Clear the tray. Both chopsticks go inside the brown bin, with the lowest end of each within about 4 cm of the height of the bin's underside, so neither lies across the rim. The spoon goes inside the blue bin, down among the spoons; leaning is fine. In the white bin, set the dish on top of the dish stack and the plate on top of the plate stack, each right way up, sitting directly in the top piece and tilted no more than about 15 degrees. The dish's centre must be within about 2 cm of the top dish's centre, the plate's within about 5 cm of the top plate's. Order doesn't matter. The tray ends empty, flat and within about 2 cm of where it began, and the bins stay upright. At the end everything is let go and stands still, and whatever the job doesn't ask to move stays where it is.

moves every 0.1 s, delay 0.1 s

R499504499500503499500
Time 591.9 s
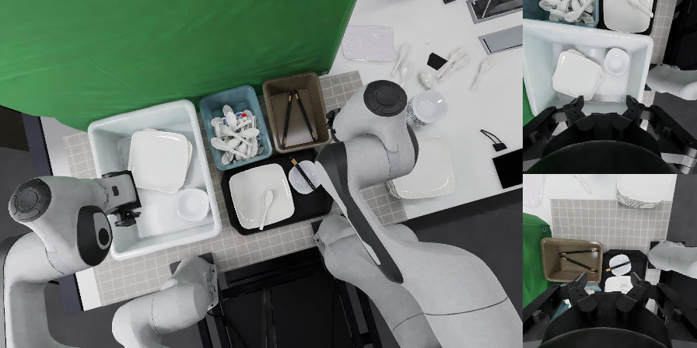C586 R552684287504600497529496404085e583604175 L406682247501600498531497405085e440604134

R497508498500505499500
R494517497499510497493
R491523497499515496493
R490528497499517495491
R489528496500517496495
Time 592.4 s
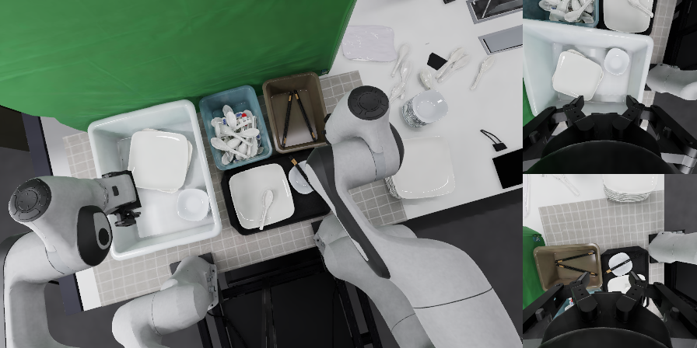C586 R549692286507600495511494401077e580602176 L406682247501600498531497405085e440604134

R490527495500517496491
R490527495499518495494
R490528495499518495492
R489528496499517495495
R490527496499517496491
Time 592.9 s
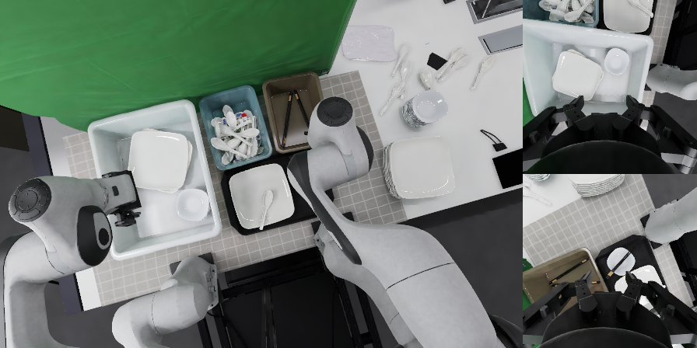C586 R545706283513599490477493403064e574600183 L406682247501600498531497405085e440604134

R489527496499518495495
R490527496500518495492
R489528495500517495495
R490528495499517496489
R491528496499518496494
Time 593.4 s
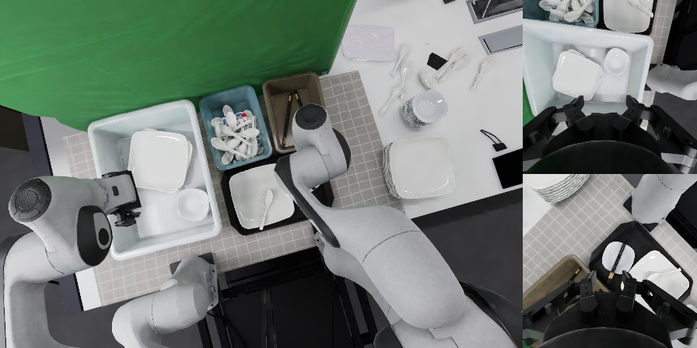C586 R539721279517597482444495417051e568597196 L406682247501600498531497405085e440604134

R493529496499517496491
R495526496499514496500
R498519497500509497500
R501515499500507498495
R501513498500506498495
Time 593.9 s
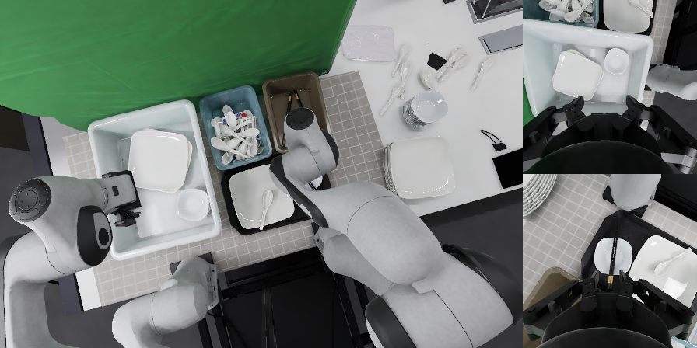C586 R537732277518596477427497432041e565596207 L406682247501600498531497405085e440604134

R501513497499506498500
R500511499500505499500
R500508499500504499500
R500507499
R500507499500502499500
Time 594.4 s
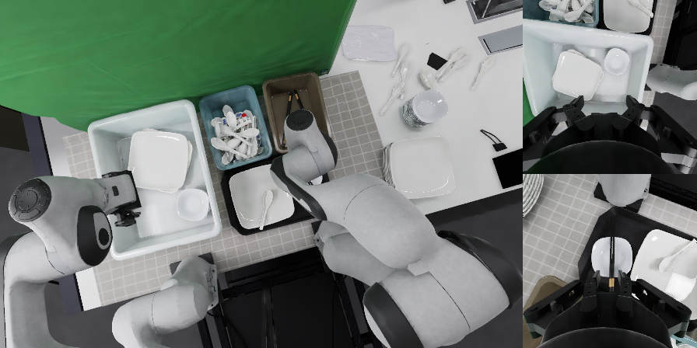C586 R538738276518595475421499439037e564596213 L406682247501600498531497405085e440604134

R500507500500503499500
R501508499500503499500
R500506499
R500502500
hold
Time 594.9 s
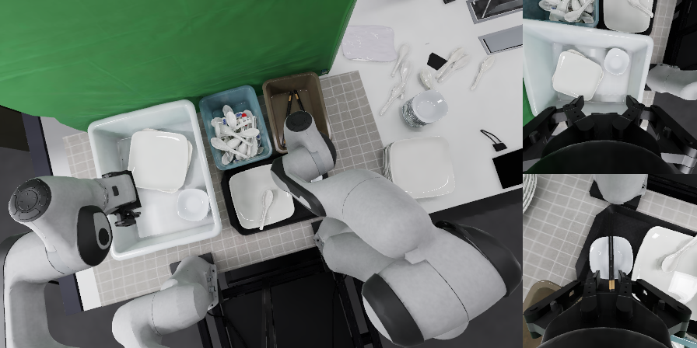C586 R538740275518595474418499442037e564596216 L406682247501600498531497405085e440604134

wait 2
R502504497
R503509494
R505517489
R506522486
R506522486
R505521488
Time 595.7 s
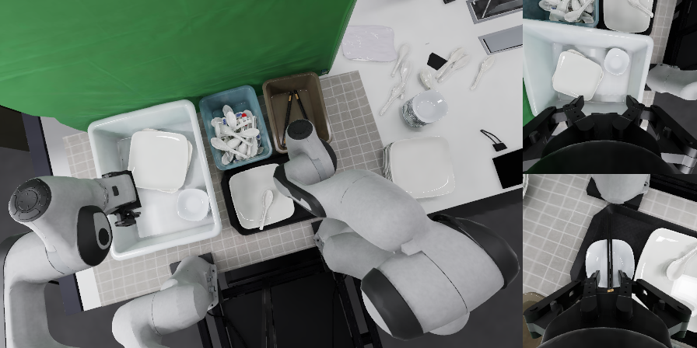C586 R541748270518595474418500442037e563597219 L406682247501600498531497405085e440604134

R503517493
R503515496
R502510498
R502508499
R501504499500500500463
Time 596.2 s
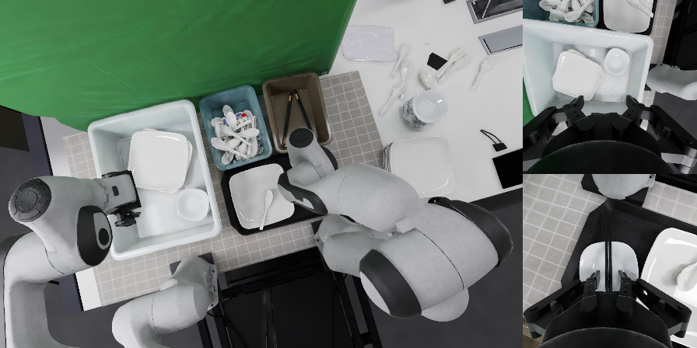C586 R542754267518595474418500442037e563597225 L406682247501600498531497405085e440604134

R501502500500500500463
R500500500500500500466
R500500500500500500475
R500500500500500500484
R500501500500500500487
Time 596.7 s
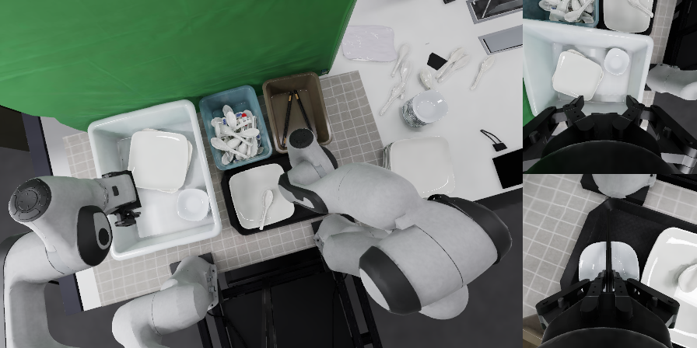C586 R542755267518595474418500442013e563598225 L406682247501600498531497405085e440604134

R500501500500500500487
R500501500500500500487
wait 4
R500489499
R501477498
R501455498
R500443497
R499451498
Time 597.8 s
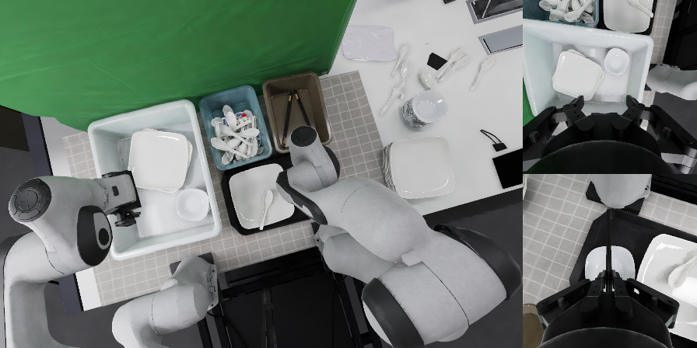C586 R542743267518595475418500442012e564596212 L406682247501600498531497405085e440604134

R498464500
R499486500
R499495500
R500500498
hold
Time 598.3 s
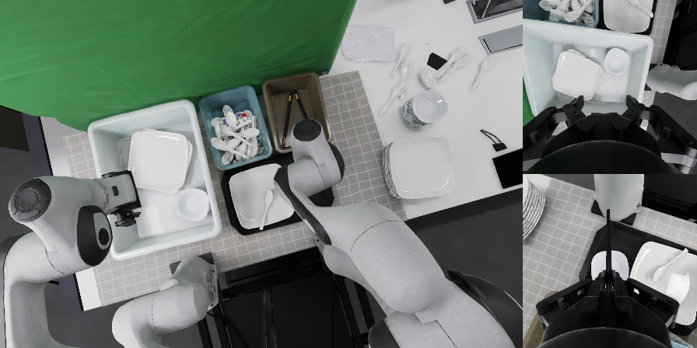C586 R542731268518595474418500442012e566597197 L406682247501600498531497405085e440604134

hold
hold
hold
hold
hold
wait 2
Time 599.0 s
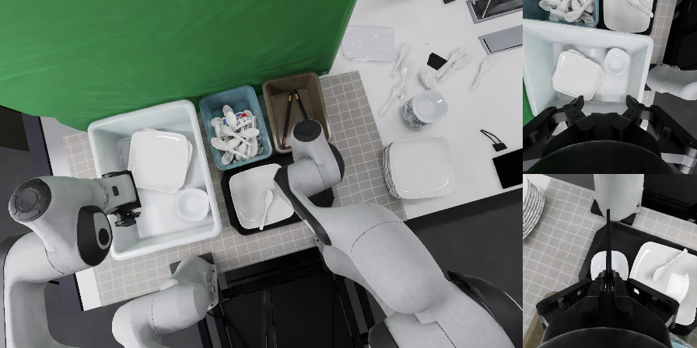C586 R542731267518595474418500442012e566596198 L406682247501600498531497405085e440604134

hold
R499500505 L500500500500503500500
R498500510 L500500500500507500500
R497500522501500500490 L500500500500512499500
R496500531501500501490 L500500500500515499500
R495500536502500501490 L499500500499515499493
R495500537 L500500500499515500493
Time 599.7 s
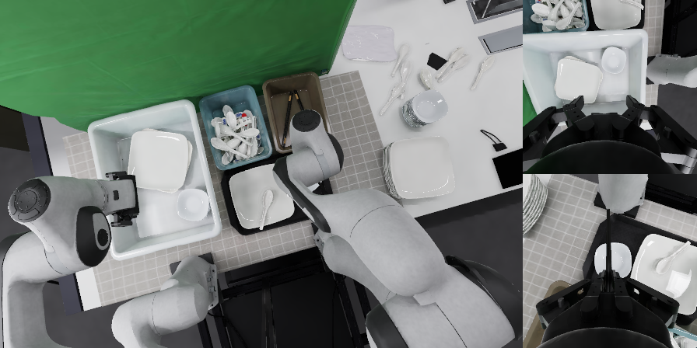C586 R540731276517596476418500442012e565596204 L406682247501600497513497401083e438604133

R495500536501500500490 L505501501499516499493
R495500537501501501490 L511503502500516499500
R495500537502501501490 L521507504500515499500
R496500536 L528510506500515499500
R495500536501500501490 L533512506500516499495
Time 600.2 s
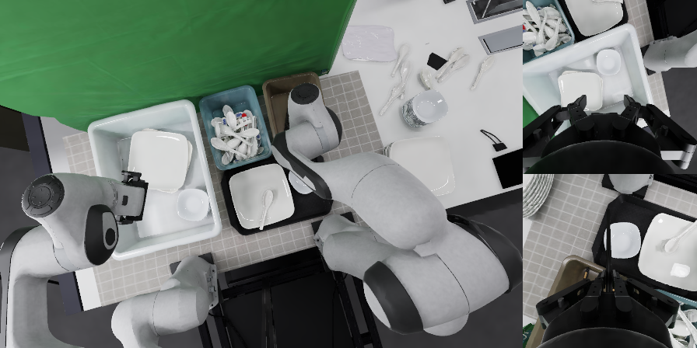C586 R537730296515597479418500443012e565597221 L414685248501600496481496402075e433604133

R495500537501500501490 L533512507500516499495
R496500537502500501490 L532511507499515499494
R496500536 L533511507499515499500
R496500536501501501490 L533511508500515499500
R496500537501501501490 L533511508500516499500
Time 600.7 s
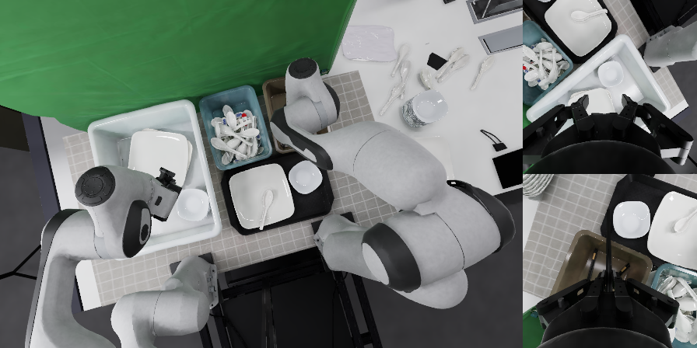C586 R534730315512597481418499443012e566600235 L431691251501600495454496411067e429602136

R496504535 L532511507500516499495
R495507533502500500490 L532511507500515499495
R496516529 L533511506500515499494
R497523525 L533512505499515499500
R498531516501501500490 L533513503499515499495
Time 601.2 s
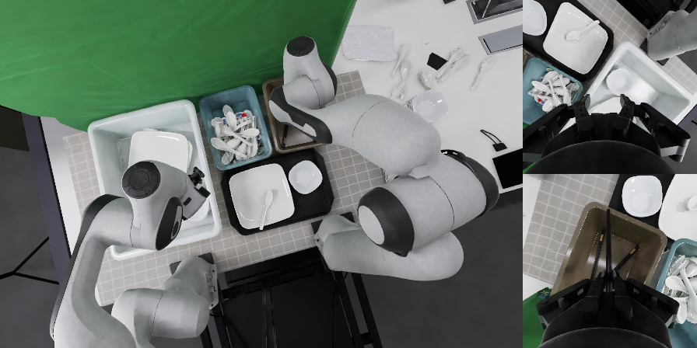C586 R532735330511598483418500443012e566606248 L448697253500600494430496429059e427600143

R499534512 L532513502499516499500
R500534505 L532514499500516499500
R501534503 L531515497500515499500
R501529502 L530517494500515499495
R501525502 L529517491500515499495
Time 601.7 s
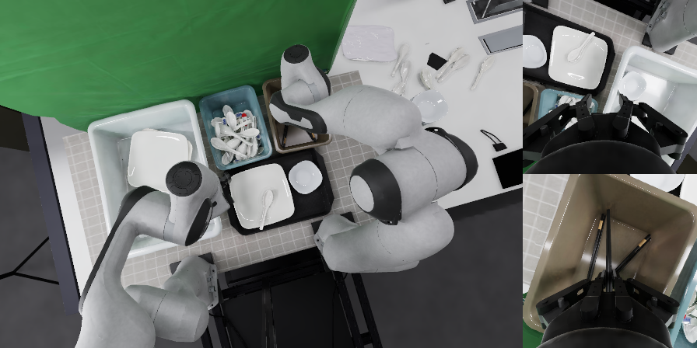C586 R532751332510598484417500444012e566613259 L464704252499600493412496452054e426597151

R501516502 L530517491500515499494
R500511502 L529517490499516499500
R501505502500500500522 L529518491499516499500
R501502502500500500522 L529518491499515498500
R501502502500500500521 L530517491500515498495
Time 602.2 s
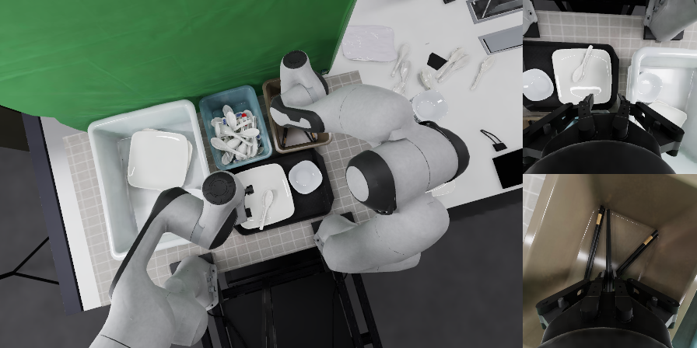C586 R532755332510598484417500444021e565615262 L479713246498600492402497479048e428596158

R501502501500500500513 L530517491500515499495
R501504500 L530517491500515499494
R501505500 L530518491499516499500
R501498501 L527519491499516499495
R501489501 L526521491499515499500
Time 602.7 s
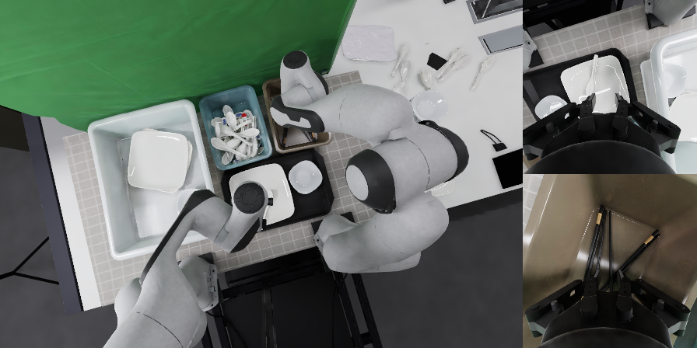C586 R532756332510598484417499444034e565615262 L492721241498600492400498506039e432595166

R501474500 L521521493500511499500
R502466498 L516520494500507499500
R502465497 L512518495500505500500
R506470495 L509517495
R507476494 L506517497
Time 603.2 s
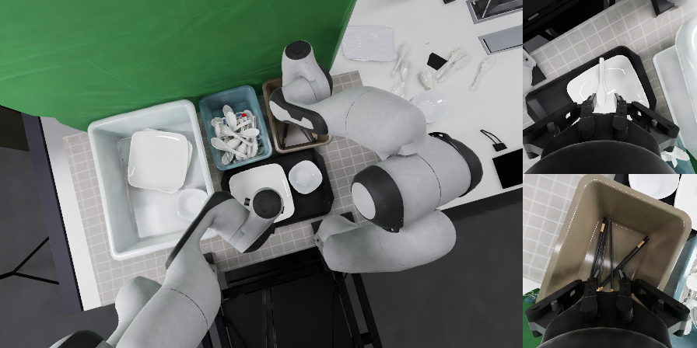C586 R533740332510598485417500444034e566609254 L501732237497600492402499522037e439596175

R508480494 L504515498
R506483495 L502512498
R504488496 L503509498
R504490496 L502507499
R503492497 L501506499
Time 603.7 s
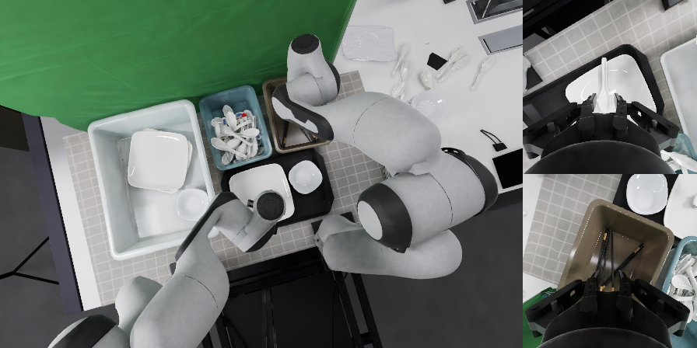C586 R535732330510598484417500444034e567605247 L502737236497600492402499522037e442597179

R503493497 L501505499
R503494498 L501504499
R503494498 L501504500
R503494498 L501505500
R502494498 L501504500
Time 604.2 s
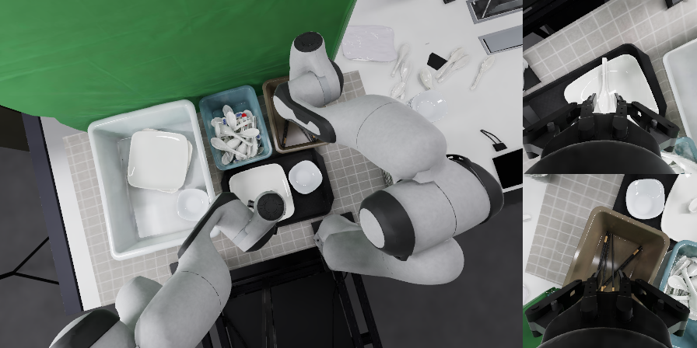C586 R536728329510598484417500444034e567603244 L502740235497600492402499522037e443597181

R502497498 L500503500
hold
hold
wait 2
L500507497
L500513495
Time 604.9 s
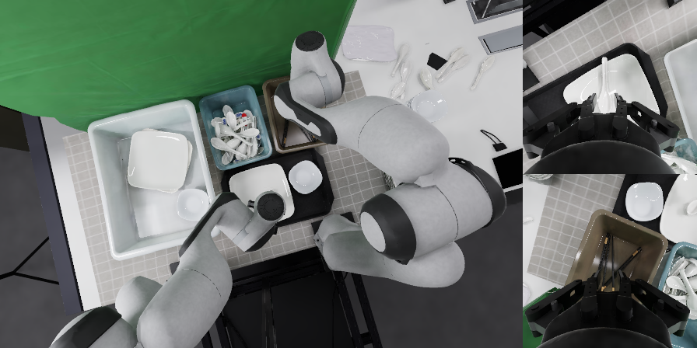C586 R537728329510598484417500444034e567603243 L502741235497600492402499522037e445598183

L499524490
L499529489
L499528491
L500522496
L501513500
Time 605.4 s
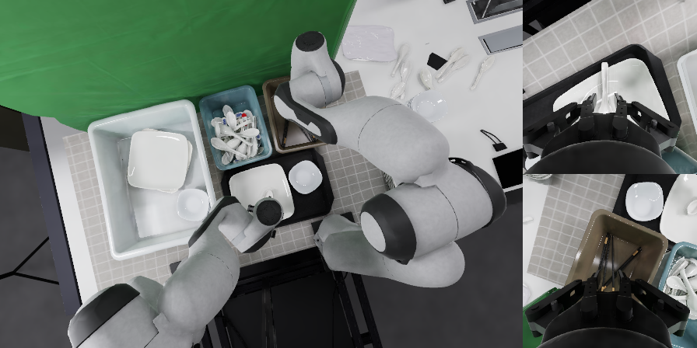C586 R537728329510598484417500444034e567603243 L502753230497600492402499522037e449600190

L500509500
L501504500500500500463
L500502501500500500463
L500500501500500500467
L500500501500500500477
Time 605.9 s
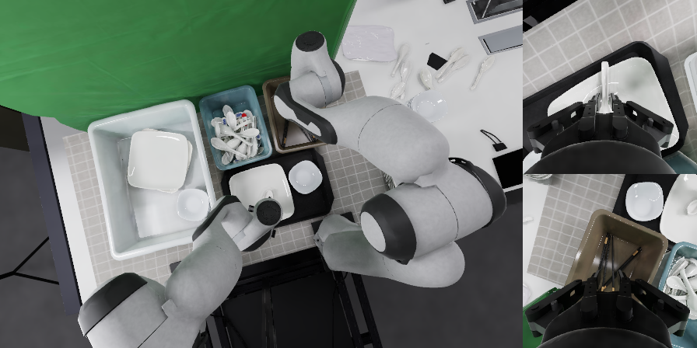C586 R537728329510598484417500444034e567603243 L502756230497600492402499522018e451602193

L500500500500500500486
L500500500500500500487
L500500500500500500487
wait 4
L500492500
L500483500
L501470505
L502464510
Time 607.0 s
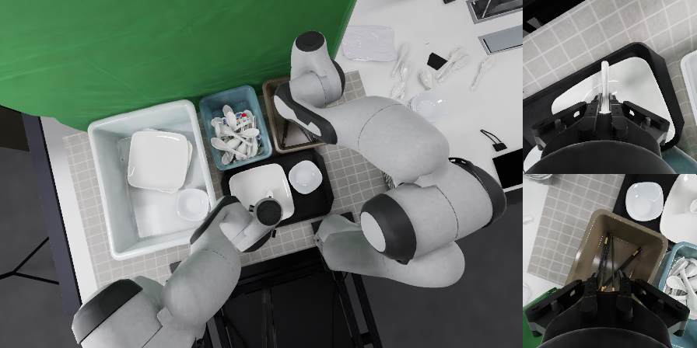C586 R537728329510598484417500444034e567603243 L502750231497600492402499522013e448600189

L503465517
L504467520
L503475517
L502480512
L501492504
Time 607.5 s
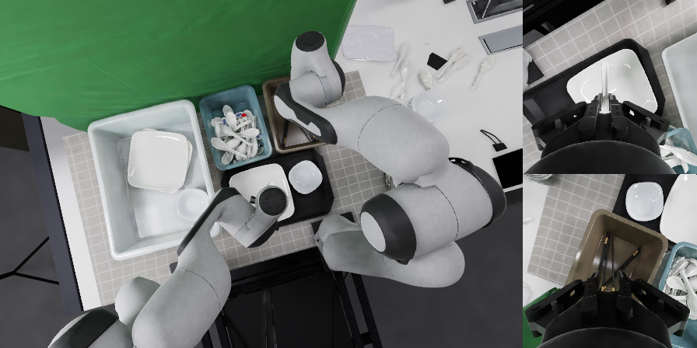C586 R537728329510598484417500444034e567603243 L504735240497600492402499522013e443597181

L500497500
hold
hold
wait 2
R500500500500497500500 L497499504
R500500500499493500500 L495498509500498500490
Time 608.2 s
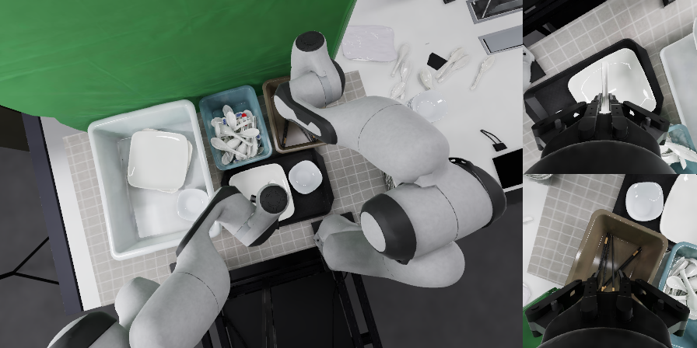C586 R537728329511598484418500442034e567603243 L504734240497600492402499522013e442597181

R500500500499489501500 L490497518499496500490
R500500500498486502500 L487496524499495500490
R500500501498485502500 L485496529498495500490
R500501500498485501500 L485496530499495500490
R500501500498486501500 L485496530499495500490
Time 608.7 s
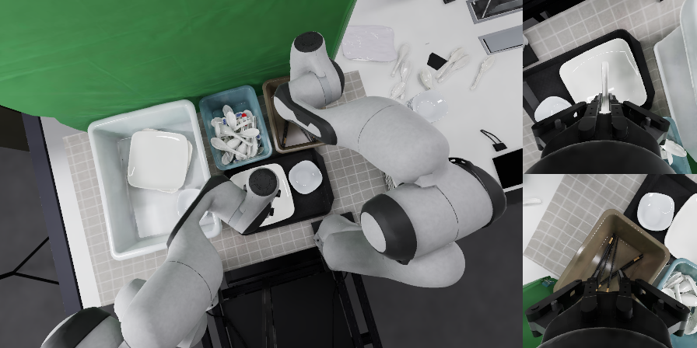C586 R537728329512598485433497426034e567603243 L498732251498600491401500514013e441597184

R499501501498486502500 L485496530499496501490
R500500501498485502500 L484497530498496501490
R500500501498485502500 L486496531498495500490
R499500501498485501500 L488498531499495500490
R500501501498485501500 L491499531499495500490
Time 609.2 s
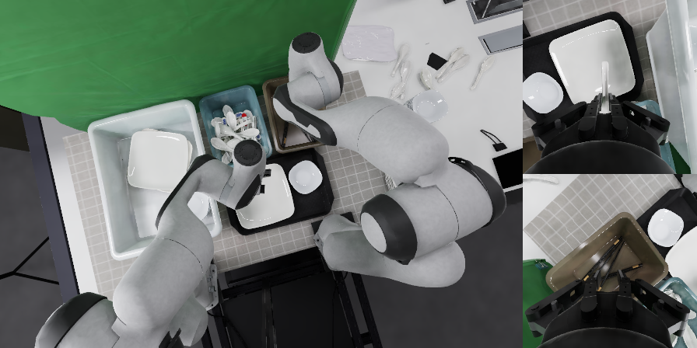C586 R537728329513598486459492409034e567603243 L489730269500599488400500503013e441600192

R500501501498485501500 L494502532499495501490
R500501501498486502500 L494503534498494501490
R500500501498486502500 L494503535498494501490
R500500501498485502500 L495502535499495500490
R499500500498485502500 L495502534499495500490
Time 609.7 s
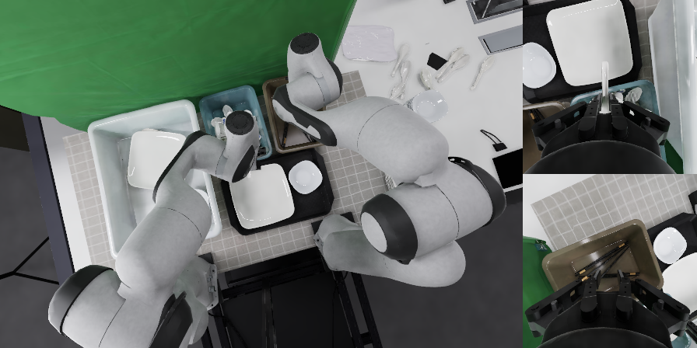C586 R537728329515598486483489402034e567603243 L487730284501599486400500494013e443603202

R500501500498485502500 L495502533499495501490
R500501500498485501500 L495502534498495501490
R500500501498485501500 L495502535499495501490
R498500495498486502500 L494503534498494500490
R498500490498486502500 L494503534499494500490
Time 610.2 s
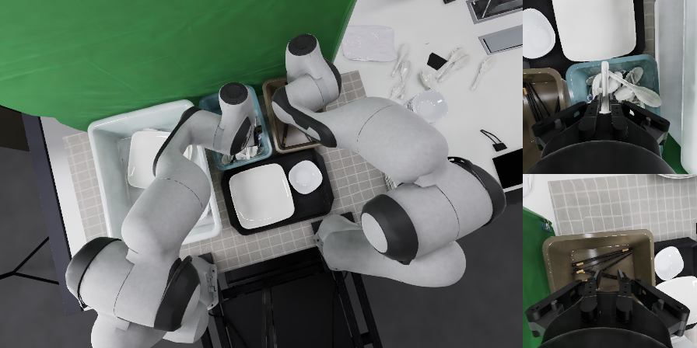C586 R536728329516598487514485402034e567602241 L484731303502599485401500484013e444611215

R497501479499485502500 L495504533498495500490
R494501472499485502500 L496506532499495501490
R493501467498486502500 L497513528498494501490
R494500468498486502500 L497518526499495500490
R494500469498485502500 L499521518499496500490
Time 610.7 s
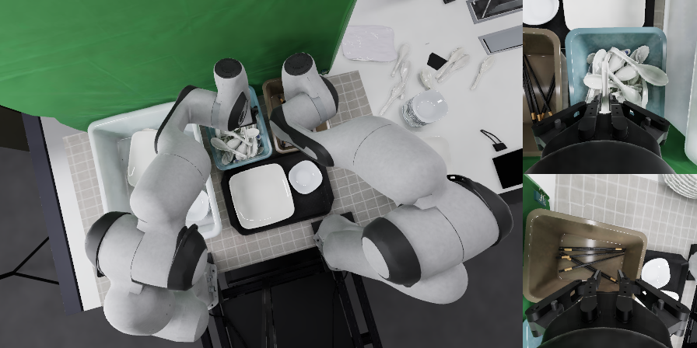C586 R534728315517598489541483410034e566599232 L481736318504598483403499474013e445620225

R494501468499485502500 L499519512
R493501468499485502500 L501513505
R493501468498486502500 L500508502
R493500468498486502500 L500503501500500500521
R493500469498485503500 L500502501500500500521
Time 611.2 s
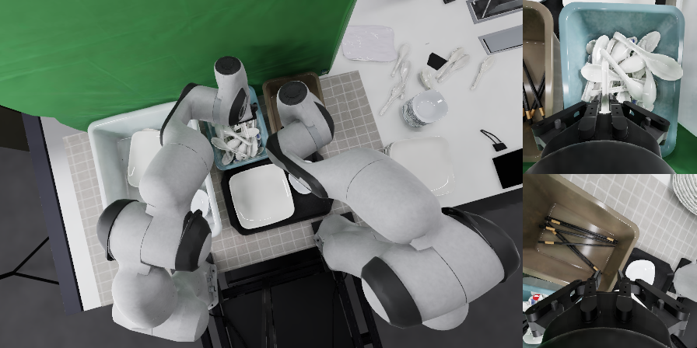C586 R530729299517598490565481426034e564596218 L481742321504598482404499473014e446625230

R493501468498485503500 L500502501500500500520
R494502468498486502500 L500501501500500500510
R495504469499485502500 L500499501
R497506469499485502500 L500497500
R501510470499489502500 L500487498
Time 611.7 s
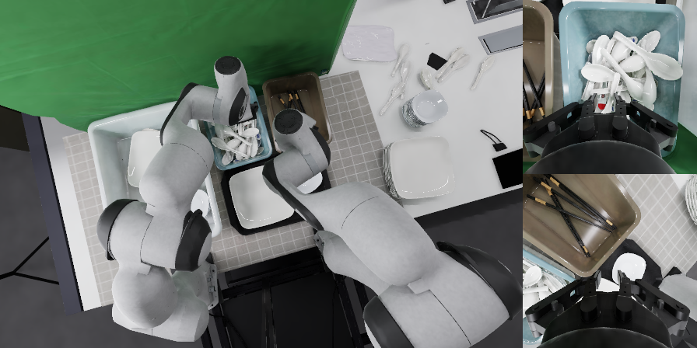C586 R528730282517598492583482448034e564596206 L481742321504598483404499473033e446624229

R503514473499492502500 L501477496
R503515482499496502500 L501469494
R502514489 L501472493
R500510495 L501479494
R499509496 L501484496
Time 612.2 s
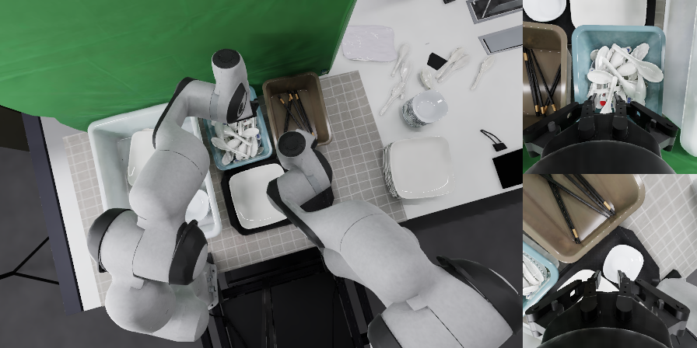C586 R530737273516598492587482454034e565596202 L482729319504598483404499473033e445619225

R499507496 L500487496
R498506497 L500489497
R498505498 L500491497
R498505499 L500493497
R499504500 L500493498
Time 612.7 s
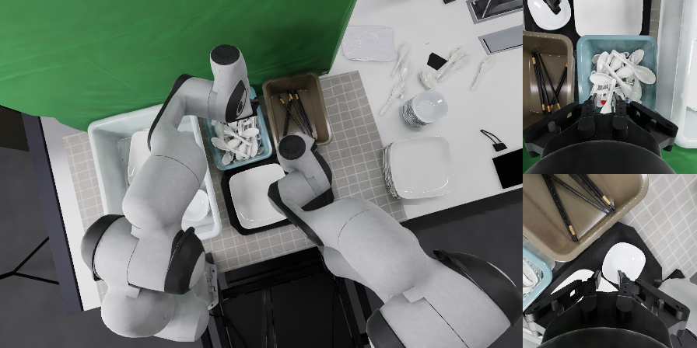C586 R530740272516598492587483454034e564596204 L482724318504598482404499473033e444617223

R499504500 L500493498
R499504500 L501493498
R499504499 L500494498
R499502500 L500497498
hold
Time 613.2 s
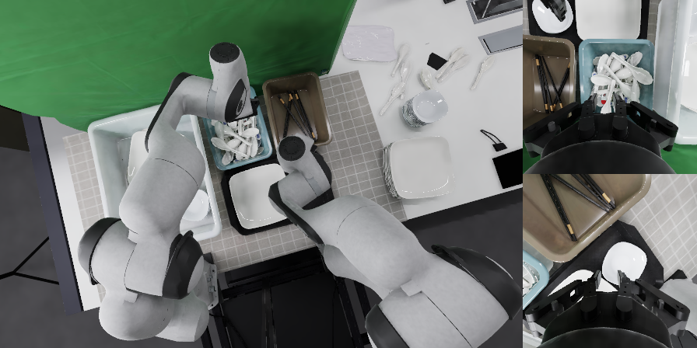C586 R530742272516598492587483454034e564596206 L482720318504598482404499473033e444616222

hold
hold
hold
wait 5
R500507500 L494496497
R500514500 L488492494501499501500
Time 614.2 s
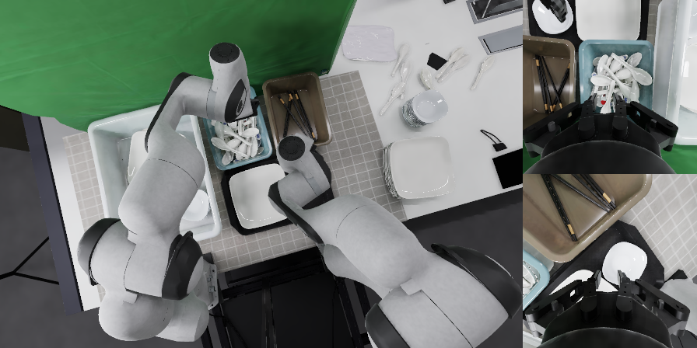C586 R530742272516598492587483454034e563596209 L482720317504598482404499472033e443614220

R500521501 L479484488
R500522501 L475481485501499500500
R500520501 L476483485
R499516501 L477484486501499500500
R499512501 L477483485
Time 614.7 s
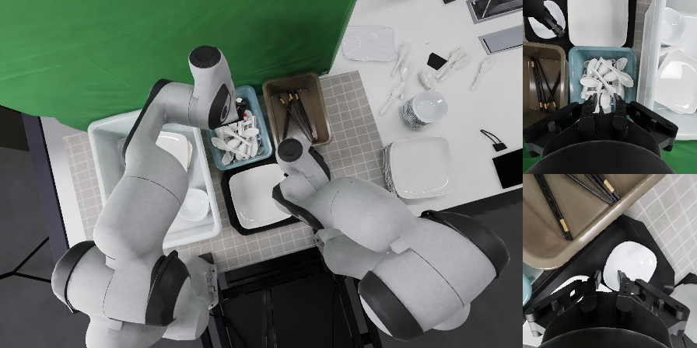C586 R530752272515598492587483454034e562597221 L470712311504599484405499470033e439608211

R500511501 L475480484501499500500
R500507500 L483487490
R500505500 L484489490
R500503501 L482488488501500500500
R500505500 L473480483501499500500
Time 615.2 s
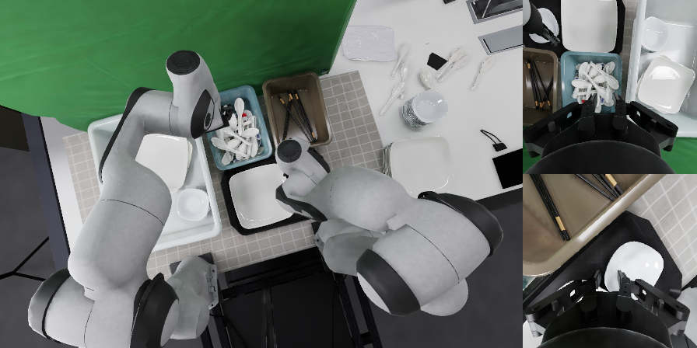C586 R530756272516598492587483454034e561598227 L461705306503599485405499469033e436603203

R500504500 L482485489
R500501501500500500466 L486489490500500500500
R500499501500500500466 L483488490501499501500
R500499500500500500469 L472480484
R501500500500500500478 L481485488
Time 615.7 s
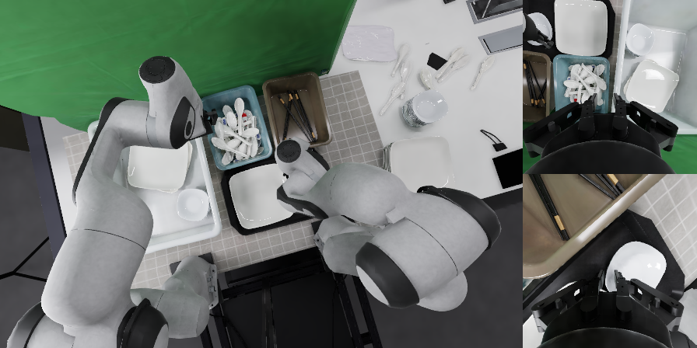C586 R530757272515598492587483454018e562599229 L450696299503599487406498467033e433599193

R501500500500500500485 L485489490
R500501499500500500486 L483488490500500500500
R500501499500500500486 L473479485501499500500
L482485488
R500500500 L485489489
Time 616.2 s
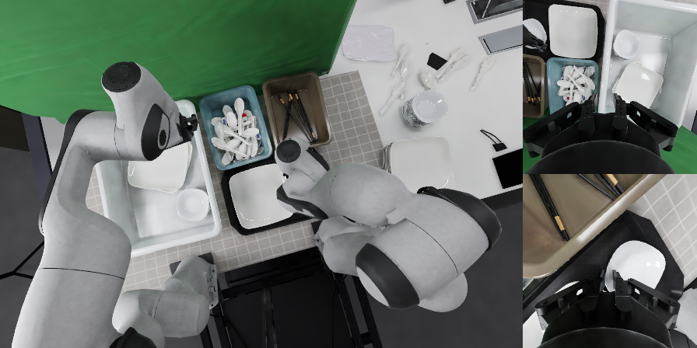C586 R530756272516598492587482454014e562599229 L439688293503599489406499466033e430596183

R500499500 L482489490500499500500
R500498500 L472479485
R500498500 L482485488501500500500
R500491499 L486489490
R500484499 L483488490501500501500
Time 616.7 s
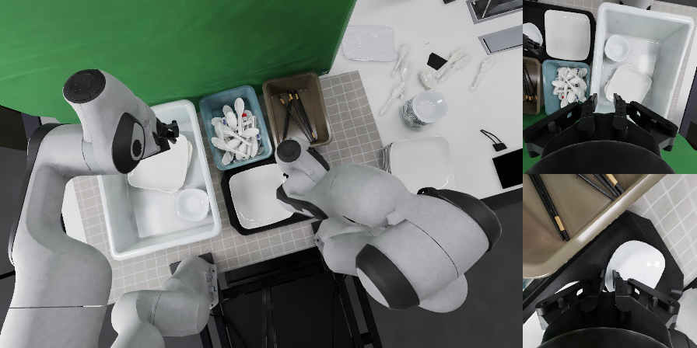C586 R530756272515598492587483454014e562598228 L429681287502599490407499465033e428595174

R500478500 L472479485501499500500
R499486499500500499488 L482485488
R497479498497500495490 L480485487501499500500
R495467498495500491491 L471480484
R491451498493500485491 L458468475502498500500
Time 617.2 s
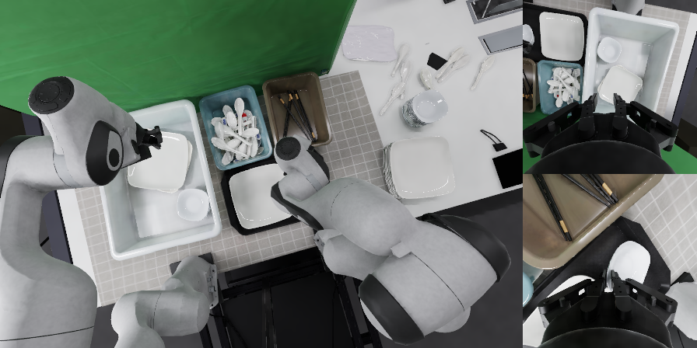C586 R530747272520597489586478454007e562597217 L418673281501600492407498463033e428595167

R490450497492500483495 L458466473
R495466497493500486500 L469476481501499500500
R496479501496500492500 L474481486
R498486498497500494496 L475481486501500500500
R499490498498500495496 L485487490
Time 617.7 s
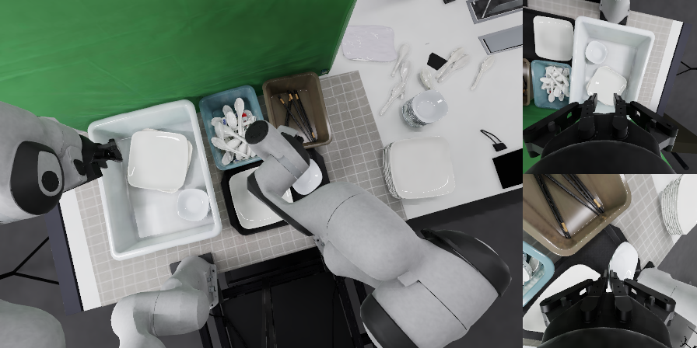C586 R527729270540589479579454459004e561596212 L399658270501600494408499460033e427596156

R498493501 L484487490501500500500
L481486489
L472480484501499500500
L483485489
L486488491
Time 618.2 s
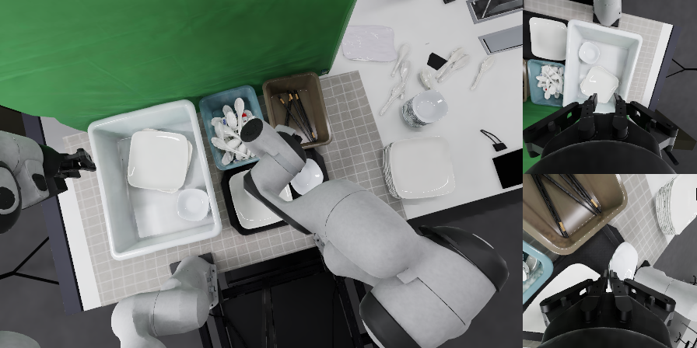C586 R527728271542588478578453459004e561596213 L389651264501600496409499459033e426597153

L482487490500500500500
L472479485
L483486489501499500500
L489490493
L489491494
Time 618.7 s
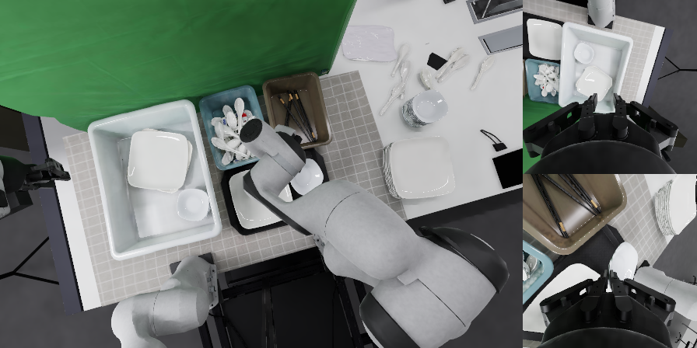C586 R527728271542588479578453459004e561596213 L380644259500600497410499457033e426597151

L483487491
L486489492
L491494495
L493496497500500500500
L493495497
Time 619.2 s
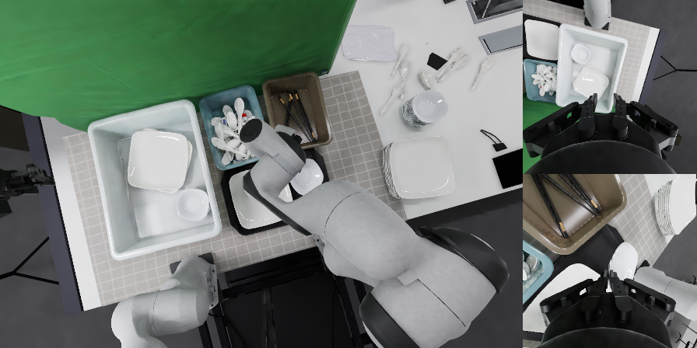C586 R527728271542588479578453459004e561596213 L374640255500600498410499457033e426597151

L494495497
L495495497
L494496497
L494496497500500499500
L496497498
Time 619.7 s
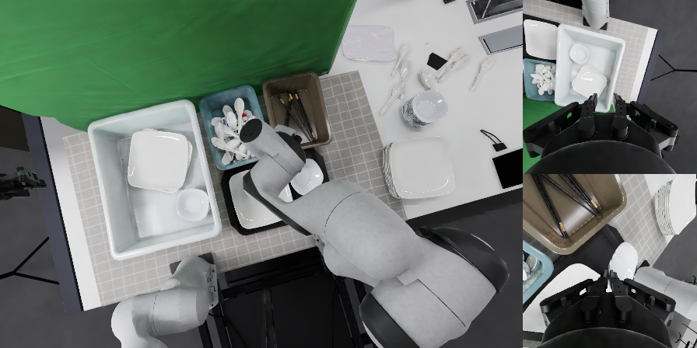C586 R527728271542588479578452459004e561596213 L371638254499600498410499456033e426597151

L498498500
hold
hold
hold
hold
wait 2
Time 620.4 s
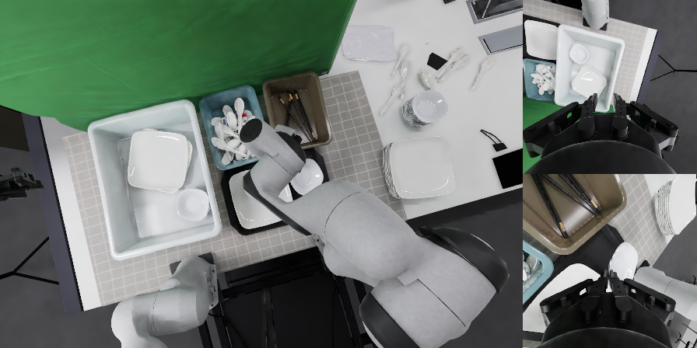C586 R527728271542588479578452459004e561596213 L371637253500600498410499456033e425597151

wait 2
R494498499500502500496
R489496499499503500496
R476492497497506498496
R468490496496508497496
R465489496496508497496
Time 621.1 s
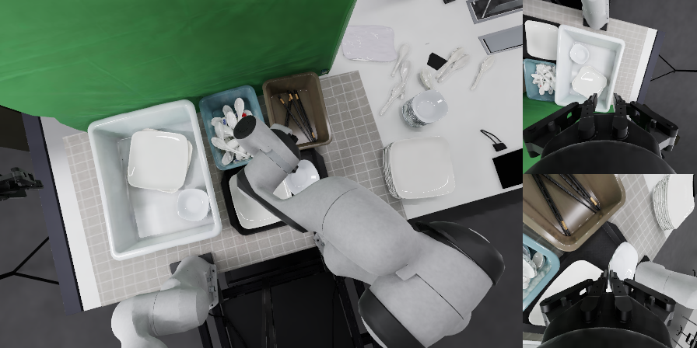C586 R519725270543586473573450454004e560597217 L371637253500600498410499457033e425597151

R467489496496508498496
R468489495496508497496
R466490496496508497496
R466489496496508497496
R467489496496509497496
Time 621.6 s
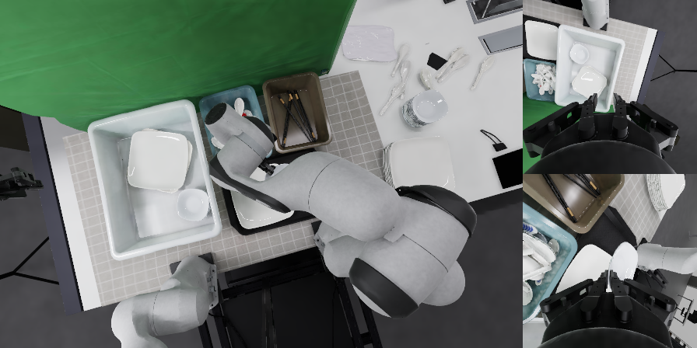C586 R502719268542582462564444447004e556600231 L371637253500600498410499457033e425597151

R467488496497508497496
R466489496497508497496
R466489496496509497496
R467489496495508497496
R466491496496508497496
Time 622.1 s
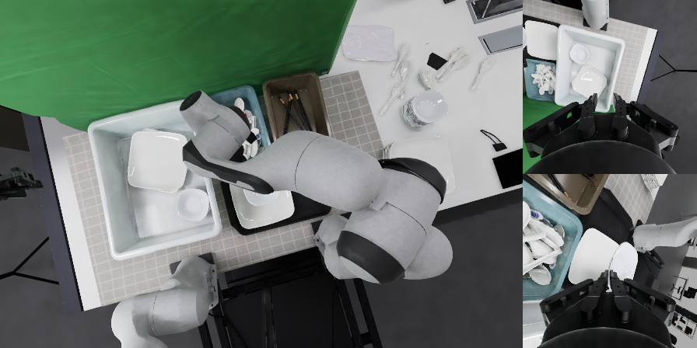C586 R487713266539578452553438442004e551605241 L371637253500600498410499457033e425597151

R465492494497508497496
R466493494497507497496
R467496494497506498496
R466499492497506498496
R467501490497506498496
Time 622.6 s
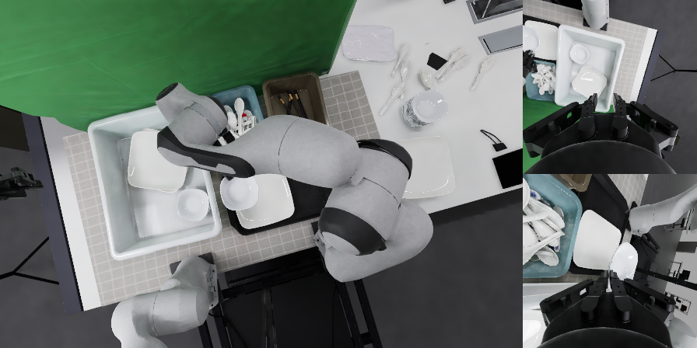C586 R470709263535574443543433439004e544613250 L371637253500600498410499457033e425597151

R467501490497506497496
R466500492497506498496
R465501492497506498496
R465501491498505497496
R466501490498505497496
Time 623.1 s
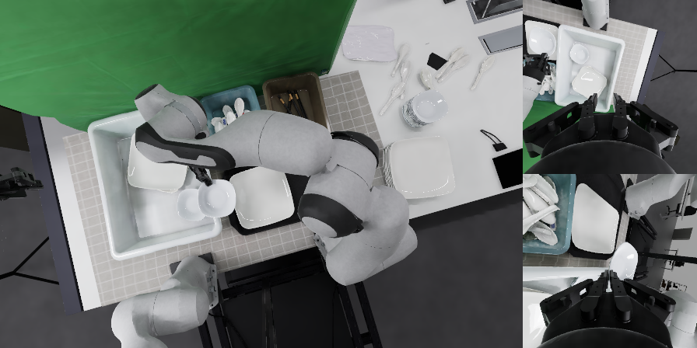C586 R451709258531570436533429438004e534623256 L371637253500600498410499457033e425597151

R465501490498506498496
R466501491497506498496
R467502492497505498496
R468506492498505498496
R469509491498505498496
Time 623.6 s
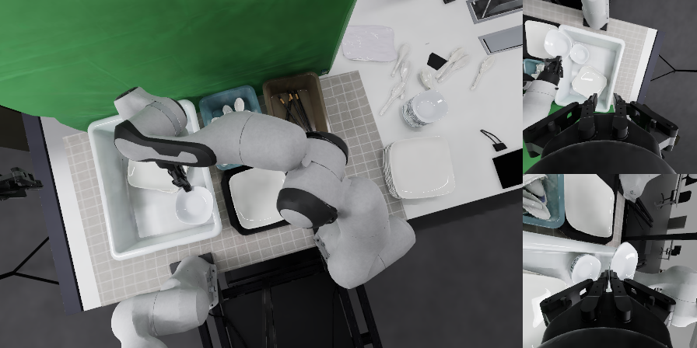C586 R434710253527566430525425438004e525634258 L371637253500600498410499457033e425597151

R478518493499503498496
R484528496
R491535498
R491536498
R495536499
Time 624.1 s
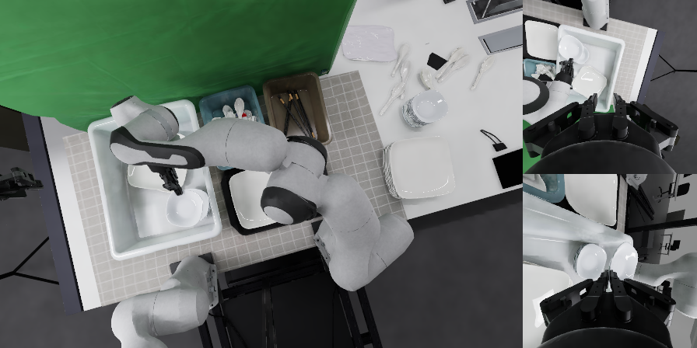C586 R426722251526565429522424439004e517644259 L371637253500600498410499457033e425597151

R498537500
R500537500
R500536500
R499532499
R499529499
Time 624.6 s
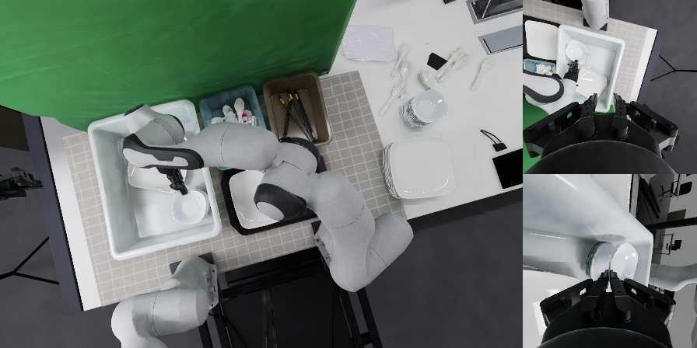C586 R426738251526565429522424439004e515651260 L371637253500600498410499457033e425597151

R499520499
R499515499
R499507499500500500514
R499503499
R499499501500500500514
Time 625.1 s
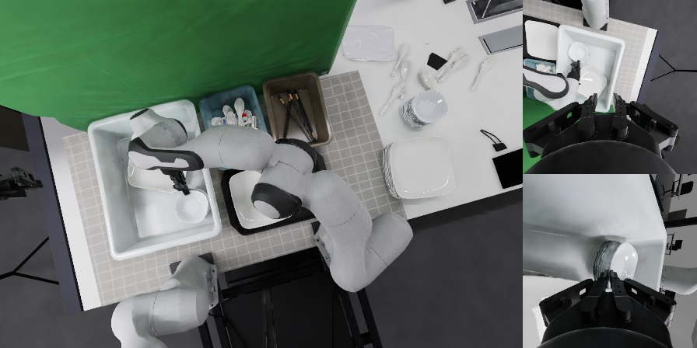C586 R426745251525565429522424439010e513655260 L371637253500600498410499457033e425597151

R499498502500500500506
R497493508
R496488513
R496471510
R498459502
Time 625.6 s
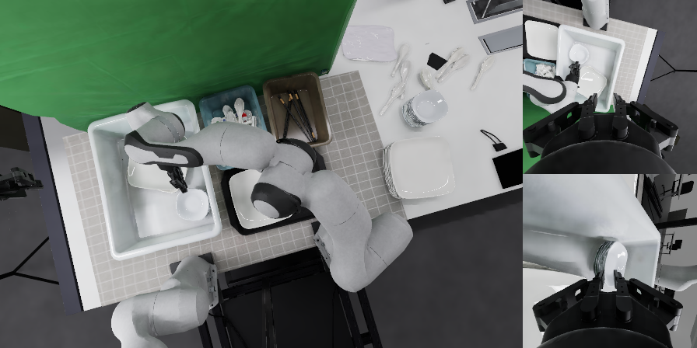C586 R425737256525565428522424439020e514654260 L371637253500600498410499457033e425597151

R500449495
R501449496
R502463498
R501475499
R500492498
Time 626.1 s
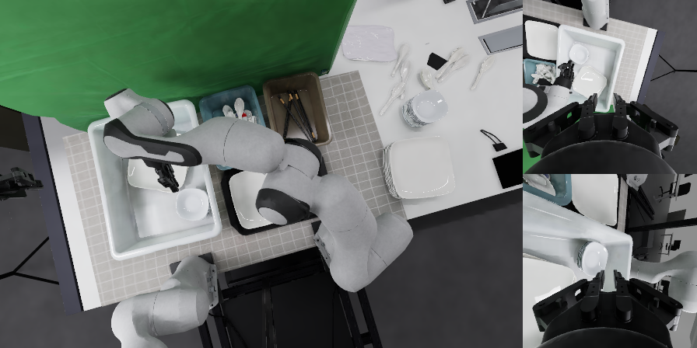C586 R425714255525565429522424438020e515646258 L371637253500600498410499457033e425597151

R499500498
R500504498
R499504498
R499503499
R499503499
R499503499
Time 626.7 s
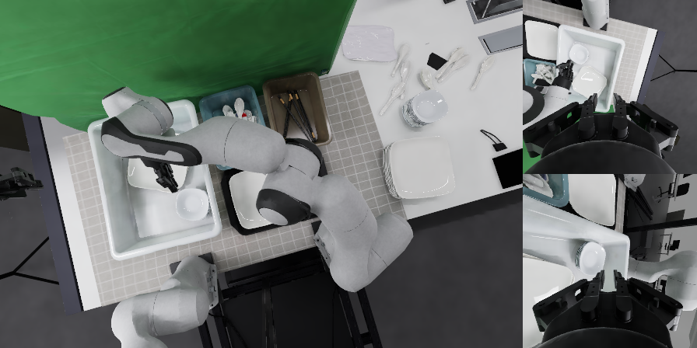C586 R425713255525565429522424439020e515646258 L371637253500600498410499457033e425597151

R500502499
hold
hold
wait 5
R505499501500501500500
R509499502500503499500
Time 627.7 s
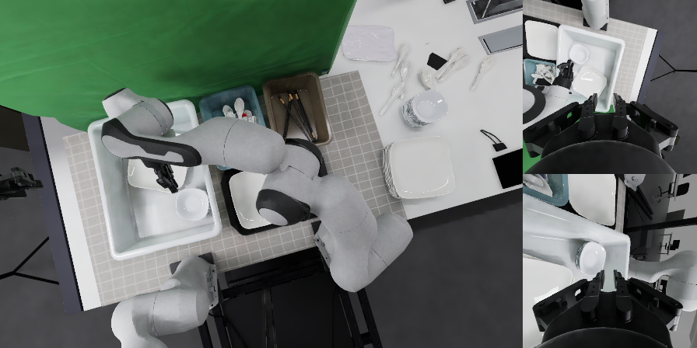C586 R425714254525565429522424438020e518643258 L371637253500600498410499457033e425597151

R520497503500508499500
R527496503499512499500
R535495502499513500500
R535495501500513500500
R533498499500513499500
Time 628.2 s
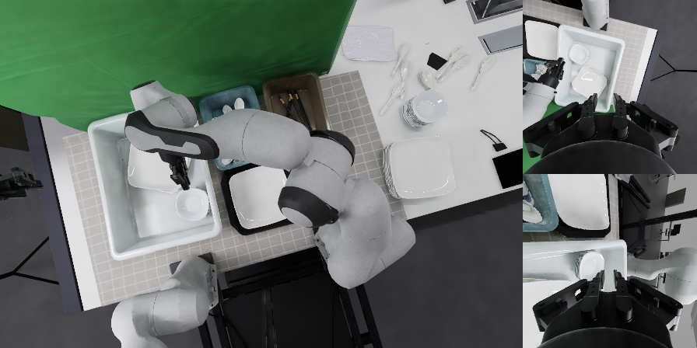C586 R437712257514564425509423436020e530629258 L371637253500600498410499457033e425597151

R533499498500513499500
R533501498499513499500
R533501497500513500500
R533501496500513500500
R533501496500513499500
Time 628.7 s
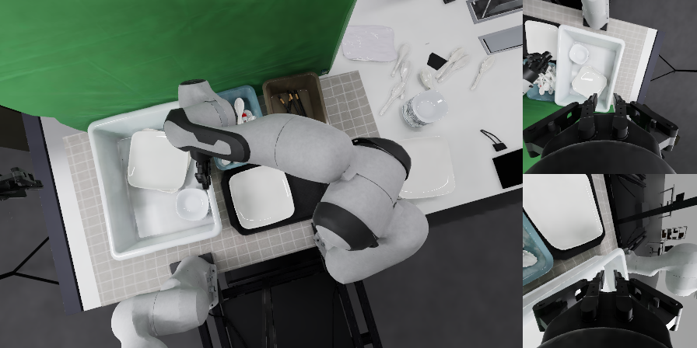C586 R454711257496564423492423437020e545612249 L371637253500600498410499457033e425597151

R533500496500513499500
R532500497500513500500
R532502497500513500500
R533504498500513499500
R531507500500513499500
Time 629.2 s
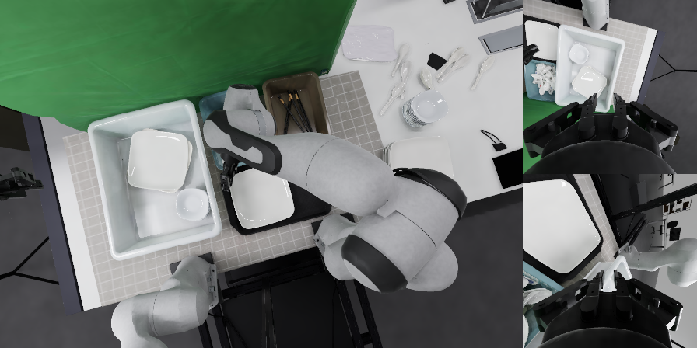C586 R473712256477564426473423442020e556601234 L371637253500600498410499457033e425597151

R531508501500512500500
R530510502499512500500
R531511502499512499500
R531510502500512499500
R530509502501512499500
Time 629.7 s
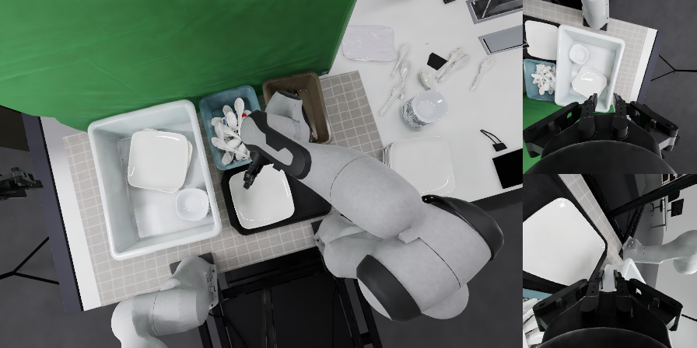C586 R488717257463563432460423450020e562598224 L371637253500600498410499457033e425597151

R530509502500513499500
R530510502500512499500
R531511502500512500500
R531510503500512499500
R531510503500512499500
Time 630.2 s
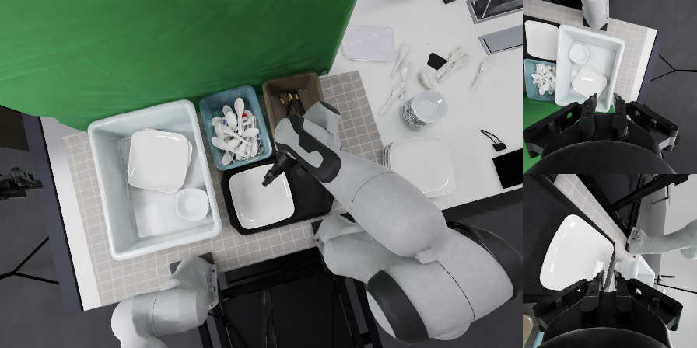C586 R507723259448564444447424462020e566596215 L371637253500600498410499457033e425597151

R530509503500512499500
R530509502500513500500
R531510502500512499500
R531511503500512499500
R530511504499511499500
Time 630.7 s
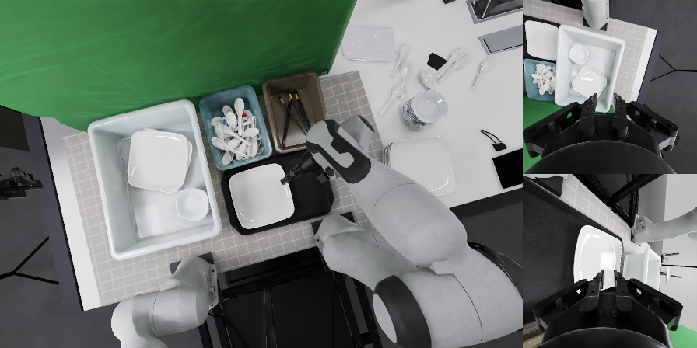C586 R521728261438565457438425475020e569595210 L371637253500600498410499457033e425597151

R526515502500508500500
R520518502500504500500
R510515501
R506513502499500500500
R505511502
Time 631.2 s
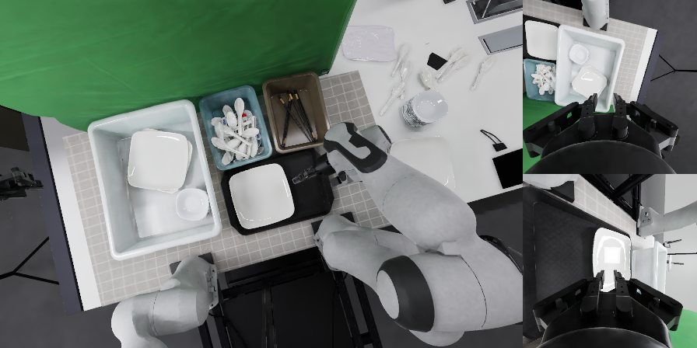C586 R532735261434565463436425483020e571596215 L371637253500600498410499457033e425597151

R505513501
R504510501
R502507502
R501505502
R501506502
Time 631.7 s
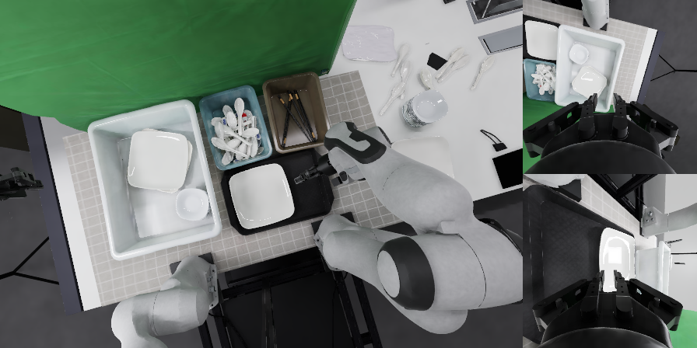C586 R534740261434566463435426483020e572596222 L371637253500600498410499457033e425597151

R502507502
R502507501
R501505501
R500502501
hold
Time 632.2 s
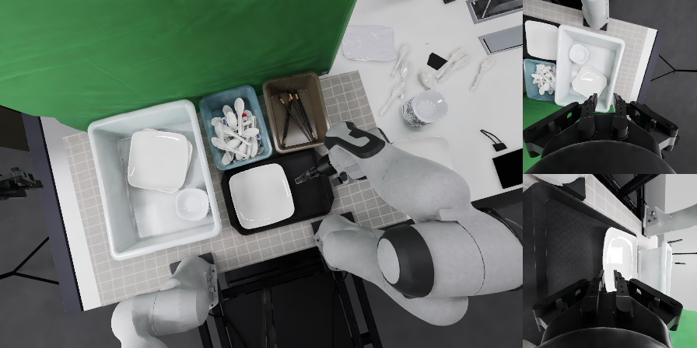C586 R535743261434565463435425483020e572597226 L371637253500600498410499457033e425597151

hold
hold
hold
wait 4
R497505499
R494511498
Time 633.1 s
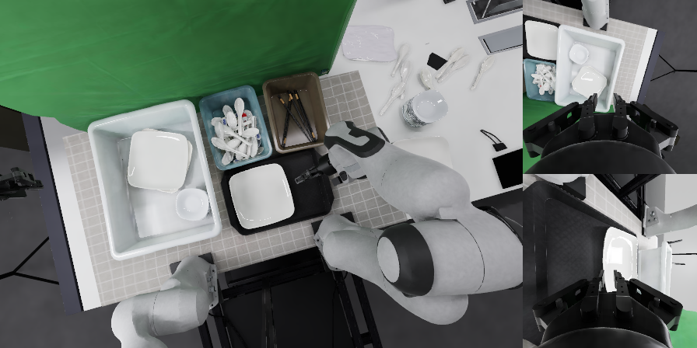C586 R535743261434565463436425483020e572598229 L371637253500600498410499457033e425597151

R489521496
R487526494
R486524494
R487518495
R488511496
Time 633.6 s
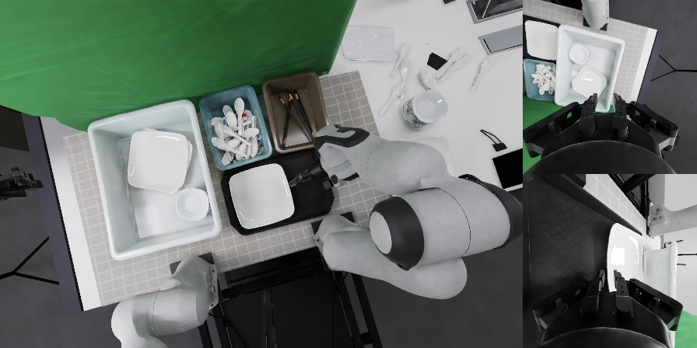C586 R530753259434565462436425483020e570601239 L371637253500600498410499457033e425597151

R488509494
R491507495
R493506497
R497503499501500499480
R499501500501500499480
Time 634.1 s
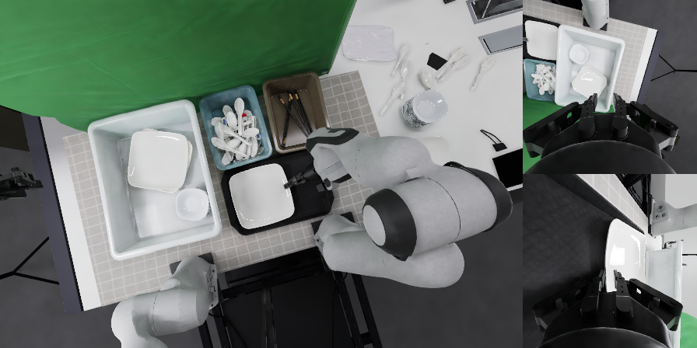C586 R525757257434565463436425483016e568603243 L371637253500600498410499457033e425597151

R500500500501500500484
R500499499500500500493
hold
hold
hold
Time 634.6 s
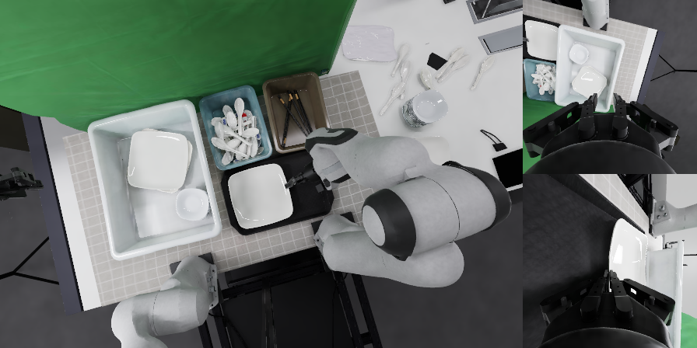C586 R525757256434566463436425482003e568603243 L371637253500600498410499457033e425597151

hold
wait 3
R500494500
R500488500500500501497
R499474501500499502497
R499466501499499503497
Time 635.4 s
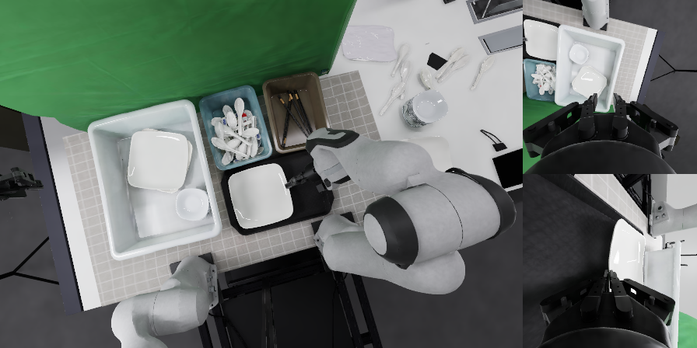C586 R525752257434565463436425482003e568601237 L371637253500600498410499457033e425597151

R497465504498494503497
R494469506498489503496
R491475512498484502496
R490475515499482502496
R489475513498481502496
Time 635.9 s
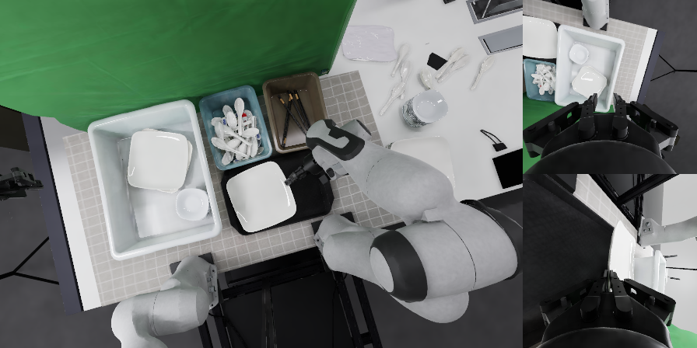C586 R522737261442563448444423470004e569598228 L371637253500600498410499457033e425597151

R490477513497481502496
R491477514497481502496
R490477515498481502496
R490475514498481502496
R490476513498481501496
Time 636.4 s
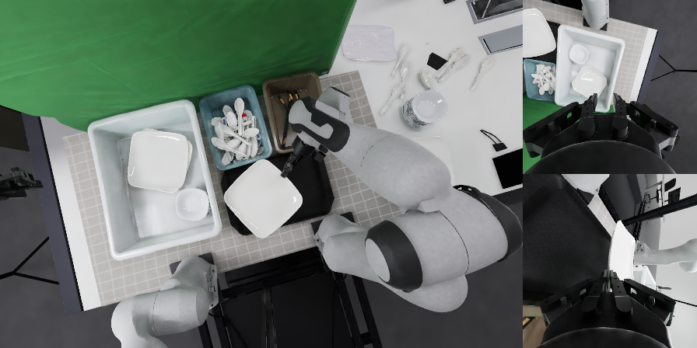C586 R518726267462561430459421454004e567599233 L371637253500600498410499457033e425597151

R488480510498481501496
R486483507498481501496
R484487502497481501496
R485488502497481501496
R484489502497481501496
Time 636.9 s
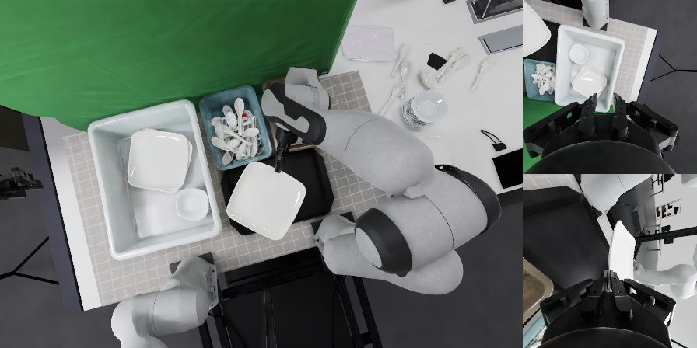C586 R512719270485559421475420445004e563602240 L371637253500600498410499457033e425597151

R484489501498481501496
R483488501498481501496
R485488501498481500496
R485488502497481500496
R485489502497482500496
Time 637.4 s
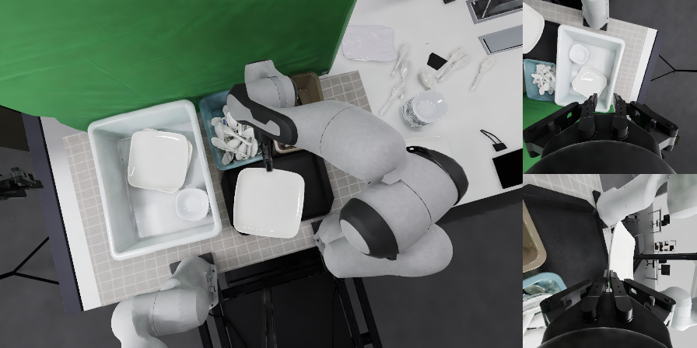C586 R504713271516558420498419441004e557607247 L371637253500600498410499457033e425597151

R488491501498487501496
R492493501498491501496
R497495500498495501496
R499497500
hold
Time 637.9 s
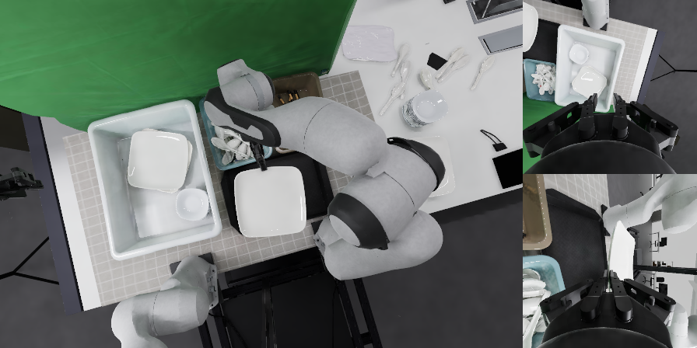C586 R500711271528557423506419442004e553609250 L371637253500600498410499457033e425597151

hold
hold
hold
hold
hold
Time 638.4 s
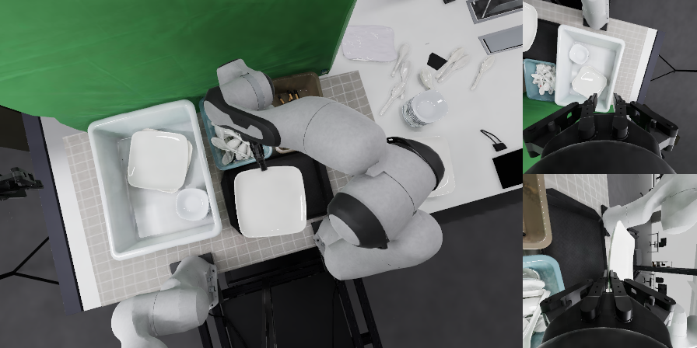C586 R500711271528557422507418443004e552610251 L371637253500600498410499457033e425597151

hold
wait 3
R497499499500497500496
R494498498499494499496
R489496496499487499496
R485495495498483499496
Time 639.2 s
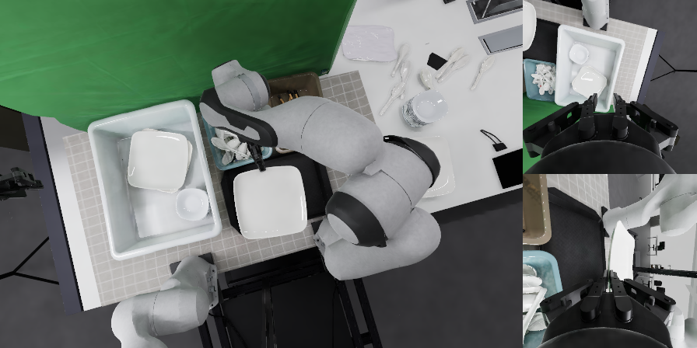C586 R498710270535555424512417445004e550612252 L371637253500600498410499457033e425597151

R483494495499481498496
R484494496498481498496
R485495497498480499496
R484495497499481499496
R483496497500481499496
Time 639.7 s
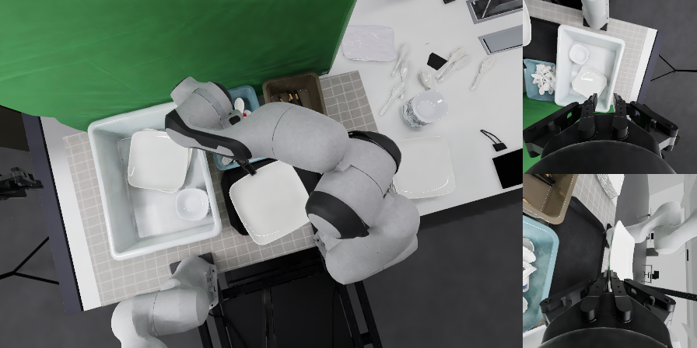C586 R490707267558552437527415454004e541618255 L371637253500600498410499457033e425597151

R483496498500480500496
R483498499500480500496
R483498499501481499496
R483498498501481499496
R483499499500480500496
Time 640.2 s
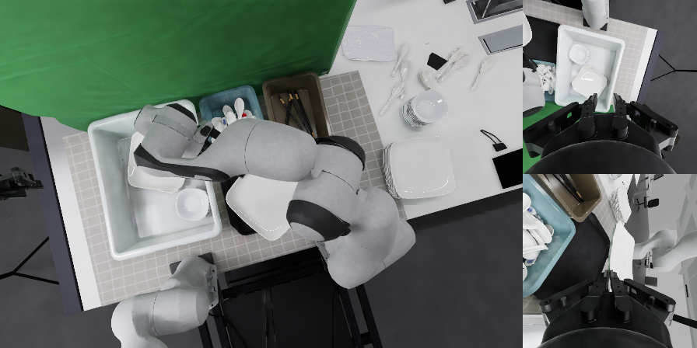C586 R481706265578552464542415468004e529624253 L371637253500600498410499457033e425597151

R482498499500480500496
R483498499501481499496
R482498498501481500496
R482498498501480500496
R482497499501480500496
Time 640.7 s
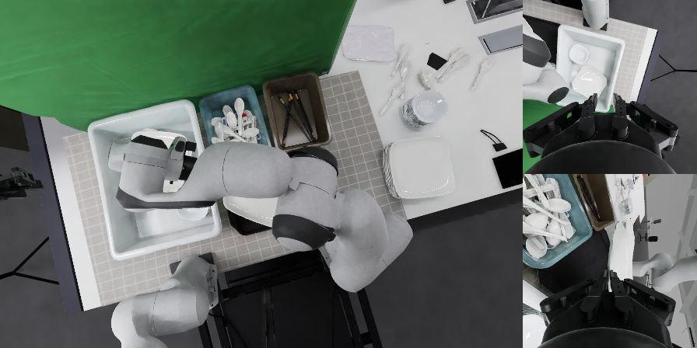C586 R472705264585552490550415483004e521628248 L371637253500600498410499457033e425597151

R482498499501480499496
R481499500500481500496
R480498500500480500496
R478497501501480501496
R478498501501480501496
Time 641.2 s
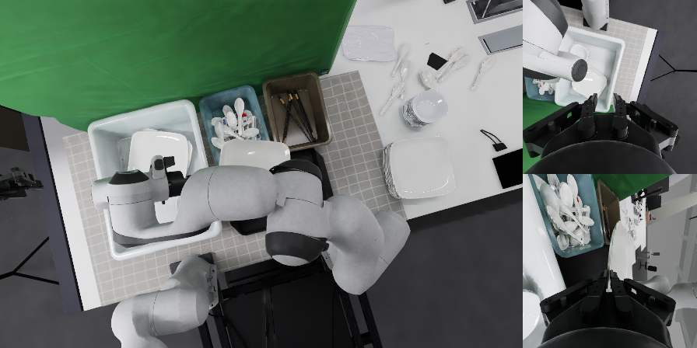C586 R461704263582553523553415504004e515629241 L371637253500600498410499457033e425597151

R478499501501480501496
R479499502501480501496
R478497502501480501496
R478497501500480501496
R478497502500480501496
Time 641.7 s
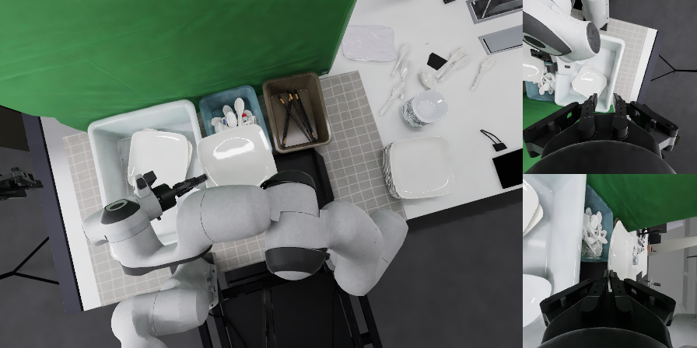C586 R450703263569554549550416523004e514627235 L371637253500600498410499457033e425597151

R478498502501479501496
R476498501501479501496
R474498500501480501496
R470498501500481501496
R466498501499481501496
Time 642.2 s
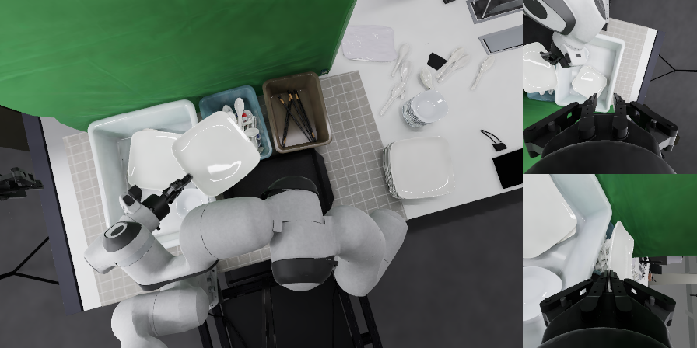C586 R437703263547556568541418539004e515624232 L371637253500600498410499457033e425597151

R464499501499481502496
R464498501500482502496
R464499501500482501496
R463499499500482501496
R463501496499482501496
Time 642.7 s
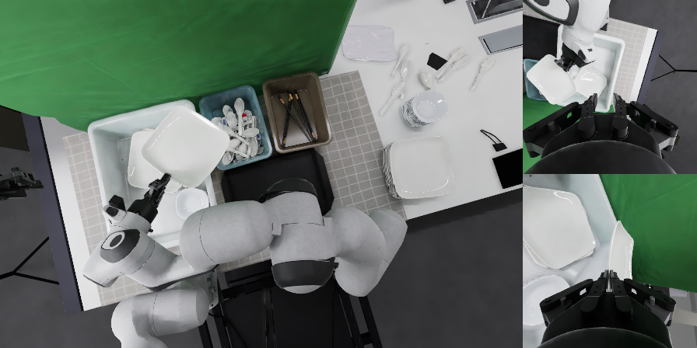C586 R420703263525559577530420551004e515624231 L371637253500600498410499457033e425597151

R464503493498481501496
R467505489498482501496
R472506487498484501496
R481505490499490501496
R484503492499491501496
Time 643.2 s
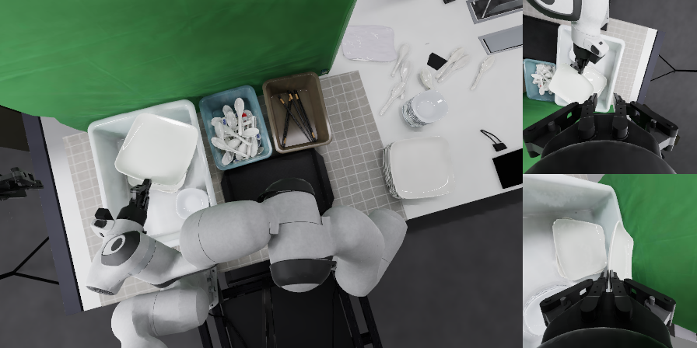C586 R405705259502562578515423562004e514625232 L371637253500600498410499457033e425597151

R485502492500491500496
R484503491500491501496
R488503493500494501496
R489502494500494500496
R493500496500495500496
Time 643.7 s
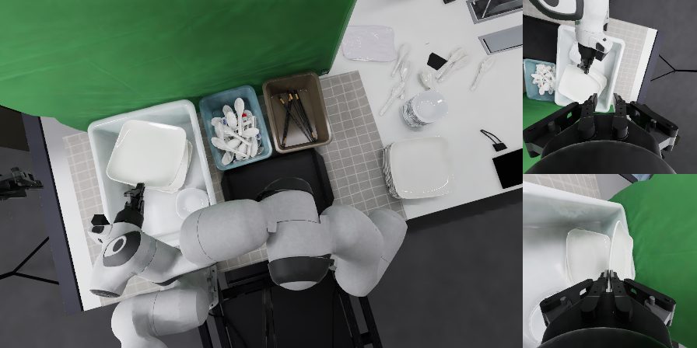C586 R399708256492564576509424564004e514626232 L371637253500600498410499457033e425597151

R492500496500496501496
R492500495500496501496
R491501495500495500496
R491501494500495500496
R494500496500496500496
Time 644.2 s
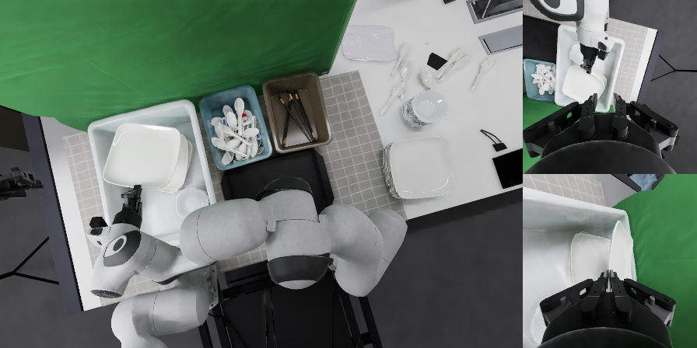C586 R396709254488565575505425566004e513627232 L371637253500600498410499457033e425597151

R497498497
R498498498
R498498498
R498498498
R498498498
R499499499
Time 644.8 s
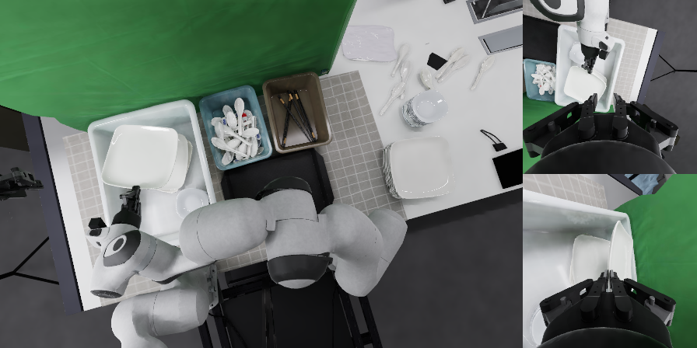C586 R395708254486565575503425566004e513627233 L371637253500600498410499457033e425597151

hold
hold
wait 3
R500506500
R500511500
R499524500498501501496
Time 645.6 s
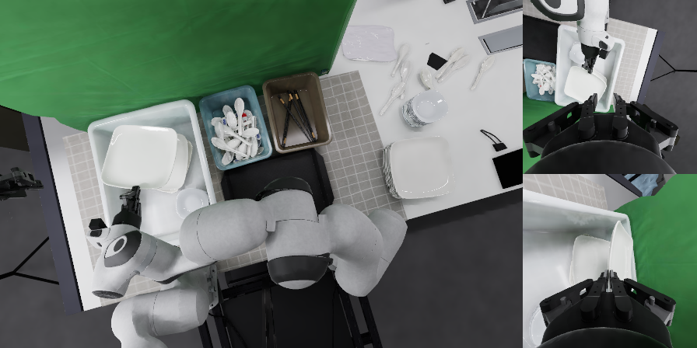C586 R395709254486565575503425566004e513627233 L371637253500600498410499457033e425597151

R499532500496501501496
R498536501496500500496
R498535501497500500496
R498533500497500500496
R498533499497500500496
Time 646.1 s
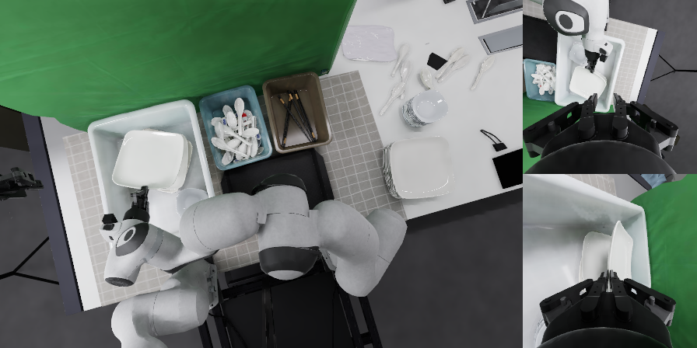C586 R395728254486569571504429570004e509633235 L371637253500600498410499457033e425597151

R498530500
R499527500499501501496
R499525499
R498523500
R498524501
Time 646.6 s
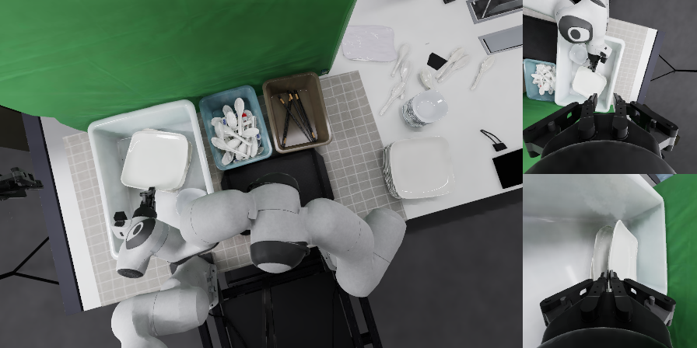C586 R395741253486570570505430572004e506640236 L371637253500600498410499457033e425597151

R499524501
R499518500
R499513500
R499506500499500500514
R500503500
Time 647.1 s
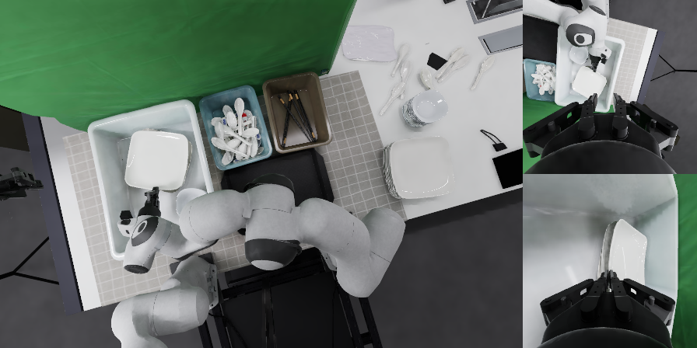C586 R395748254486570570505430571004e504644236 L371637253500600498410499457033e425597151

R501499498499500500511
R501496497
R503489493
R505484490
R506473500
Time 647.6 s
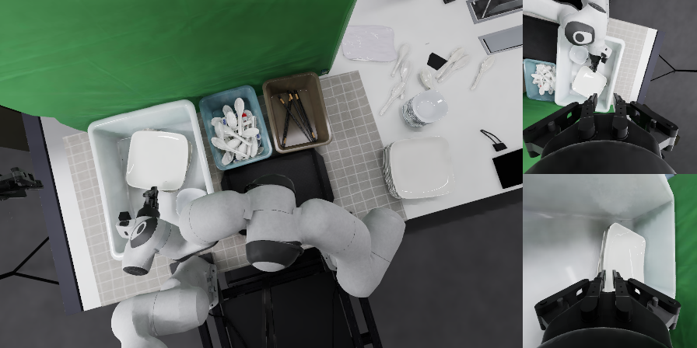C586 R395744252485570570505430571015e505640235 L371637253500600498410499457033e425597151

R506467512
R506461522499501499510
R506460520498500499510
R505459516498500499524
R505459516498500499516
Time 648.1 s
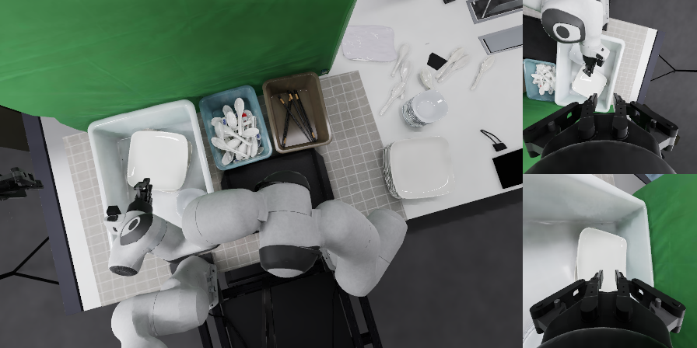C586 R396722261486570570505430571027e512630236 L371637253500600498410499457033e425597151

R505469513499500499523
R504479508499500500515
R503494501499500500507
hold
R501505499
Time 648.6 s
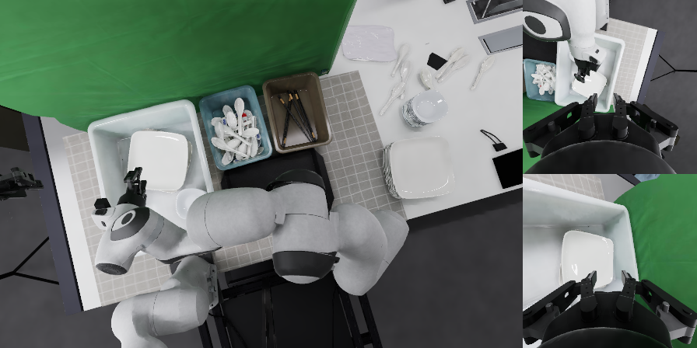C586 R398711265486570570505430571050e517624236 L371637253500600498410499457033e425597151

R500504499
R500503499
R500502499
hold
hold
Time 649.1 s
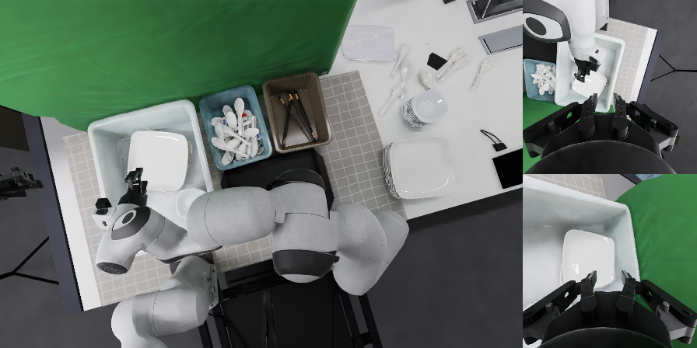C586 R398712265486570570505430571050e517624236 L371637253500600498410499457033e425597151

hold
hold
hold
hold
hold
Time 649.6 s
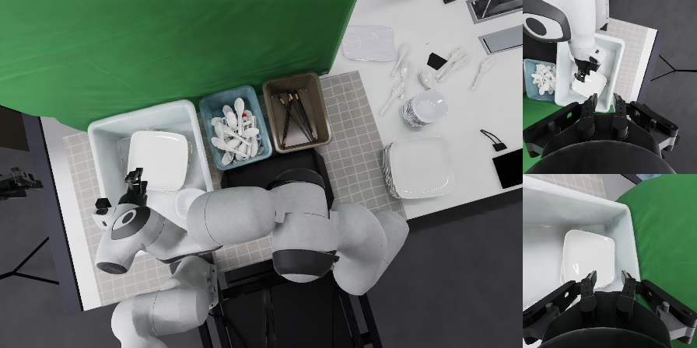C586 R398712265486570569505430572050e517624236 L371637253500600498410499457033e425597151

hold
hold
hold
hold
hold
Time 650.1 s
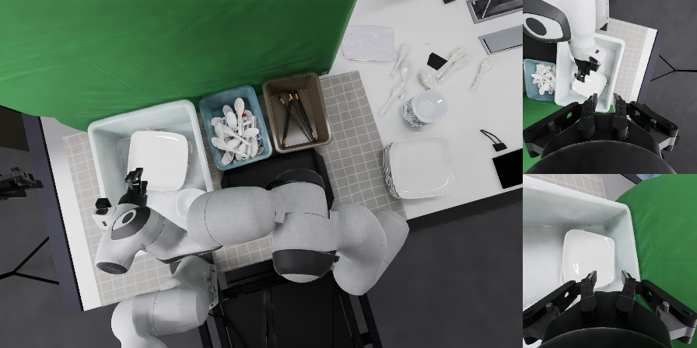C586 R398712265486571570505430572050e517624236 L371637253500600498410499457033e425597151

done
